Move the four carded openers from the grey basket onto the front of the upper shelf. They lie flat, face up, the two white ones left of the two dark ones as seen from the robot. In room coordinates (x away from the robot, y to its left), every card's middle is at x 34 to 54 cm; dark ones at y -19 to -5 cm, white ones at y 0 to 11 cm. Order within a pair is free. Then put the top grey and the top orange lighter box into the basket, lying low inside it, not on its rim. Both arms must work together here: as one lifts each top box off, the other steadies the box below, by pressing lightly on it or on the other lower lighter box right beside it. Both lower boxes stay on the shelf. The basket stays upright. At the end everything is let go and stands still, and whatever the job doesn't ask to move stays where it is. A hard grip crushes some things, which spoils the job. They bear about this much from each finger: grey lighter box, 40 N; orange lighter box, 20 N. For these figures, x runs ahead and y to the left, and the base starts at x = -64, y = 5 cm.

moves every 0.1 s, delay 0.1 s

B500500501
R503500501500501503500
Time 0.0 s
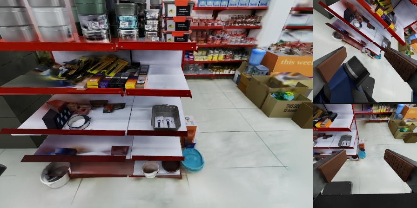C535 R623559331498561579600500502076 L377574318505566575582454535075 E500534

R504499501499501505500
R505498501499501507500
R507497502499501509500
R507496502498501511500
R508496502498501513500
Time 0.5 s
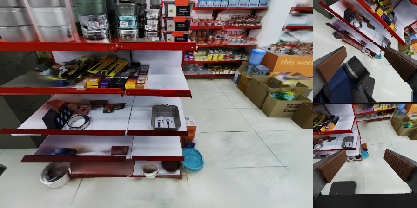C535 R625557332492562578599512501076 L377574318505566575582455535075 E500534

R510496503498501514500
R511495503498501516500
R512496503497501518500
R513496503497501519500
R514496503496501520500
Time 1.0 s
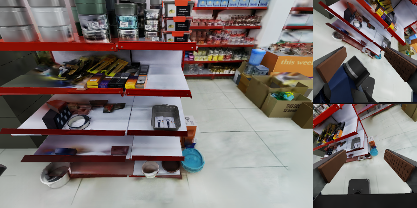C535 R631554333473560575590543498076 L377574318505566575582455535075 E500534

R514496504496500522500
R515498503496500523500
R516498503495499525500
R516498504495498526500
R517502504494498526500
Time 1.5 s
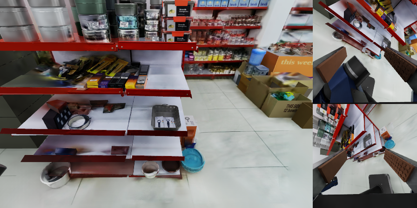C535 R639552335446549569562578494076 L377574318505566575582455535075 E500534

R516502505494498527500
R516502505494497528500
R517504505494496529500
R516506506493495530500
R515508506493494530500
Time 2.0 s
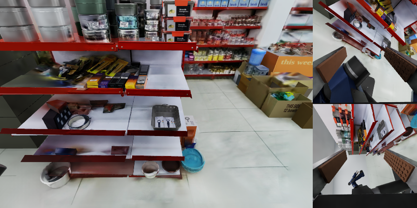C535 R648553337422521559514598485076 L377574318505566575582455535075 E500534

R514509507493493530500
R514511507493492531500
R513512508493491531500
R511515508492490531500
R509516509493489531500
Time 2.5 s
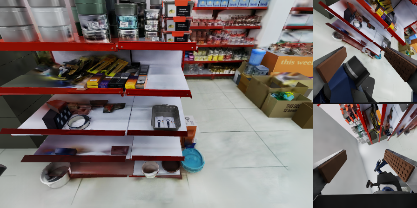C535 R656558341414479545462587469076 L377574318505566575582455535075 E500534

R507518510493488531500
R505519510493487531500
R503520510493486531500
R501521511493485531500
R498522512494485531500
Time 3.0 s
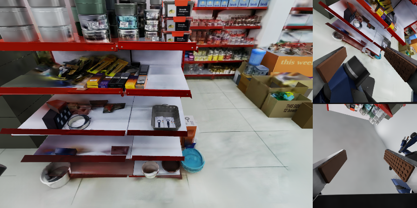C535 R659566346427440531434553448076 L377574318505566575582455535075 E500534

R495523513495484530500
R492524512495483529500
R489524512494483529500
R486523512495483529500
R483523512496483529500
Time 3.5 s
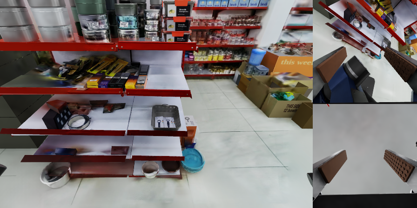C535 R655580353466408521439504421076 L377574318505566575582455535075 E500534

R481522512496483527500
R477522511496482527500
R475520510496482527500
R475517509497483525500
R473517508498483524500
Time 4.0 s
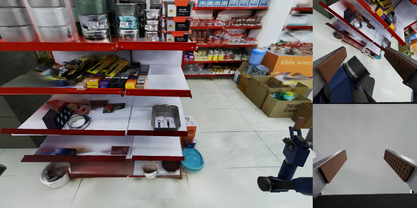C535 R645590358504403522470477407076 L377574318505566575582455535075 E500534

R471516506498483524500
R470513505497484523500
R469511505497484522500
R469510503498484522500
R470508501498485521500
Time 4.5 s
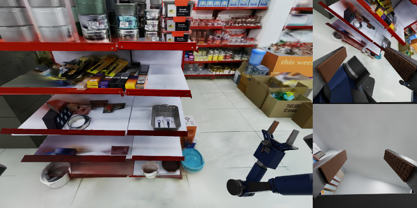C535 R628597361540415534516470406076 L377574318505566575582455535075 E500534

R470507500498486519500
R470506500499487518500
R471504499499487518500
R473503497498488516500
R475502496498489515500
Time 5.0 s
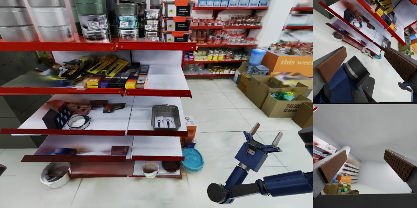C535 R613600360556433548547478415076 L377574318505566575582455535075 E500534

R476501496499489514500
R478500496499490512500
R480500496498492511500
R482500496498493510500
R485499497499493508500
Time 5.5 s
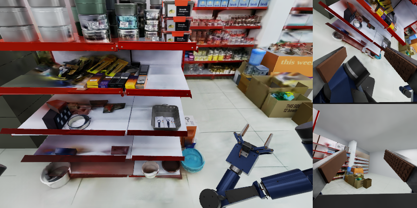C535 R602600358561447560564488424076 L377574318505566575582455535075 E500534

R488499497500494507500
R490500497500496506500
R492500498499497504500
R495500498499498502500
R497500499
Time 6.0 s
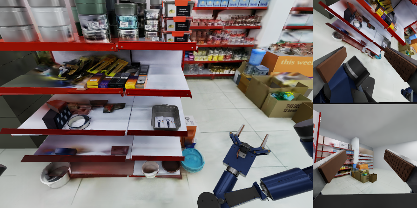C535 R598599357561453564570494429076 L377574318505566575582455535075 E500534

R498501500
R498501499
R498501499
R498501500
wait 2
R499502502499499500500
R498506510496497500500
R496513519492494500500
R495521527488492500500
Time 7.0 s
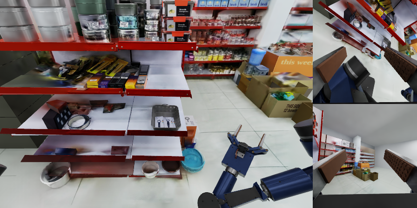C535 R596602361557458571574489434076 L377574318505566575582455535075 E500534

R494530531484491500500
R493540531481490502500
R492550528479489505500
R492557522477489507500
R492563513476489508500
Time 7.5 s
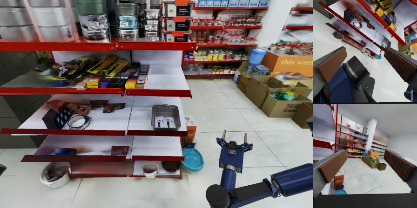C535 R591628377541494591587474458076 L377574318505566575582455535075 E500534

R490567503476490510500
R490567492475492513500
R488564482476494514500
R487557475478495514500
R487549471479497514500
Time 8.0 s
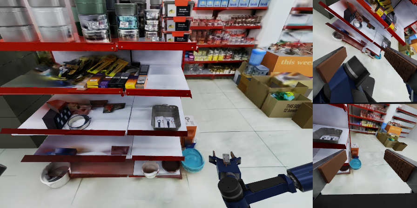C535 R583664371521545587597484484076 L377574318505566575582455535075 E500534

R488539470482499512500
R488529473486499510500
R491519479490499508500
R496510488494500505500
R499504496
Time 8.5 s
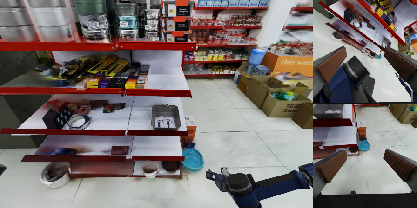C535 R578678358510567573599498488076 L377574318505566575582455535075 E500534

hold
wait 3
B504502501
B509503502
B514505503
B517507503
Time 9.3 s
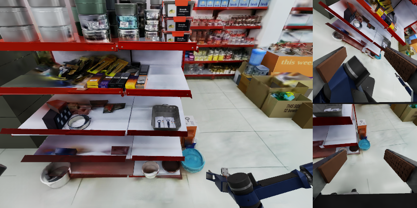C535 R577679359510568573599498488076 L377574319505566575582455535075 E500534

B518507504
B518508503
B517507504
B517507503
B517507504
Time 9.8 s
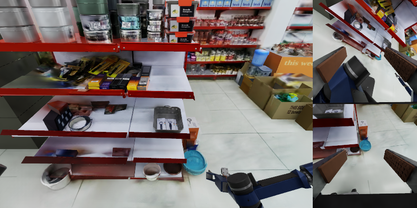C535 R580678360510568573599498488076 L379573320505566575582455535075 E500534

B518508504
B518508504
B518508503
B518507503
B518507503
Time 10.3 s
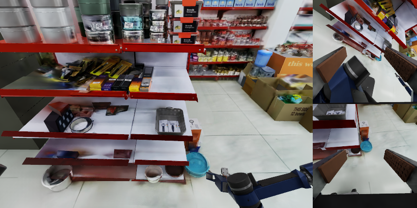C534 R578681358510568573599498488076 L377577318505566575582455535075 E500534

B517507504
B517507504
B517508504
B518508504
B518508503
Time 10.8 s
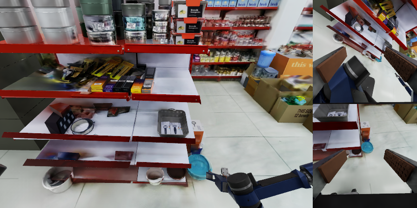C534 R578682359509568573599498489076 L378578318504566575582455535075 E500534

B518507503
B518507503
B518507503
B518507504
B518508504
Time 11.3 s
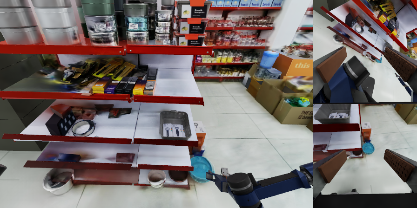C534 R574684360510568573599498489076 L374580319504566575582455535075 E500534

B517508504
B517508504
B517507503
B518507503
B518507503
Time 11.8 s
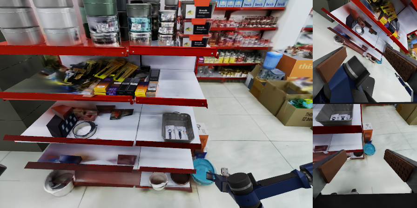C534 R578676364510568573599498488076 L377572325505566575582455535075 E500534

B518507504
B518508504
B517508504
B517508504
B517507503
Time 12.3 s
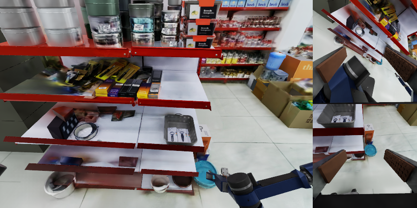C535 R579683360509568573599498489076 L379579318504566575582455536075 E500534

B518507503
B518507503
B518507504
B518507504
B518507504
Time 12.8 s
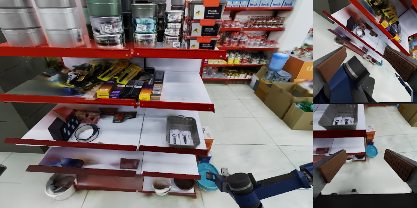C534 R577687357509568573599498490076 L377582313503566575581455536075 E500534

B518508503
B518508503
B518508503
B517507504
B517507504
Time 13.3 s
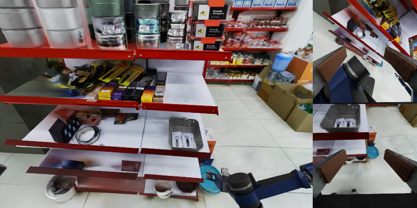C534 R577680361509568573599498489076 L376576319504566575582455535075 E500534

B517507504
B518507504
B518508503
B518508503
B518508503
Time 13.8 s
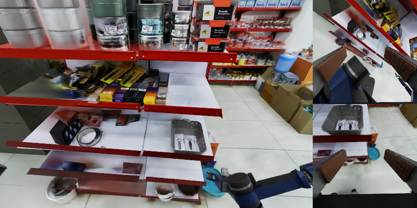C534 R575682363509568573599498489076 L374577321504566575582455535075 E500534

B518507504
B518507504
B518507504
B517507503
B517507503
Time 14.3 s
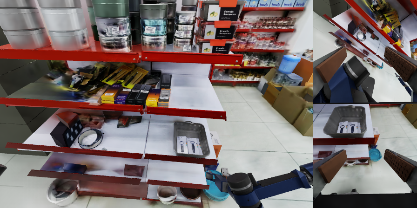C534 R578685358510568573599498488076 L377581317505566575582455535075 E500534

B517507503
B518507504
B518508504
B518508504
B518508504
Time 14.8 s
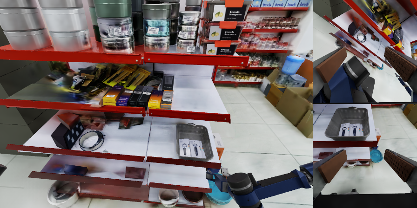C534 R580680357510568573599498488076 L380576317505566575582455535075 E500534

B518507503
B518507503
B518507503
B517507504
B517508504
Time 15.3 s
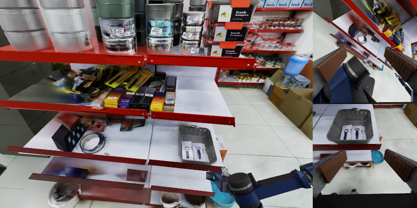C534 R578682360509568573599498489076 L378577317504566575582455536075 E500534

B517507504
B518508503
B518507503
B518507503
B518507504
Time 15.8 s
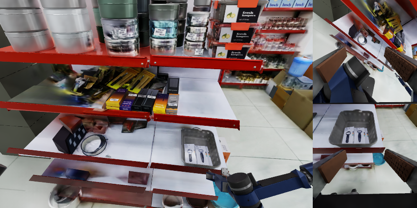C534 R576681362509568573599498489076 L376577320504566575582455535075 E500534

B518507504
B518508504
B518508503
B518508503
B518507503
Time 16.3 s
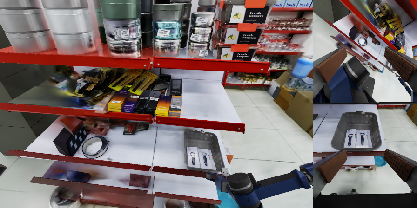C535 R577682359510568573599498489076 L377578318504566575582455535075 E500534

B518507504
B517507504
B517507504
B517507503
B518507503
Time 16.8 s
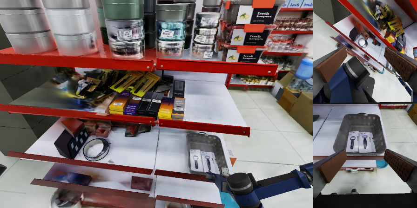C534 R575684364509568573599498489076 L375580323504566575582455535075 E500534

B518507504
B518508504
B518508504
B518508503
B518507503
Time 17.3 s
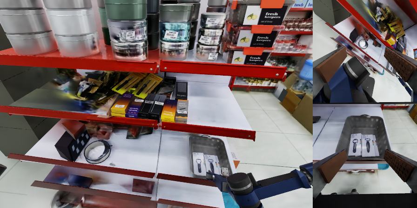C534 R577681360510568573599498488076 L376577321505566575582455534075 E500534

B513505502
B508504502
hold
hold
hold
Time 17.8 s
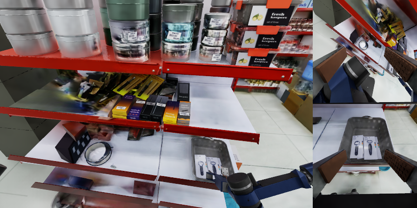C535 R578684357510568573599498487076 L377580318505566575582455534075 E500534

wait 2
R502507505
R508524517499500499500
R516540529498500498500
R522547533498500498500
R523542529498500498500
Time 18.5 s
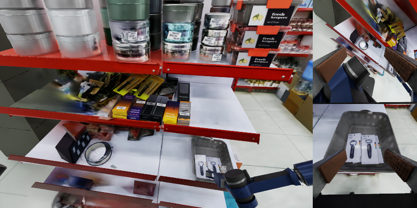C535 R583696367511569572599497488076 L377580318505566575582455534075 E500534

R517526518
R507509506
R501502501
hold
hold
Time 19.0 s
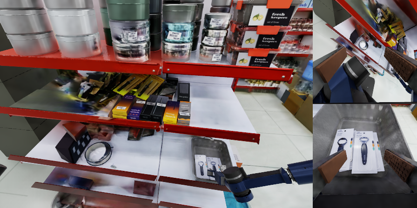C535 R589705373512570571599495488076 L377580318505566575582455534075 E500534

hold
R500504504499500500479
R501508508499500500479
R501506507500500500486
R500506507499500500480
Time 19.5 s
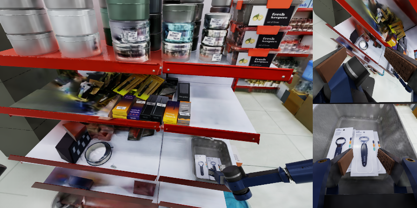C535 R589708375512570570599495488053 L377580318505566575582455534075 E500534

R500508509499500500481
R501506507500500500488
R500505503
R500504503
R500505503
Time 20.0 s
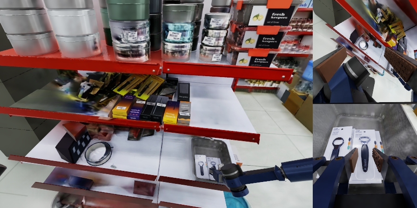C535 R589711378512571570599495488032 L377580318505566575582455534075 E500534

R501505502
R501503501500500500468
R500501500500500500468
R500500500500500500481
R500500500500500500484
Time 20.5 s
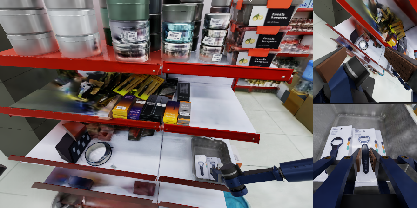C535 R589712379512571570599495488017 L377580318505566575582455534075 E500534

R500500500500500500484
R500500500500500500484
R500495500
R500491499
R500489498
R500488498
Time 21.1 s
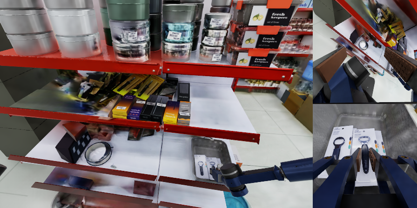C535 R588710378511571569599496488017 L377580318505566575582455534075 E500534

R500488497
R500488496
R500488495
R499488494
R499493497
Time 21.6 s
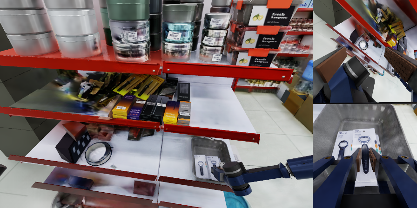C535 R588703375511571569599496488017 L377580318505566575582455534075 E500534

hold
hold
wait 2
R501495501
R502481503499502501490
R503462505498503501490
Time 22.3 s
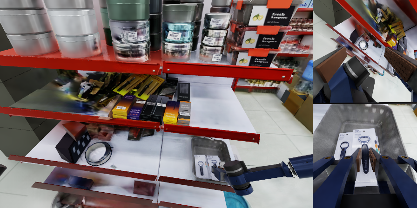C535 R588699375512572568599496487017 L377580318505566575582455534075 E500534

R503446504498503502490
R503435498498504503490
R503429488497503502490
R501428477495502502490
R500432466495502502490
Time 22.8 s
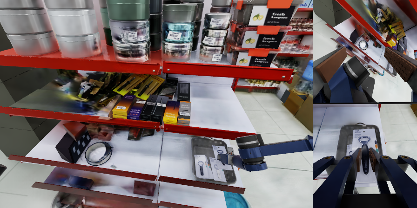C535 R588665369513578562598498482017 L377580318505566575582455534075 E500534

R499440458495500502490
R498451454494499502490
R500461457495499501490
R499473466497498501490
R500485480
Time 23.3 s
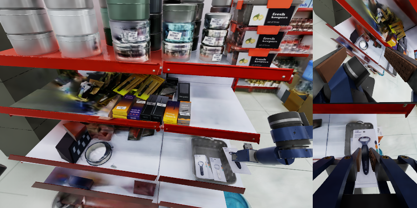C535 R588643347510584554599499484017 L377580318505566575582455534075 E500534

R500495493
hold
hold
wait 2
R504494503499500499490
R512477508499501499490
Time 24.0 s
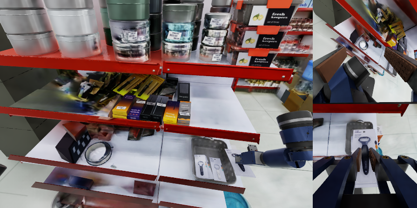C535 R588639343509585553599499485017 L377580318505566575582455534075 E500534

R517459512
R515448512501502501490
R508446508501501504490
R500453504502499506490
R498470502502500505490
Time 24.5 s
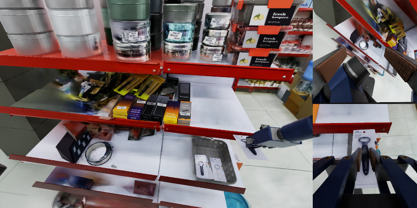C535 R593615347506585553599503485017 L377580318505566575582455534075 E500534

R499488501
R500498500
hold
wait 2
R502500509
R507500531503502501490
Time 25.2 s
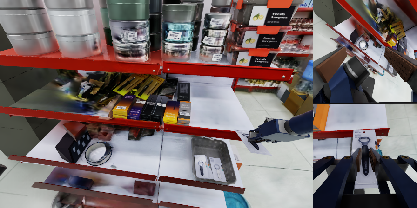C535 R593612348504584553599505484017 L377580318505566575582455534075 E500534

R515503555506504501490
R523509571508504499490
R530516577508504498490
R534523574507503497490
R535525563506502496490
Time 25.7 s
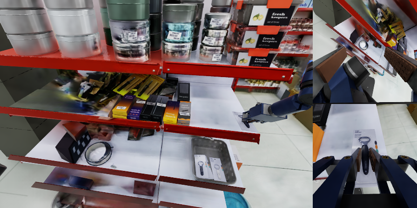C535 R607616387510575565597506478017 L377580318505566575582455534075 E500534

R529524546505501496490
R518517526503500497490
R506508507
R501502501
hold
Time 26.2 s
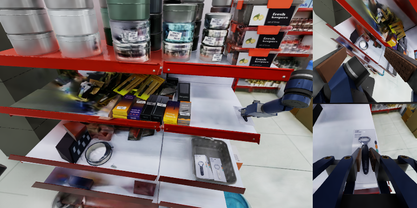C535 R615623400513571569597503478017 L377580318505566575582455534075 E500534

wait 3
R500506500
R501512499
R501509499
R501509500
R501512500
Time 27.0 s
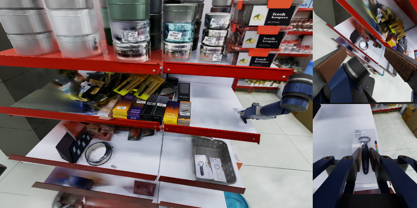C535 R616627400513571569597503478017 L377580318505566575582455534075 E500534

R500508499
R500509499
R500512499
R501509499
R501505500
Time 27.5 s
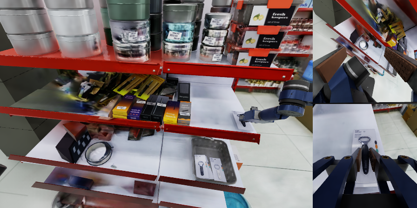C535 R616632400513571569597503478017 L377580318505566575582455534075 E500534

R500504500
R500505500
R500505500
R500503500499500500518
R499501500499500500518
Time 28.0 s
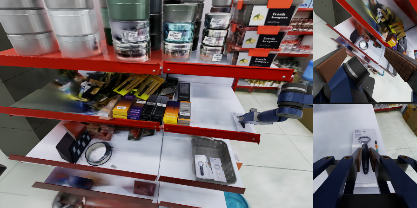C535 R616634400514571569597503478018 L377580318505566575582455534075 E500534

R499500500500500500516
hold
hold
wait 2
R500494499
R500488497
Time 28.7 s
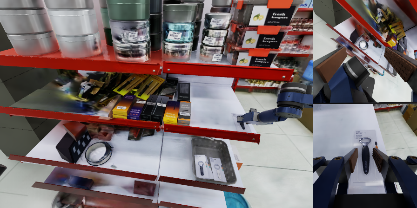C535 R616634400513572569598503478033 L377580318505566575582455534075 E500534

R500491498
R500492498
R499489496
R500491497
R500491497
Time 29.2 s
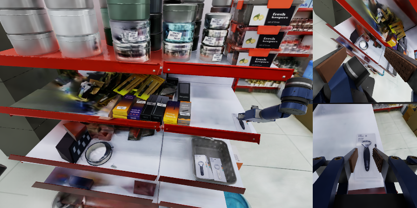C535 R615629398513572569598503479033 L377580318505566575582455534075 E500534

R499489494
R499492496
R500497499
hold
hold
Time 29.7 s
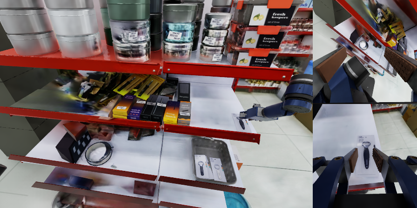C535 R615626397513571569598503478033 L377580318505566575582455534075 E500534

hold
R488498495500499500500
R460492479499495499500
R437484462499491496500
R432479453501490495500
R444478455502490495500
R467484470502493496500
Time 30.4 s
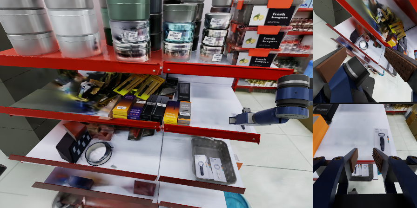C535 R588618377509571570600496491033 L377580318505566575582455534075 E500534

R488493490501497498500
R497499498
hold
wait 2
R500510498500501500500
R499534493498502499500
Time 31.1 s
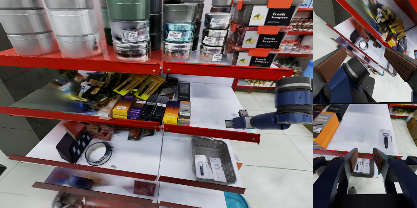C535 R585617373509570571600494494033 L377580318505566575582455534075 E500534

R495560484495503499500
R491572475495503500500
R488566471495502501500
R489544476496501501500
R495518489
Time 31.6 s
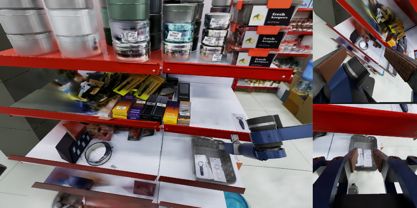C535 R582646364512574566599494488033 L377580318505566575582455534075 E500534

R498504497
hold
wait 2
R499504503
R497514512501501501500
R493527521
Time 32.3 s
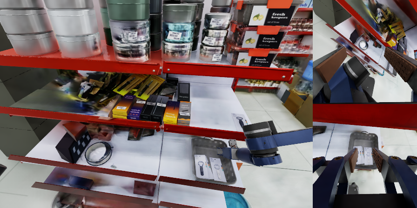C535 R581650364513575565599494488033 L377580318505566575582455534075 E500534

R490541525501501500500
R487552525502501500500
R485562521
R486567514501499499500
R486566506
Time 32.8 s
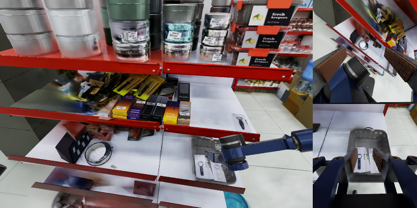C535 R575679379514572569599494486033 L377580318505566575582455534075 E500534

R486563498500499499500
R488554493
R490542490500499499500
R494525493
R497509496
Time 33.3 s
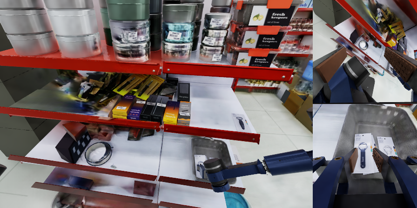C535 R570703377514571569599493488033 L377580318505566575582455534075 E500534

hold
hold
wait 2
R500504505498500501500
R501508509497500503500
R501504506
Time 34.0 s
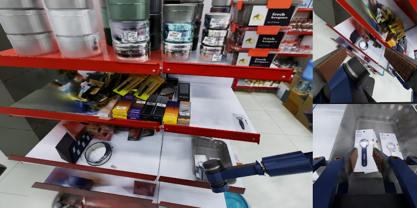C535 R569706378512573568599494488033 L377580318505566575582455534075 E500534

R501505506498500503500
R501508509497500504500
R503504507
R501505507498500502500
R501508509496499504500
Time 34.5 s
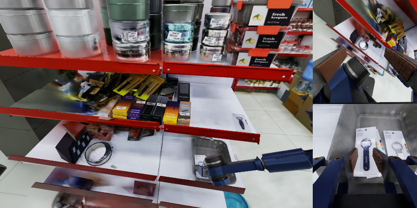C535 R568709381507576564599500489033 L377580318505566575582455534075 E500534

R502504507
R502502504
R500504502
R500505501
R500505501
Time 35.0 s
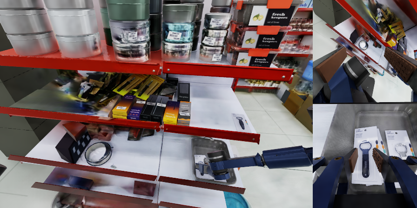C535 R570711385506578563599502489033 L377580318505566575582455534075 E500534

R500503501500500500467
R500501500500500500467
R500500500500500500480
R500500500500500500487
R500500500500500500487
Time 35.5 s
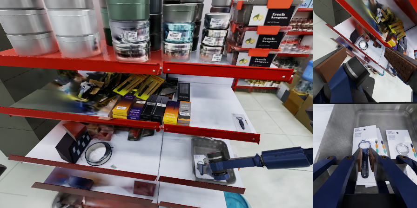C535 R570712385506577563599501489014 L377580318505566575582455534075 E500534

R500500500500500500487
R500496499
R500491499
R500489498
R500488499
R500489497
R500488496
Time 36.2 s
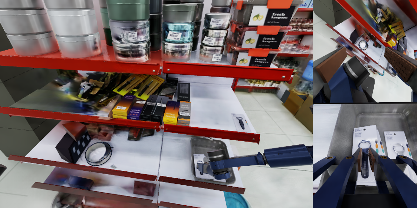C535 R569707383505578563599502489014 L377580318505566575582455534075 E500534

R500488495
R499488494
R500493497
R500498500
hold
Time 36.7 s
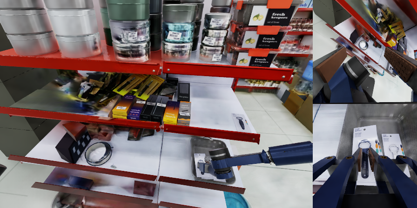C535 R568703381505578563599502489014 L377580318505566575582455534075 E500534

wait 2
R500495500
R501483499499502501490
R503468497498504502490
R504455493497504502490
R505446486496504503490
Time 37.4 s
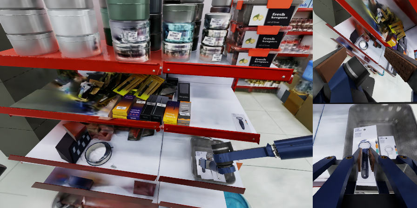C535 R569690378506580559599504485014 L377580318505566575582455534075 E500534

R506440477495504503490
R508438468494503502490
R508441459493502501490
R509447453493501501490
R509455452493500501490
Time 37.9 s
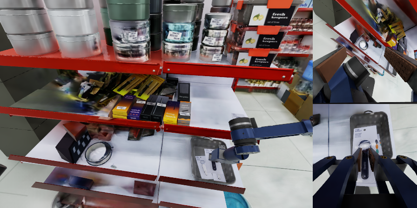C535 R572662360506587549598505479014 L377580318505566575582455534075 E500534

R509464456494500500490
R507474465496500499490
R504485479
R501495494
hold
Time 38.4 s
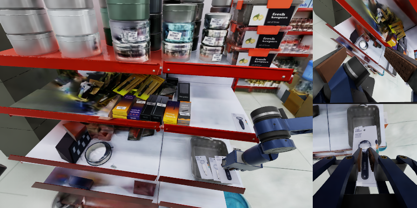C535 R575648341506591541598503479014 L377580318505566575582455534075 E500534

hold
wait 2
R503491504
R509470512502500499490
R514446520505500499490
R514432519507500500490
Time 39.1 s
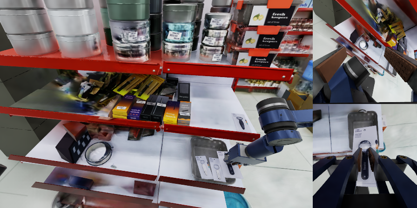C535 R578639344507590543598502480014 L377580318505566575582455534075 E500534

R510431513507500502490
R504442507505499504490
R502464503503499503490
R501486501
R500497500
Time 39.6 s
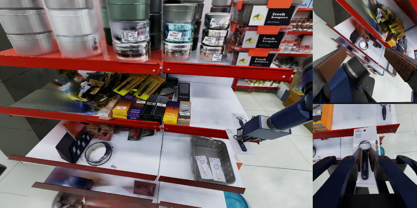C535 R582612348504586550598507482014 L377580318505566575582455534075 E500534

hold
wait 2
R499501508501500501490
R497503529502500503490
R500506552502501505490
R507512569504501505490
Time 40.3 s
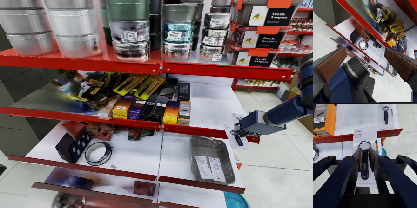C535 R581612358501585552598511482014 L377580318505566575582455534075 E500534

R518517579506501504490
R529522578506502502490
R536524569506502500490
R533522552505501498490
R523515529502500498490
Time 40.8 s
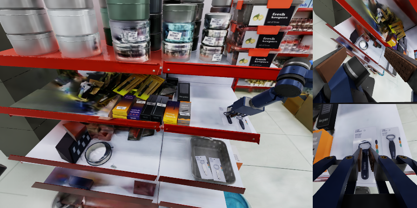C535 R596621400499578563597517482014 L377580318505566575582455534075 E500534

R509506509
R502501501
hold
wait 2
R500507500
R500513500
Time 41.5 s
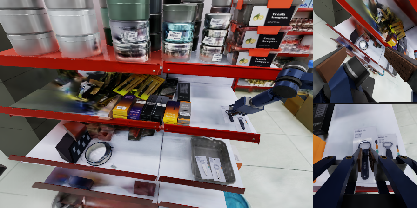C535 R598623403499577563597516482014 L377580318505566575582455534075 E500534

R500514499
R500514499
R500508500
R500508500
R500512500
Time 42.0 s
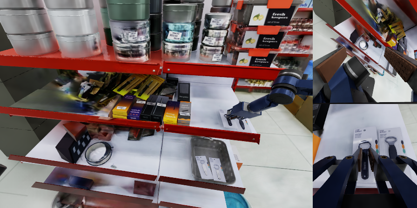C535 R598630403499578563597516482014 L377580318505566575582455534075 E500534

R500509499
R500505499
R500504500
R500505500
R500505500
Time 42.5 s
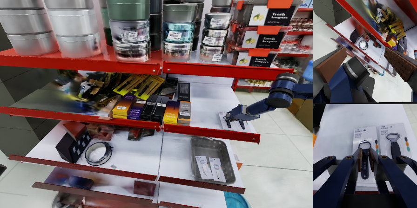C535 R598633403499578563597516482014 L377580318505566575582455534075 E500534

R500503500500500500521
R500501500500500500521
R500500500500500500518
hold
hold
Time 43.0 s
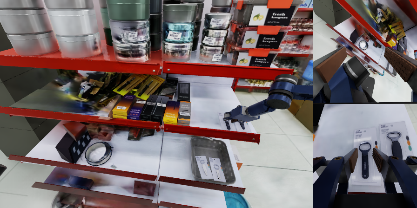C535 R598634403499578563597516482033 L377580318505566575582455534075 E500534

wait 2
R500494499
R500488498
R499491499
R500491498
R499489495
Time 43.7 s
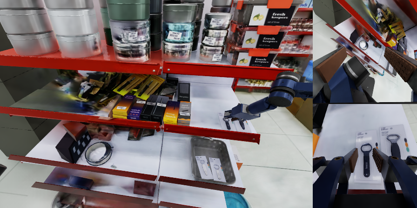C535 R597630402498578563597516483033 L377580318505566575582455534075 E500534

R499492497
R500492496
R499489494
R499492496
R500497499
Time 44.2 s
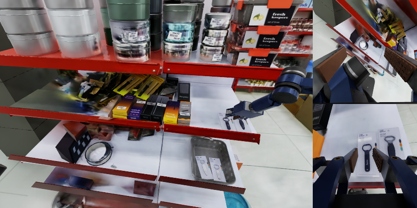C535 R597626399498577563597516483033 L377580318505566575582455534075 E500534

hold
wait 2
R497498494
R489492480501500499500
R482485464502500499500
R480480455504499498500
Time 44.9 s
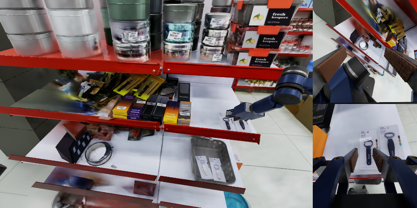C535 R593623392499577564597516483033 L377580318505566575582455534075 E500534

R483479454505500498500
R486482461505500499500
R492488477504499499500
R497495492
hold
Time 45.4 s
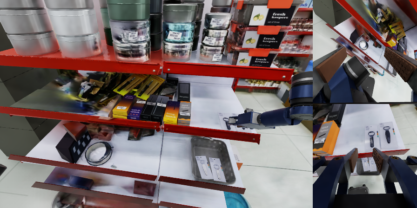C535 R587615374501573569598514484033 L377580318505566575582455534075 E500534

hold
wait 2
R501509498499500499500
R503530492497501497500
R502552483496501495500
R498565475495499495500
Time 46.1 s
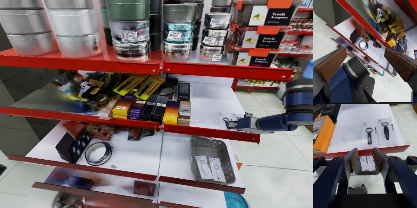C535 R589627371505574567598510481033 L377580318505566575582455534075 E500534

R493566469495498497500
R491556469496498498500
R492536477497498499500
R495514490
R499503498
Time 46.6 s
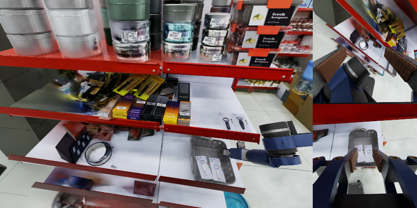C535 R585650359506577563598506484033 L377580318505566575582455534075 E500534

hold
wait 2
R501504504
R502518516502501501500
R505536528504501501500
R508554530504500500500
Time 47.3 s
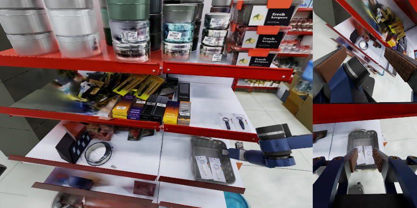C535 R587655365506575565598507483033 L377580318505566575582455534075 E500534

R511568525503499499500
R511578515502498498500
R511580503501497498500
R509574491500496498500
R508559486499496498500
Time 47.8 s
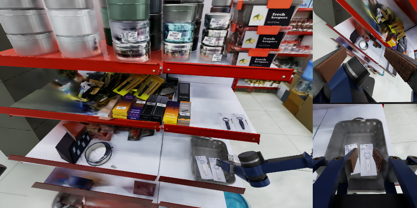C535 R593692375505571570599505487033 L377580318505566575582455534075 E500534

R504536488499497499500
R502514494
R500503498
hold
hold
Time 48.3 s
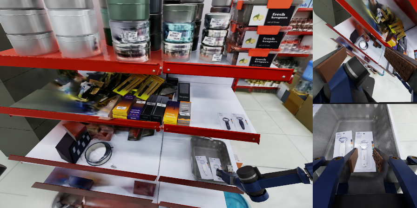C535 R594705372504571570599504490033 L377580318505566575582455534075 E500534

hold
R500504504
R499509508500500499500
R499506505
R498506504
R499509508
R499506505
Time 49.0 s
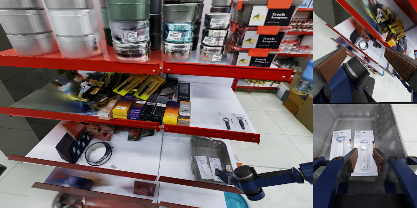C535 R594709375505571570599503490033 L377580318505566575582455534075 E500534

R499506505501500499500
R499509508
R499506504
R500503502
R500504502
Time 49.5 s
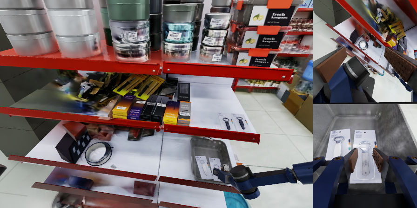C535 R594712378505571570599502490033 L377580318505566575582455534075 E500534

R500505502
R500505502
R500503501500500500467
R499501500500500500467
R499500500500500500480
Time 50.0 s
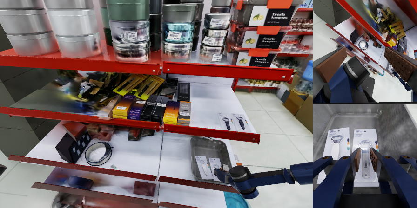C535 R594714379505571571599502490019 L377580318505566575582455534075 E500534

R500500500500500500484
R500500500500500500484
R500500500500500500484
R500495500
R500491499
R499490498
R501489498
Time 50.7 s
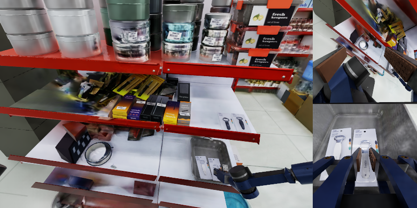C535 R593711378504571570600503491017 L377580318505566575582455534075 E500534

R500488497
R500488496
R500488495
R500488494
R500493497
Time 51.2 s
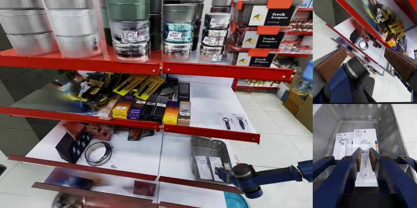C535 R592705375504571570600503491017 L377580318505566575582455534075 E500534

R500498500
hold
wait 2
R497494501
R487479503500502502490
R475460503501504504490
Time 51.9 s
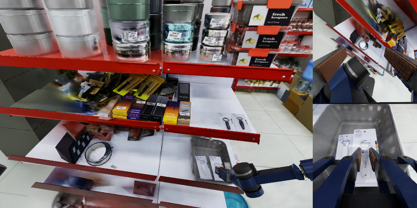C535 R590701375505571570599504489017 L377580318505566575582455534075 E500534

R467443500501504504490
R463432492499503504490
R464427480498502503490
R470426467497501501490
R478430457497499499490
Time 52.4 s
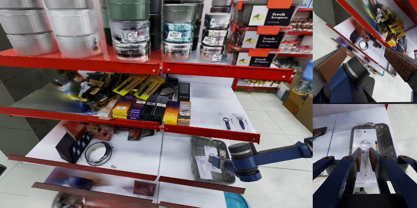C535 R574669368505573568598509483017 L377580318505566575582455534075 E500534

R489438451497497496490
R499448450496495494490
R505459456497495494490
R509470466499496495490
R506483480499498497490
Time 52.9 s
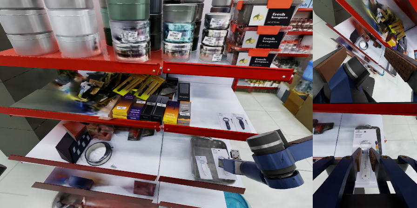C535 R572641342508577563599498489017 L377580318505566575582455534075 E500534

R502494494
hold
hold
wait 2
R503496504501500499490
R510484514501501497490
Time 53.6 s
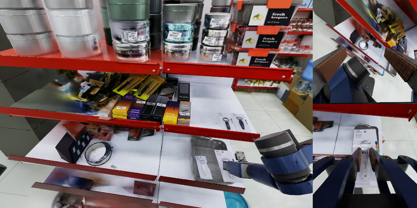C535 R573638339509578562599496490017 L377580318505566575582455534075 E500534

R517469524501502496490
R520455531503503497490
R517447530503503499490
R511444525502502502490
R506446519502502505490
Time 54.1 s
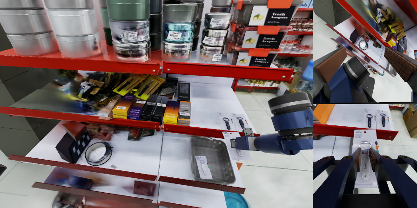C535 R582615352515576564599492487017 L377580318505566575582455534075 E500534

R502456512502501506490
R499473506501500504490
R500489503
R500497501
hold
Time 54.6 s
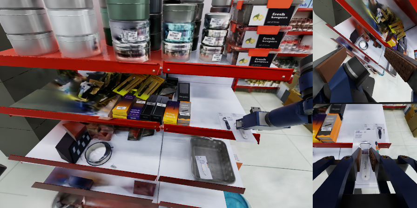C535 R582602355511576564599497486017 L377580318505566575582455534075 E500534

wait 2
R499501506
R495503523501501502490
R491508542502502503490
R489514556502502502490
R489522564501502501490
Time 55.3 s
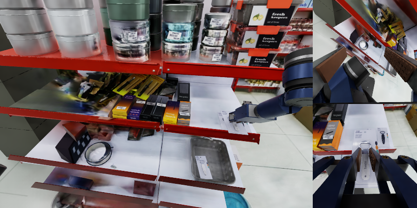C535 R579604373510574567599502483017 L377580318505566575582455534075 E500534

R491531565501502501490
R494536560502501500490
R496537550502501499490
R498533537
R499522520
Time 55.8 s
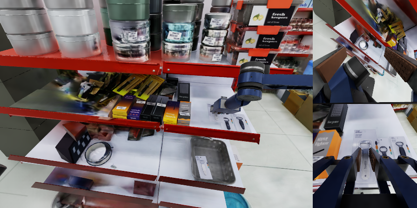C535 R576619401511572569598503481017 L377580318505566575582455534075 E500534

R500508506
hold
hold
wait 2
R500507500
R500512500
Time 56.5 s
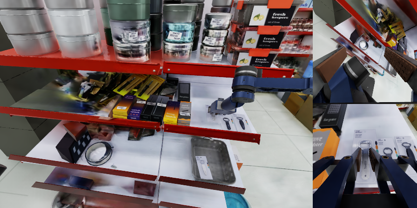C535 R576623405512572569598502481017 L377580318505566575582455534075 E500534

R500514500
R500514500
R500514500
R501514500
R501509500
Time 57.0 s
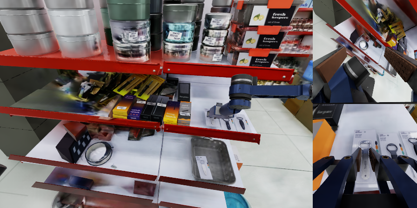C535 R576631405512572569598502481017 L377580318505566575582455534075 E500534

R500505500
R500504500
R500505499
R500505500
R500503500500500500518
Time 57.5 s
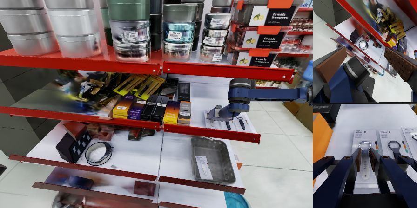C535 R576634405512572569598502481017 L377580318505566575582455534075 E500534

R500501500500501500518
R500500500500500500516
hold
hold
hold
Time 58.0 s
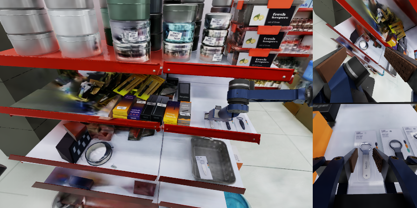C535 R576634405512572569598502481033 L377580318505566575582455534075 E500534

hold
R499494499
R499488498
R500491499
R500491497
R499488495
R499492497
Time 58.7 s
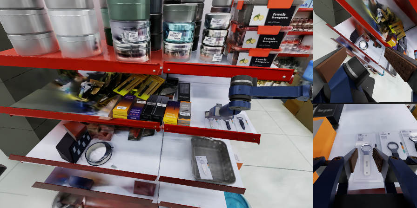C535 R575630404511572569598502482033 L377580318505566575582455534075 E500534

R500492497
R499489494
R499492496
R500497499
hold
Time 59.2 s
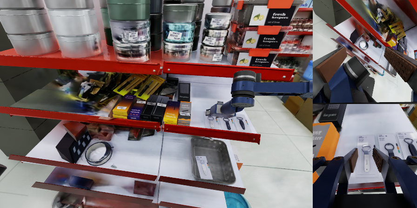C535 R575626402511572569598503482033 L377580318505566575582455534075 E500534

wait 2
R498497494
R495490479501499503500
R492483462502497505500
R493480453503496505500
R495483455502497505500
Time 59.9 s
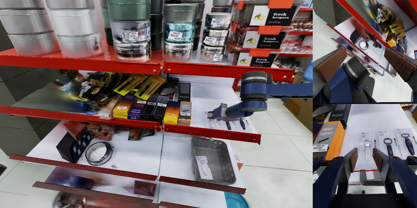C535 R572620386504571571599509486033 L377580318505566575582455534075 E500534

R498490470501498503500
R499495489
R500499498
hold
hold
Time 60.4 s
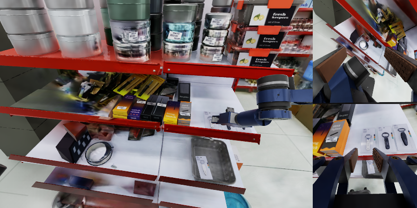C535 R571617379501570571599512487033 L377580318505566575582455534075 E500534

hold
R503515490499500498500
R505545465498500494500
R503561445497498494500
R497547452497497497500
R498520478
R499505495
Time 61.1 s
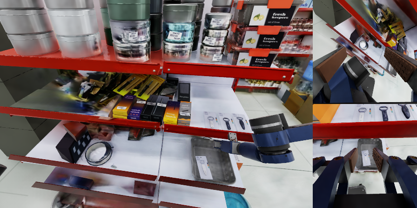C535 R573637361505572570599504488033 L377580318505566575582455534075 E500534

hold
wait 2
R499504503
R496515513
R494530525501500501500
R494545531501500502500
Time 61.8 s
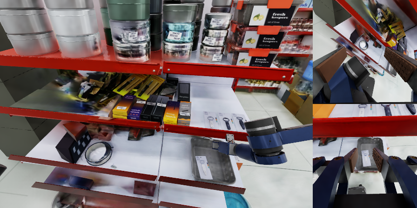C535 R572643367505571571599505488033 L377580318505566575582455534075 E500534

R496560530501499501500
R500572526500498500500
R503581516499497499500
R506583506499496497500
R508580495498495497500
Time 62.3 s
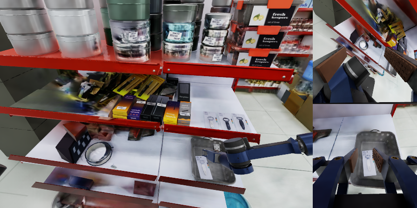C535 R572677380502569572600505492033 L377580318505566575582455534075 E500534

R508571487497495497500
R508555485497496497500
R504533489498498499500
R501512495
R500502499
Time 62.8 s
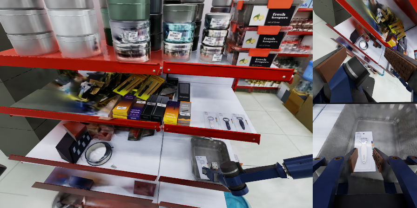C535 R575705376500572569600501499033 L377580318505566575582454534075 E500534

hold
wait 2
R499505503501499499500
R499509508
R499506505
R499506505
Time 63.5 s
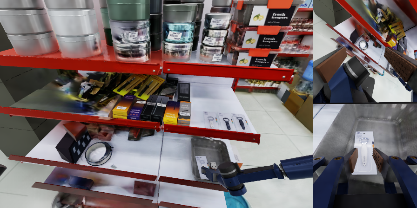C535 R575707378500571570600500500033 L377580318505566575582454534075 E500534

R498509508
R498506505
R499506505501500499500
R499509508
R498506505
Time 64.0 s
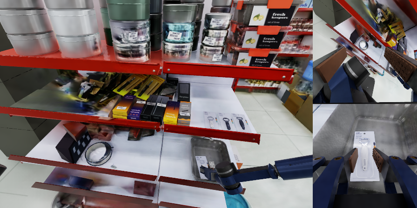C535 R575711382501571571600499500033 L377580318505566575582454534075 E500534

R499504502
R500505502
R500505502
R500505502
R500502501500500500467
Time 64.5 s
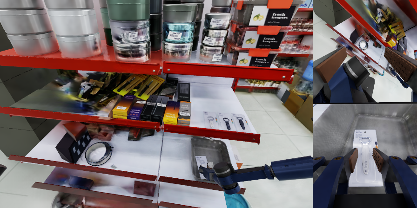C535 R574713383501571571600499500033 L377580318505566575582454534075 E500534

R500500500500500500467
R500500500500500500480
R500500500500500500484
R500501500500500500484
R500500500500500500484
R500495500
R500491499
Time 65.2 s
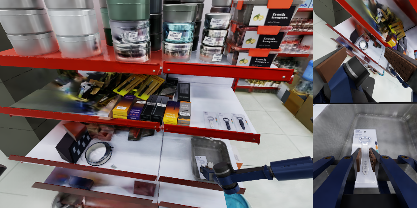C535 R573714383500571570600500500017 L377580318505566575582454534075 E500534

R500489498
R500489498
R500489497
R499488496
R499488495
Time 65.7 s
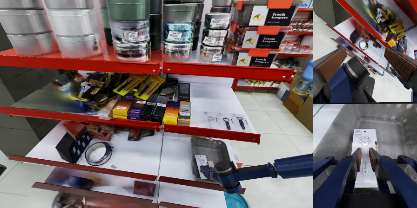C535 R573708381500571570600500500017 L377580318505566575582454534075 E500534

R499488494
R500493497
R501498500
hold
hold
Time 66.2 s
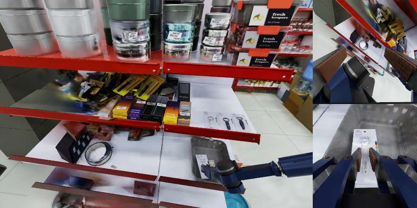C535 R573704380500571570600500500017 L377580318505566575582454534075 E500534

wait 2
R497494501500501500490
R489478501500503502490
R479459500500505504490
R473442496500507505490
R472431487499507505490
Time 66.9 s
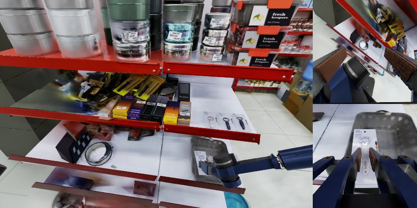C535 R565688378502572570600504492017 L377580318505566575582454534075 E500534

R476426474497506504490
R484424462496505501490
R494428453496503498490
R504436448497501496490
R514445449498499494490
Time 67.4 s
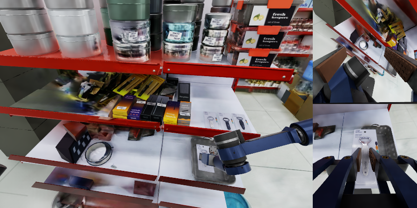C535 R560653358508576564599503483017 L377580318505566575582455534075 E500534

R519456456498498493490
R519468467499499493490
R512481482500499496490
R504493494
hold
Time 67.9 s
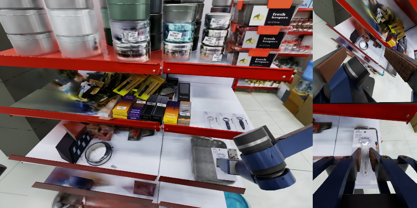C535 R568636340515577562599493485017 L377580318505566575582455534075 E500534

hold
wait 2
R501494507501501500490
R504476524502503500490
R506455539502505501490
R503441543503506505490
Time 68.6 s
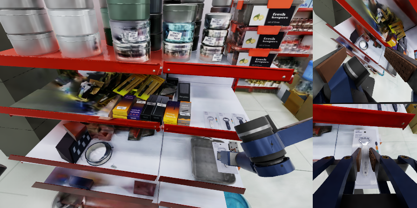C535 R570626348518576562598493481017 L377580318505566575582455534075 E500534

R498441536504506508490
R497458523503504506490
R499482509
R500496502
hold
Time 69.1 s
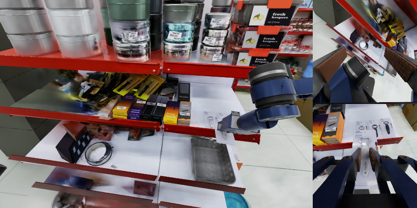C535 R569609358515575564597501476017 L377580318505566575582455534075 E500534

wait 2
R496502507
R488505524500499502490
R481510545501498504490
R481515562502498504490
R484521570502498503490
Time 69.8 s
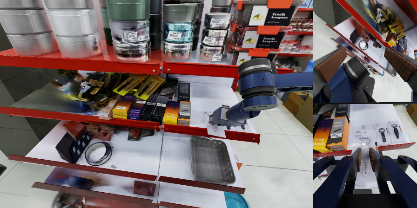C535 R562612377510575566597507478017 L377580318505566575582455534075 E500534

R490525571503499501490
R497526563503499500490
R501523548502499499490
R503515528502500499490
R501506509
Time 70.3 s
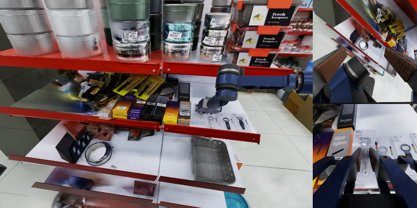C535 R560622408508571570598508481017 L377580318505566575582454534075 E500534

R500502501
hold
hold
hold
R500506500 L500500500500500500460
R499512501 L500500500500500500460
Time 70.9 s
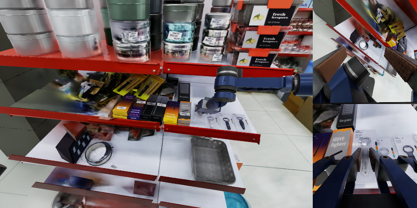C535 R560623408508571570598508481017 L377580318505566575582454534070 E500534

R499508500 L500500500500500500460
R499509499 L500500500500500500460
R499512500 L500500500500500500472
R499508500 L500500500500500500487
R499508500
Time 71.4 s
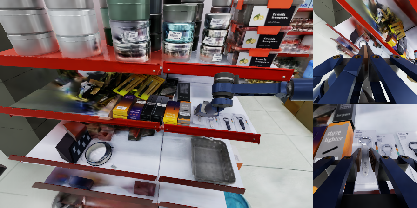C535 R559629408508571570598508481017 L377580318505566575582454534000 E500534

R499512500
R499509500
R500505500
R500504500
R500505500
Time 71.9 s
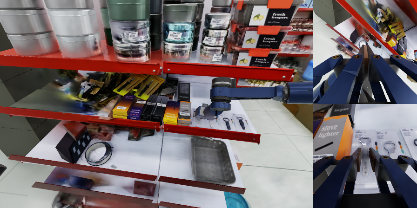C535 R559633408508571570598508481017 L377580318505566575582454534000 E500534

R500505500
R500503500500500500514
R500501500500500500512
R500500500500500500510
hold
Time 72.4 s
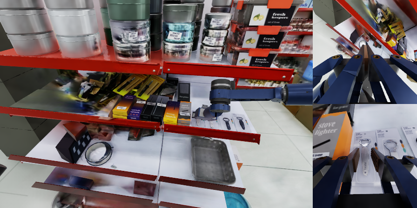C535 R559634408508571570598508481027 L377580318505566575582454534000 E500534

hold
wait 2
R501494499
R501489497
R500491498
R500491499
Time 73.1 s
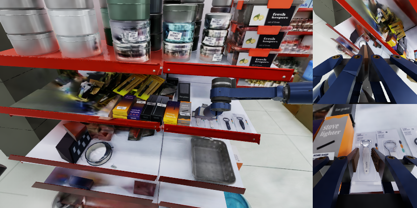C535 R558632407507571570598508482027 L377580318505566575582454534000 E500534

R500490498
R501491498
R501494499
R500495498500500500514
R500494497500499500514
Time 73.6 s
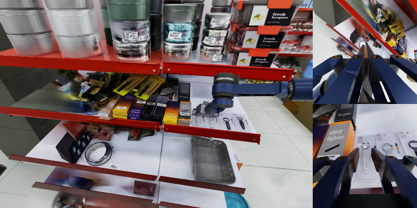C535 R558627406507571570598508482032 L377580318505566575582454534000 E500534

R500494497500499500509
R501495497
R500497499
R500497499500500500519
R500497497500500500519
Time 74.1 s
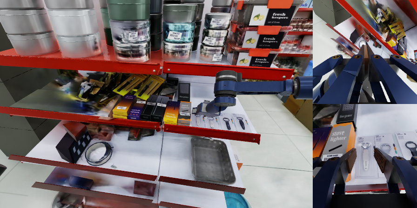C535 R558625405507571570598508482046 L377580318505566575582454534000 E500534

R500497497500500500512
R500497498
R500497498
R500497498
R500498498
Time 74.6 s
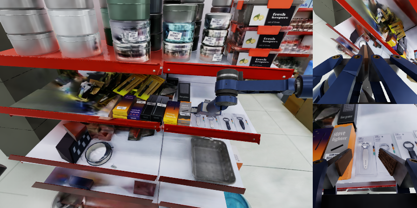C535 R558624403507571570598508482058 L377580318505566575582454534000 E500534

R500498499500500500518
R500498499500500500518
R500498498500500500512
R500499498
R500498499
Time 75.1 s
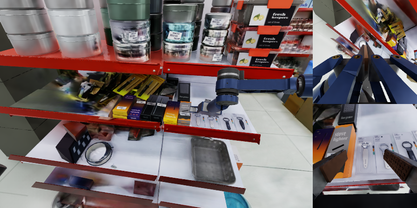C535 R558623403507571570598508482075 L377580318505566575582454534000 E500534

R500498499
R500498498
R500498498
R500498499
R500498499
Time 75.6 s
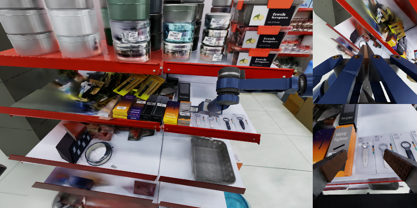C535 R558622402507571570598508482075 L377580318505566575582454534000 E500534

hold
hold
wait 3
L498498501
L494493502502498502500
L488487503504496506500
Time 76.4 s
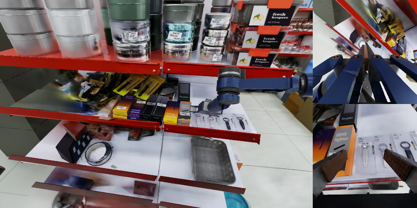C535 R558621402507571570598508482075 L376579319505566575582454534000 E500534

L486479505505496507500
L487474505506496508500
L490472504505497511500
L498469505506499511500
L507472504504502511500
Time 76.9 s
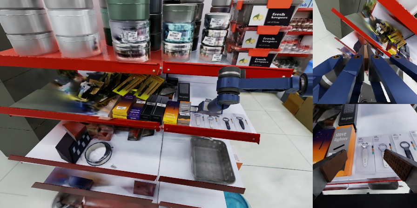C535 R558621402507571570598508482075 L371564322490555583587464535000 E500534

L518477503502504510500
L526486501499505510500
L532495499497506508500
L536504495494507507500
L537512491491507505500
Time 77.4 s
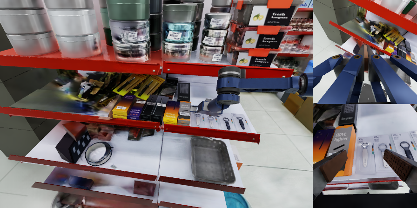C535 R558621402507571570598508482075 L387558322491556583594477526000 E500534

L534518489490507504500
L530521487490506504500
L524520487491503503500
L516516489493502502500
L509510493495502501500
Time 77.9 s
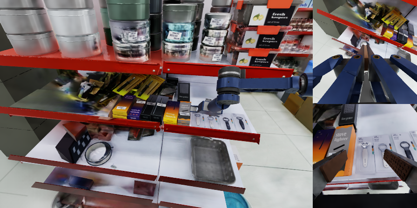C535 R558621402507571570598508482075 L402568316495569573597485521000 E500534

L503503497
hold
hold
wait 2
L501499503
L505494510501500500500
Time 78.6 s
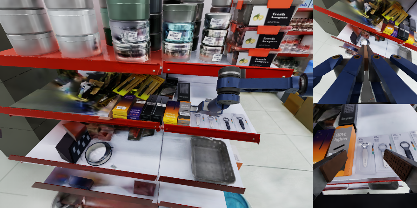C535 R558621402507571570598508482075 L403568315496570571597485520000 E500534

L510487520503500500500
L515483531504501501500
L521481542504502501500
L528481551504503502500
L536485559505505504500
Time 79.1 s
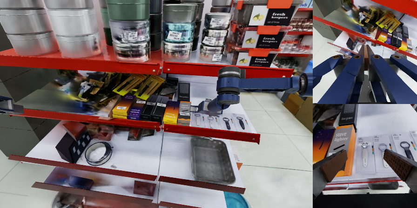C535 R558621402507571570598508482075 L413558335498564577597483516000 E500534

L544492566505507505500
L552502571505509505500
L560515571505512506500
L567530567504515506500
L574545560503517506500
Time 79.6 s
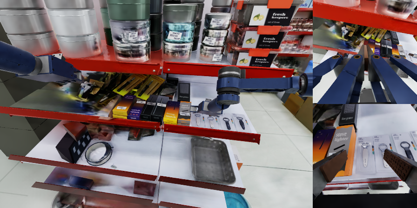C535 R558621402507571570598508482075 L440558370508556583599490497000 E500534

L577559549502518506500
L578570535501519505500
L576577520500519504500
L572579506499518503500
L565576494498517502500
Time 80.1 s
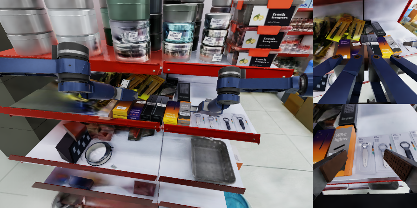C535 R559621402507571570598508482075 L482591391533553578592498462000 E500534

L556569486498516502500
L544557482498513501500
L532542483498509500500
L518524489499506500500
L506509496
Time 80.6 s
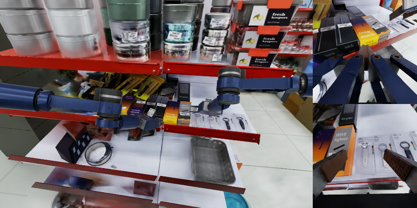C535 R559621402507571570598508482075 L507620384550556566581498441000 E500534

L500502500
hold
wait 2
L505502502
L510503505
L512504505500501500500
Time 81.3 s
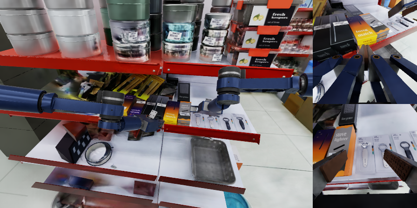C535 R559621402507571570598508482075 L509622386551556566580499440000 E500534

L512504505
L512504505500501500500
L512503505500502500500
L511504505
L510505505
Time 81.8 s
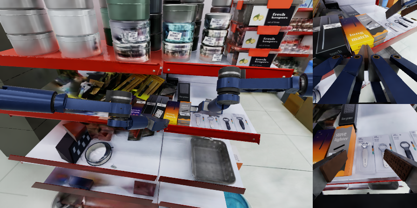C535 R559621402507571570598508482075 L516623389552555565578499438000 E500534

L509505506
L507505506
L505505506
L504504507
L503502508
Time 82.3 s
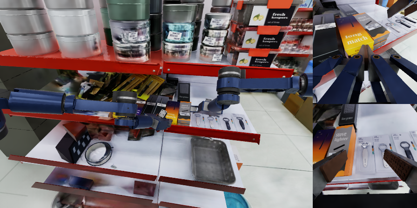C535 R559621402507571570598508482075 L519626392552555565578499438000 E500534

L503501508
L504501507
L506500506
L507500505
L508500504
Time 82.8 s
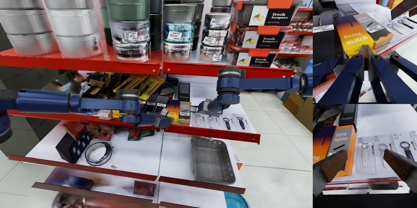C535 R559621402507571570598508482075 L521626396552556565578499438000 E500534

L508500504
L508500505
L500501501
L493502498500498500500
L494501498
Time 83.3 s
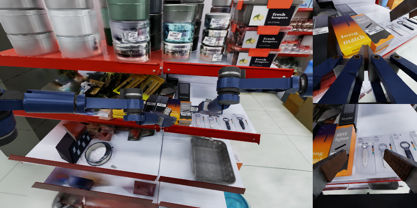C535 R559621402507571570598508482075 L524627397552556565578499438000 E500534

L494501500500498500500
L493501502
L494501501
L494501501500499500500
L494502502
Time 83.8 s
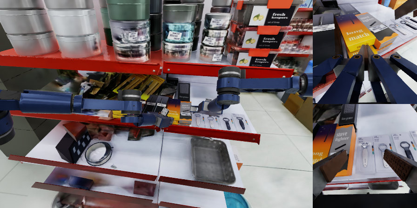C535 R559621402507571570598508482075 L521627397550556566580498440000 E500534

L495502502
L496501502
L496500501500499500500
L496501501
L497501501
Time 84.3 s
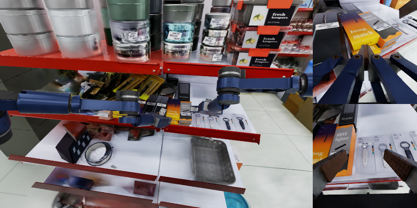C535 R559621402507571570598508482075 L518628398550556567581499441000 E500534

L497501501
L497501501
L498500501
L498500501
L498500501500499500500
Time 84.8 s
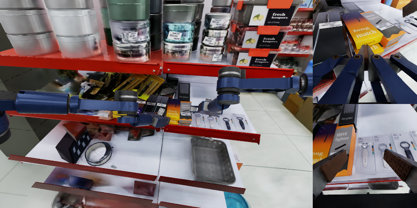C535 R559621402507571570598508482075 L517628398549556567581499441000 E500534

L498501501
L498501501
L497500500
L497500501
L498501501
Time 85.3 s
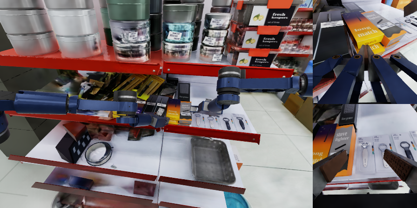C535 R559621402507571570598508482075 L516628399549556567581499442000 E500534

L498501501
L498500501
L498500500500499500500
hold
hold
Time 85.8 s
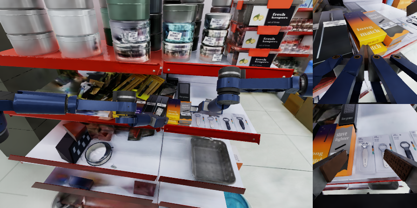C535 R559621402507571570598508482075 L515628399548556567582499443000 E500534

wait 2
L500501500
L500503500
L500503500
L500502500
L500502500
L500502500
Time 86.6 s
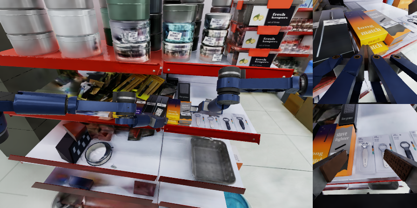C535 R559621402507571570598508482075 L514629399548556568582499443000 E500534

hold
hold
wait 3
L500501500
hold
hold
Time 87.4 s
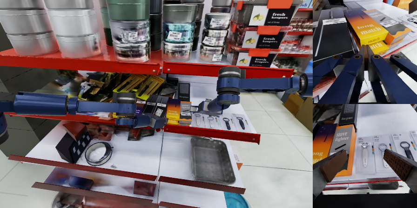C535 R559621402507571570598508482075 L514630399548556568582499443000 E500534

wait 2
R487499497498498498500
R458497489495493495500
R437496482494489494500
R448496483495490495500
R476498492498496498500
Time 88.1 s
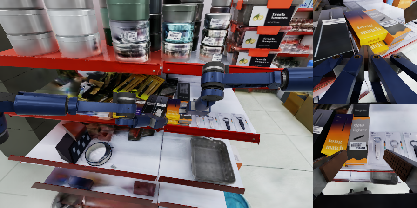C535 R541620396505575565600500493075 L514630399548556568582499443000 E500534

R495499499
hold
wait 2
R499505503500498500500
R498510505500497500500
R500512504500497500500
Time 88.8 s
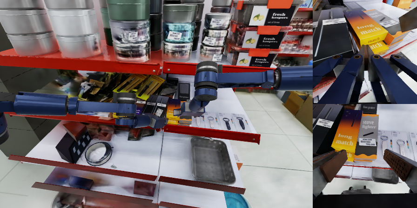C535 R537622396503576565600499497075 L514630399548555568582499442000 E500534

R501511504
R501511502
R500511500
R500511500
R500511500
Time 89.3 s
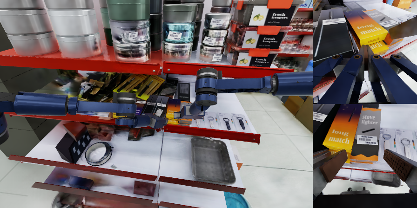C535 R538627397502576565600499498075 L514630399548555568582499442000 E500534

R506506499
R511501498
R513500498500501500500
R512500498500502500500
R512500498
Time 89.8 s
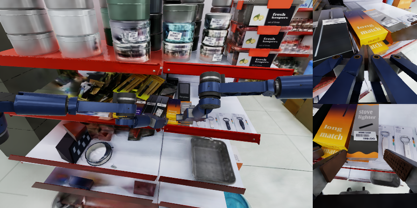C535 R542629396502576565600499498075 L514630399548555568582499442000 E500534

R511499498500501500500
R504499502
R496500507
R496500508
R499500508
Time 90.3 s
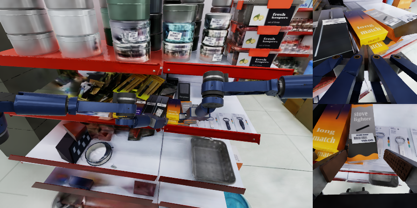C535 R545628399504576565600499496075 L514630399548555568582499442000 E500534

R500500509
R500501509
R501501509
R501500509
R500500505500500500493
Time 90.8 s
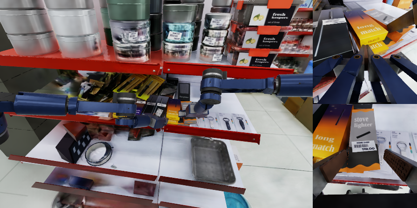C535 R545628404504576565600499496075 L514630399548555568582499442000 E500534

R500500500500500500493
R500500500500500500485
R500500500500500500488
R500500500500500500492
hold
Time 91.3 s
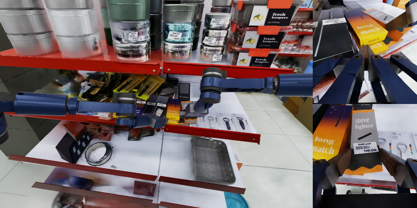C535 R545628404504576565600499496057 L514630399548555568582499442000 E500534

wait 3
R500500500500500500493
R500500500500500500493
R500500500500500500485
R500500500500500500493
R500500500500500500493
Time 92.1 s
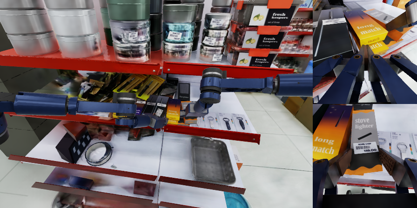C535 R545628404504576565600499496056 L514630399548555568582499442000 E500534

R500497500500500500493
R501493500
R502492500
R501491500
R502491500
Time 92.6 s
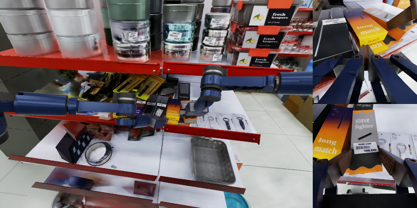C535 R544626404503576565600499496056 L514630399548555568582499442000 E500534

R502491499
R504489497
R506488496
R504493498
R504494497
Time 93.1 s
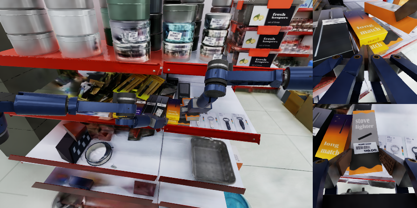C535 R546621402503576565600499496056 L514630399548555568582499442000 E500534

R506491495
R505493497
R505493497
R506491495
R504493497
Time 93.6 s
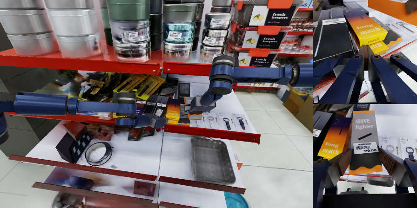C535 R549617400503576565600499496056 L514630399548555568582499442000 E500534

R502497499
hold
hold
hold
R497498493
R492494474498498501490
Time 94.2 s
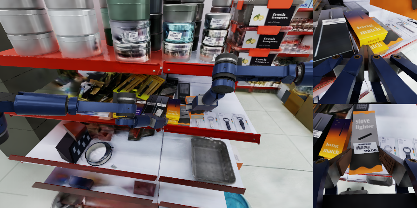C535 R550616399503576565600499496056 L514630399548555568582499442000 E500534

R487490451496495502490
R489487434496494501490
R495488425496494499490
R502491424497494498490
R509495430498494497490
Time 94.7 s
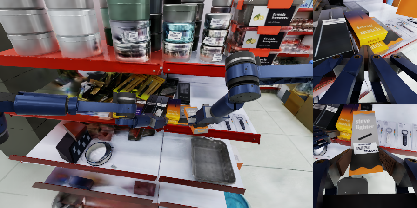C535 R546611362497581559600499506056 L514630399549555568582499442000 E500534

R512498445498495497490
R509500468499497498490
R504500490
hold
hold
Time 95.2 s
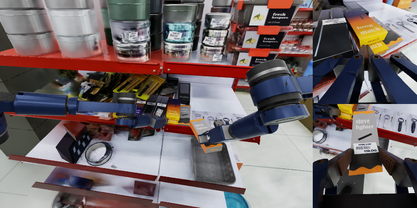C535 R550611346497582557599496511056 L514630399549555568582499442000 E500534

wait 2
R501510497499501499490
R505535488497504496490
R506559475495506493490
R502568464494506493490
R497561461495504495490
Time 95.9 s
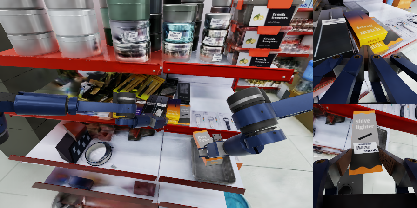C535 R552631337509585552599489502056 L514630399549555568582499442000 E500534

R496539470496502497490
R497516486
R499503497
hold
hold
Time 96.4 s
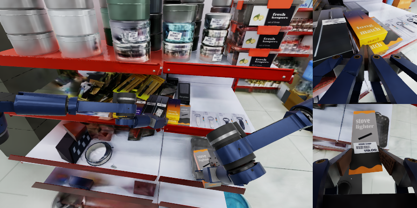C535 R551641330512586549599486501056 L514630399549555568582499442000 E500534

hold
R498504505501501502490
R492514521501503504490
R490528540502506506490
R496541558504510507490
R510554569505511506490
R531564573506510503490
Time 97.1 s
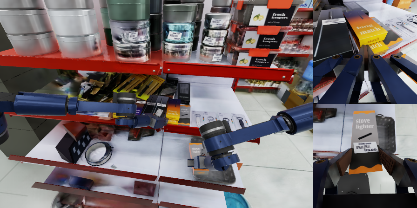C535 R549658356509583554599498487056 L514630399549555568582499442000 E500534

R553572568506509498490
R571574557506507494490
R580570541506504492490
R578561524504502491490
R564547511501500491490
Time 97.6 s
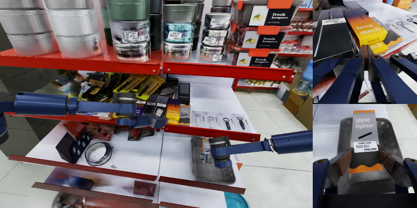C535 R585694386522575563597491477056 L514629399549555568582499442000 E500534

R539527504500500494490
R515510500
R503502499
hold
hold
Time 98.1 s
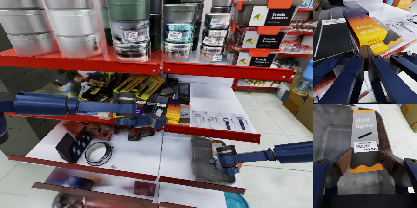C535 R595701386526573563596485477056 L514630399549555568582499442000 E500534

hold
R499505500
R498510499
R498512498500499500490
R498512499
R498512499
R498512499
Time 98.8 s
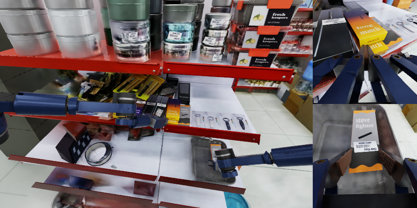C535 R594707386526573563596485478056 L514630399549555568582499442000 E500534

R499509499
R500506499
R500504500
R500504500
R500503500500499500514
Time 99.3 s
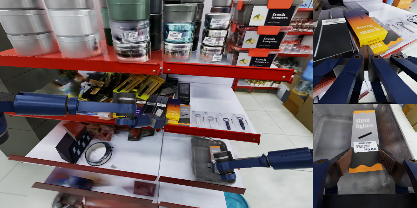C535 R594710386526573563596485478056 L514630399549555568582499442000 E500534

R500501500500499500513
R501500500500500500510
hold
hold
hold
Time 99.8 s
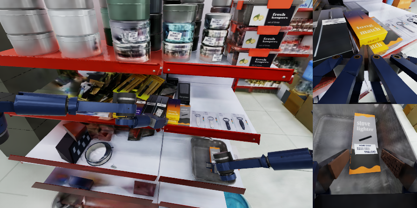C535 R594711386525573563597486478067 L514630399549555568582499442000 E500534

hold
R500494499
R499488498
R500490499
R500490499
R500488498
R500491499
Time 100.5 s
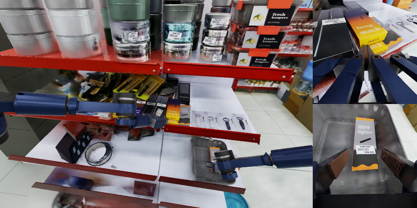C535 R593705385525574563597486479067 L514630399549555568582499442000 E500534

R500491497500500500505
R499489494500500500505
R499492496
R500492495500500500506
R499490493500500500506
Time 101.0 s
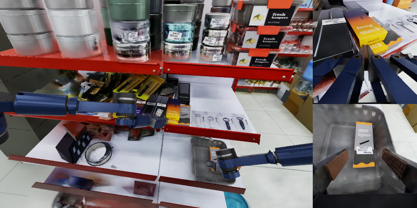C535 R593701383525574563597486479071 L514630399549555568582499442000 E500534

R499492495
R500497498
hold
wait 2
R495492501
R482472500500502501500
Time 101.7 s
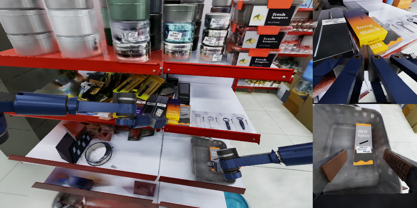C535 R592698381525574563597486479074 L514630399549555568582499442000 E500534

R469449496500503502500
R461432489499502502500
R463423478498500500500
R470423469498499498500
R481432466498498497500
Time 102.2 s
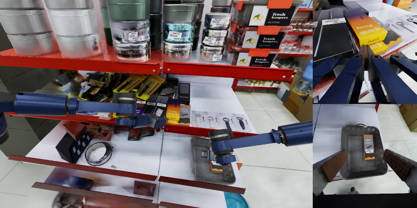C535 R575662370527576559596485476074 L514630399549555568582499442000 E500534

R490447471498497496500
R496468482499498497500
R498487494
R499497499
R500500500
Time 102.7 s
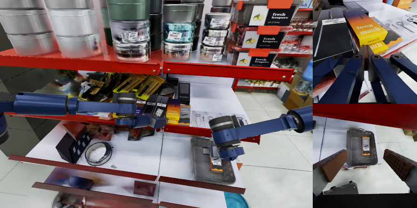C535 R572647361529576558596481479074 L514630399549555568582499442000 E500534

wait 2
R496494506
R486477520501499500500
R473456535502497501500
R462440540502497503500
R458432537502497504500
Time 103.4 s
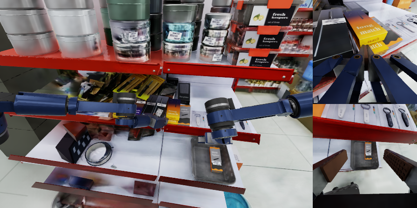C535 R563631373526576560596482481074 L514630399549555568582499442000 E500534

R461437528502496505500
R474457516502498504500
R490482507
R497497501
hold
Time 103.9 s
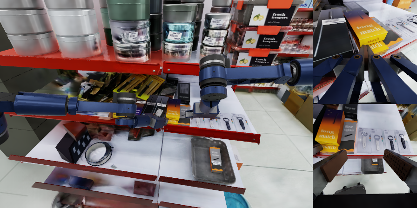C535 R551612381520576562598487484074 L514630399549555568582499442000 E500534

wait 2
R497501504
R487503514500500502500
R476506526500500503500
R469508534500500503500
R464511539500500504500
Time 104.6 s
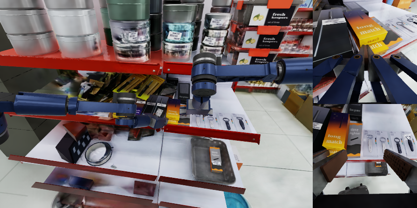C535 R544614390517576562598491484074 L514630399548555568582499442000 E500534

R463512540501500505500
R467511537502500504500
R472510532501500503500
R479509524501500502500
R488506513
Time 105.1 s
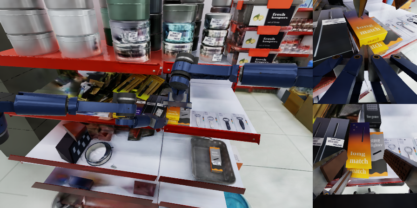C535 R526618410512576564599498484074 L514630399548555568582499442000 E500534

R495503504
hold
hold
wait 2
R499504500
R497509500
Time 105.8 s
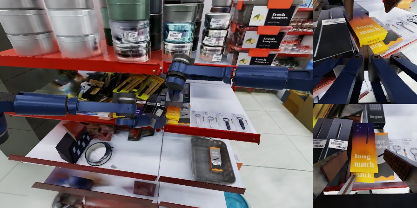C535 R524620412511576565599499484074 L514630399548555568582499442000 E500534

R498511501
R500511502
R501509503
R500507503
R500507502
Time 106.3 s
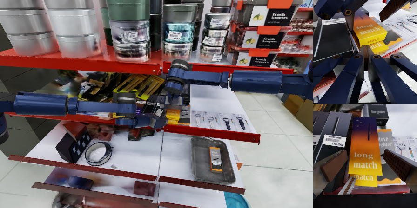C535 R524625413511576565599499484074 L514630399548555568582499442000 E500534

R501507502
R503503502
R506500501
R504502504
R501505507
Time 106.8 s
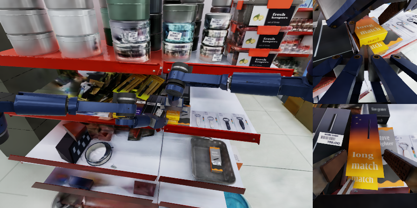C535 R525627414511576565599499484074 L514630399548555568582499442000 E500534

R499507507
R499507506
R500504503500499501495
R500501501500499501495
R501500501500500500495
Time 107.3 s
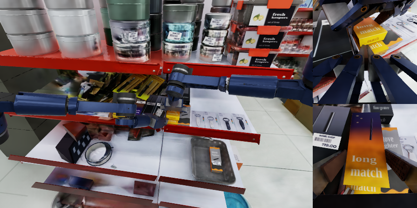C535 R524630417510575565599499485071 L514630399548555568582499442000 E500534

R500500500500500500494
R500500500500500500495
hold
hold
hold
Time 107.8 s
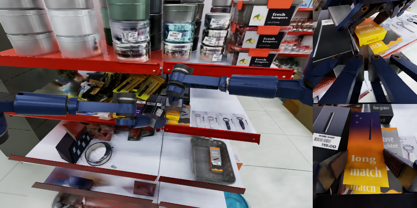C535 R524630417510575565599499485066 L514630399548555568582499442000 E500534

hold
R500500500500500500495
R500500500500500500495
R500500500500500500495
R500500500500500500506
hold
R500496500
R501492499
R501492500
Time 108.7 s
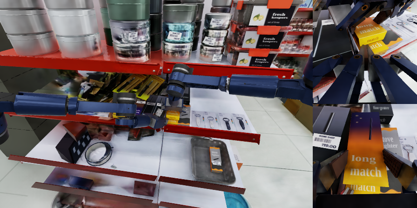C535 R524628417510576565599500485065 L514630399548555568582499442000 E500534

R502492500
R502491499
R502490500
R504489498
R505488495
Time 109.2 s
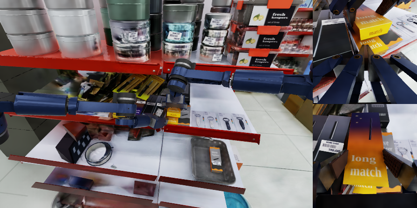C535 R525624416510576565599499486065 L514630399548555568582499442000 E500534

R503493497
R504494497
R506491494
R504493496
R504493496
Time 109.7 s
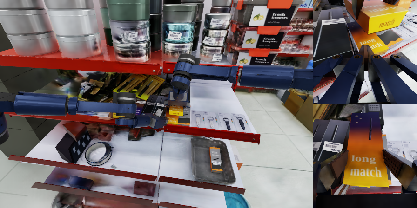C535 R528619414510576565599499486065 L514630399548555568582499442000 E500534

R505490494
R504493497
R502498500
hold
hold
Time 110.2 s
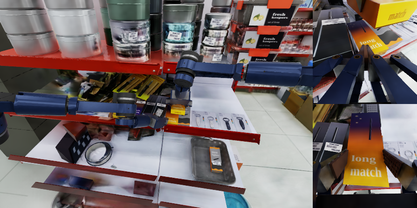C535 R529617412510576565599499486065 L514630399548555568582499442000 E500534

hold
R500498497
R499495489499500501500
R500492479498500503500
R501489470497500504500
R504486462497500504500
R507485454496500503500
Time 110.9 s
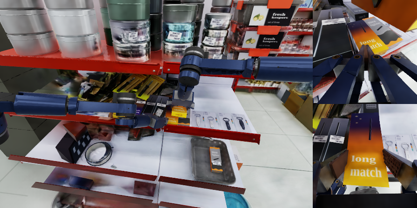C535 R529613401506578562599503485065 L514630399548555568582499442000 E500534

R512486448495500503500
R515487444496500503500
R519489442496500502500
R522492443496500501500
R524495446496501500500
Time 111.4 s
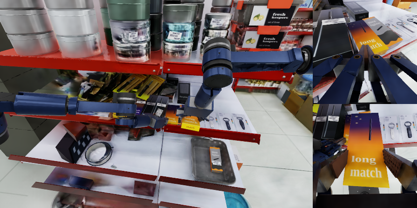C535 R537607370503584554599507485065 L514630399548555568582499442000 E500534

R523497451497501500500
R521499460498500500500
R517500471
R510500484499500499500
R504500494
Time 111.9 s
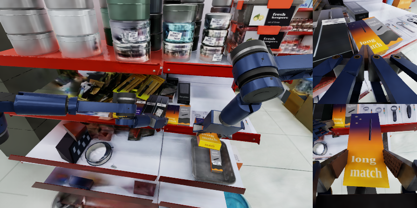C535 R548607347504587550598505483065 L514630399549555568582499442000 E500534

hold
hold
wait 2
R502505501
R509520502
R518538501499500499500
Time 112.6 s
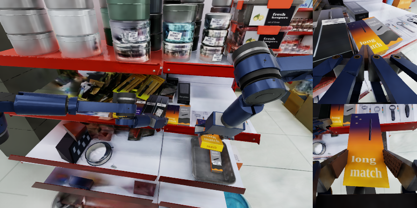C535 R549609347504587550598505483065 L514630399548555568582499442000 E500534

R525551497498500498500
R529558491497499498500
R529560483497498499500
R527556477497498500500
R524547474496498500500
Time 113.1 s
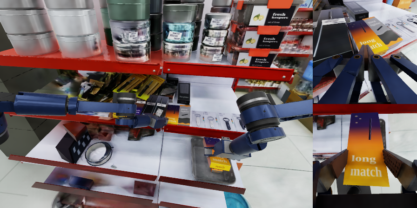C535 R564640342504588547599502486065 L514630399548555568582499442000 E500534

R518535477496498500500
R511520485
R505508494
R501502499
hold
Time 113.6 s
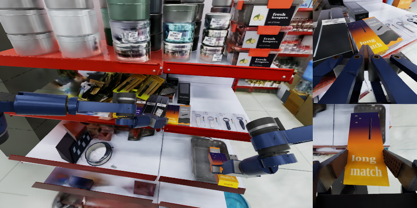C535 R569649336504590544599502488065 L514630399549555568582499442000 E500534

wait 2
R498502505
R495510519503502502500
R492520537506503504500
R491530549507503504500
R494539556508504504500
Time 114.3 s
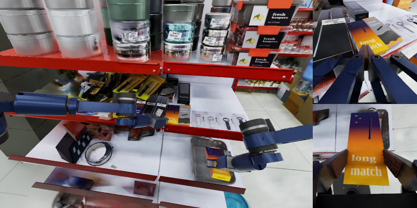C535 R566657352501586552598508484065 L514630399549555568582499442000 E500534

R498548556508503504500
R503555552508501503500
R509560543508500501500
R512561531506498499500
R513558519505497498500
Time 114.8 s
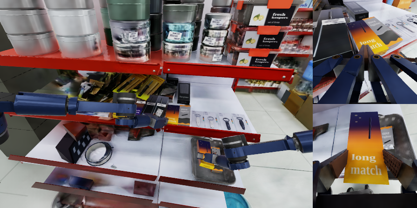C535 R568682378498577564598515485065 L514630399549555568582499442000 E500534

R513551510503497498500
R510540502501497499500
R507524499501498499500
R503510499
hold
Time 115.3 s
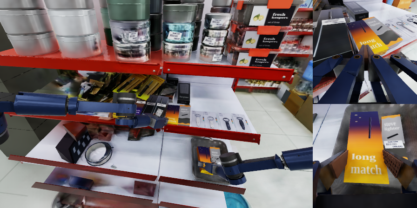C535 R574703382497574568599513490065 L514630399549555568582499442000 E500534

hold
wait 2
R499504500 L500496500
R499509500 L500492500
R499506500 L500495500
R499506500500501500500 L499495499
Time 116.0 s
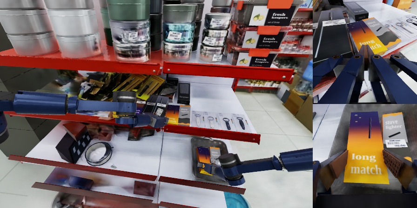C535 R573705383497574568599513490065 L515628399548556567582498443000 E500534

R499507500 L498493496
R499507499 L498493496
R499506500500501500500 L498494496
R499506500 L498496496
R499505500 L498497496
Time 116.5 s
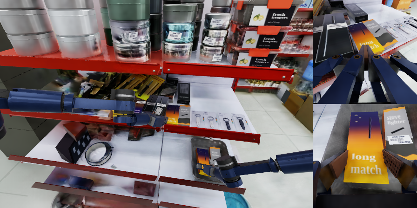C535 R573708383498573568598513489065 L514626397548556567582499442000 E500534

R500504500 L498497496
R500504500 L499497496
R499503500 L499498497
L499498498
R500501500 L499498498
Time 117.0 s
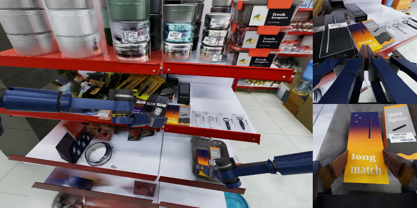C535 R573710383498573568598513488065 L513625394548556567582498442000 E500534

L499498498
R500501500 L499498498
L499498498
L499498498
R500501500 L499498498
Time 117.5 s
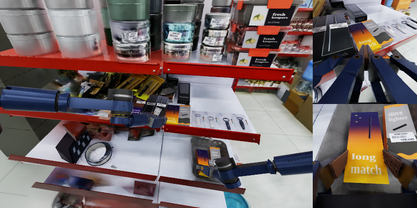C535 R573710383498573568598513488065 L512624393548556567582498442000 E500534

L499499498
R500501500 L499499499
L499499499
R500501500 L500498498
hold
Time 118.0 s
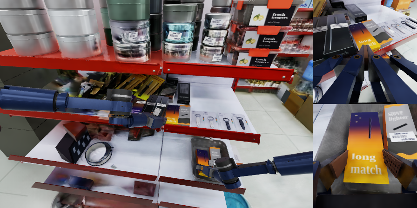C535 R573711383498573568598513488065 L512623392548556567582499442000 E500534

R500502500
R501503500
R500503500
hold
R500501500500501499514
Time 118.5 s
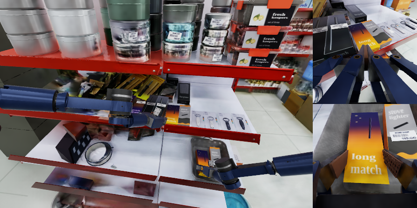C535 R573712383498573568598513488065 L512623392548556567582499442000 E500534

R500500500500501499511
R499500500500500500509
hold
hold
hold
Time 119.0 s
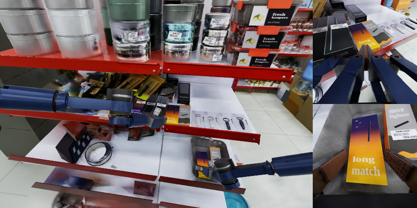C535 R573712383499574568598512488074 L512623392548556567582499442000 E500534

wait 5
R500494499 L498495497
R499488499 L497491494
R499491499 L498492496
R500491499 L498492496500500500514
R500487498 L498490494500500500506
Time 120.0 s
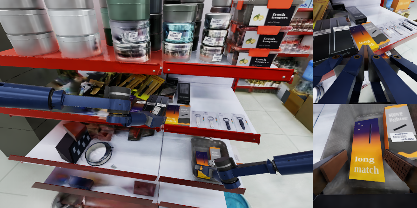C535 R571709382499574568598513488074 L511620390548556567582499442000 E500534

R500490499 L499492496
R500491498 L498492497500500500518
R500489495 L498489496500500500521
R499491497 L499491497500500500514
R499491497 L499491497500500500528
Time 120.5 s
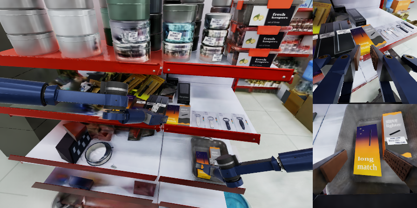C535 R571703380499574568598513488074 L510614388548556567582498443023 E500534

R499489495 L498489496500500500527
R500492496 L498491498500500500517
R500491496 L499491497500500500529
R499488495 L498489496500500500526
R499491497 L499491497500500500517
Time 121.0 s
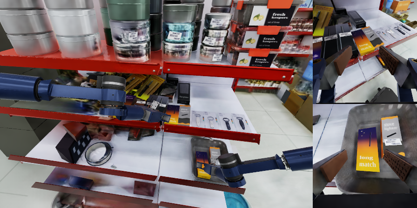C535 R571697377499574568598513488074 L509609386548556567582498443071 E500534

R500497499 L500497500
L500500500
hold
hold
hold
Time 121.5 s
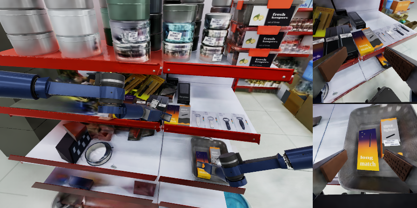C535 R571696377499574568598513488074 L509608386548556567582498443074 E500534

hold
hold
hold
hold
hold
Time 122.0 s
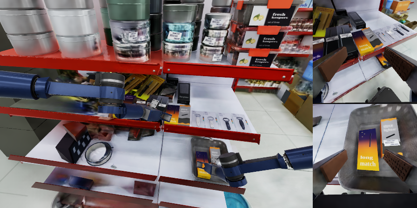C535 R571696377499574568598513488074 L509608386548556567582498443074 E500534

hold
hold
hold
hold
hold
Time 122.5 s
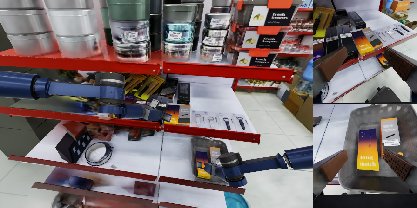C535 R571696377499574568598513488074 L509608386548556567582498443074 E500534

done
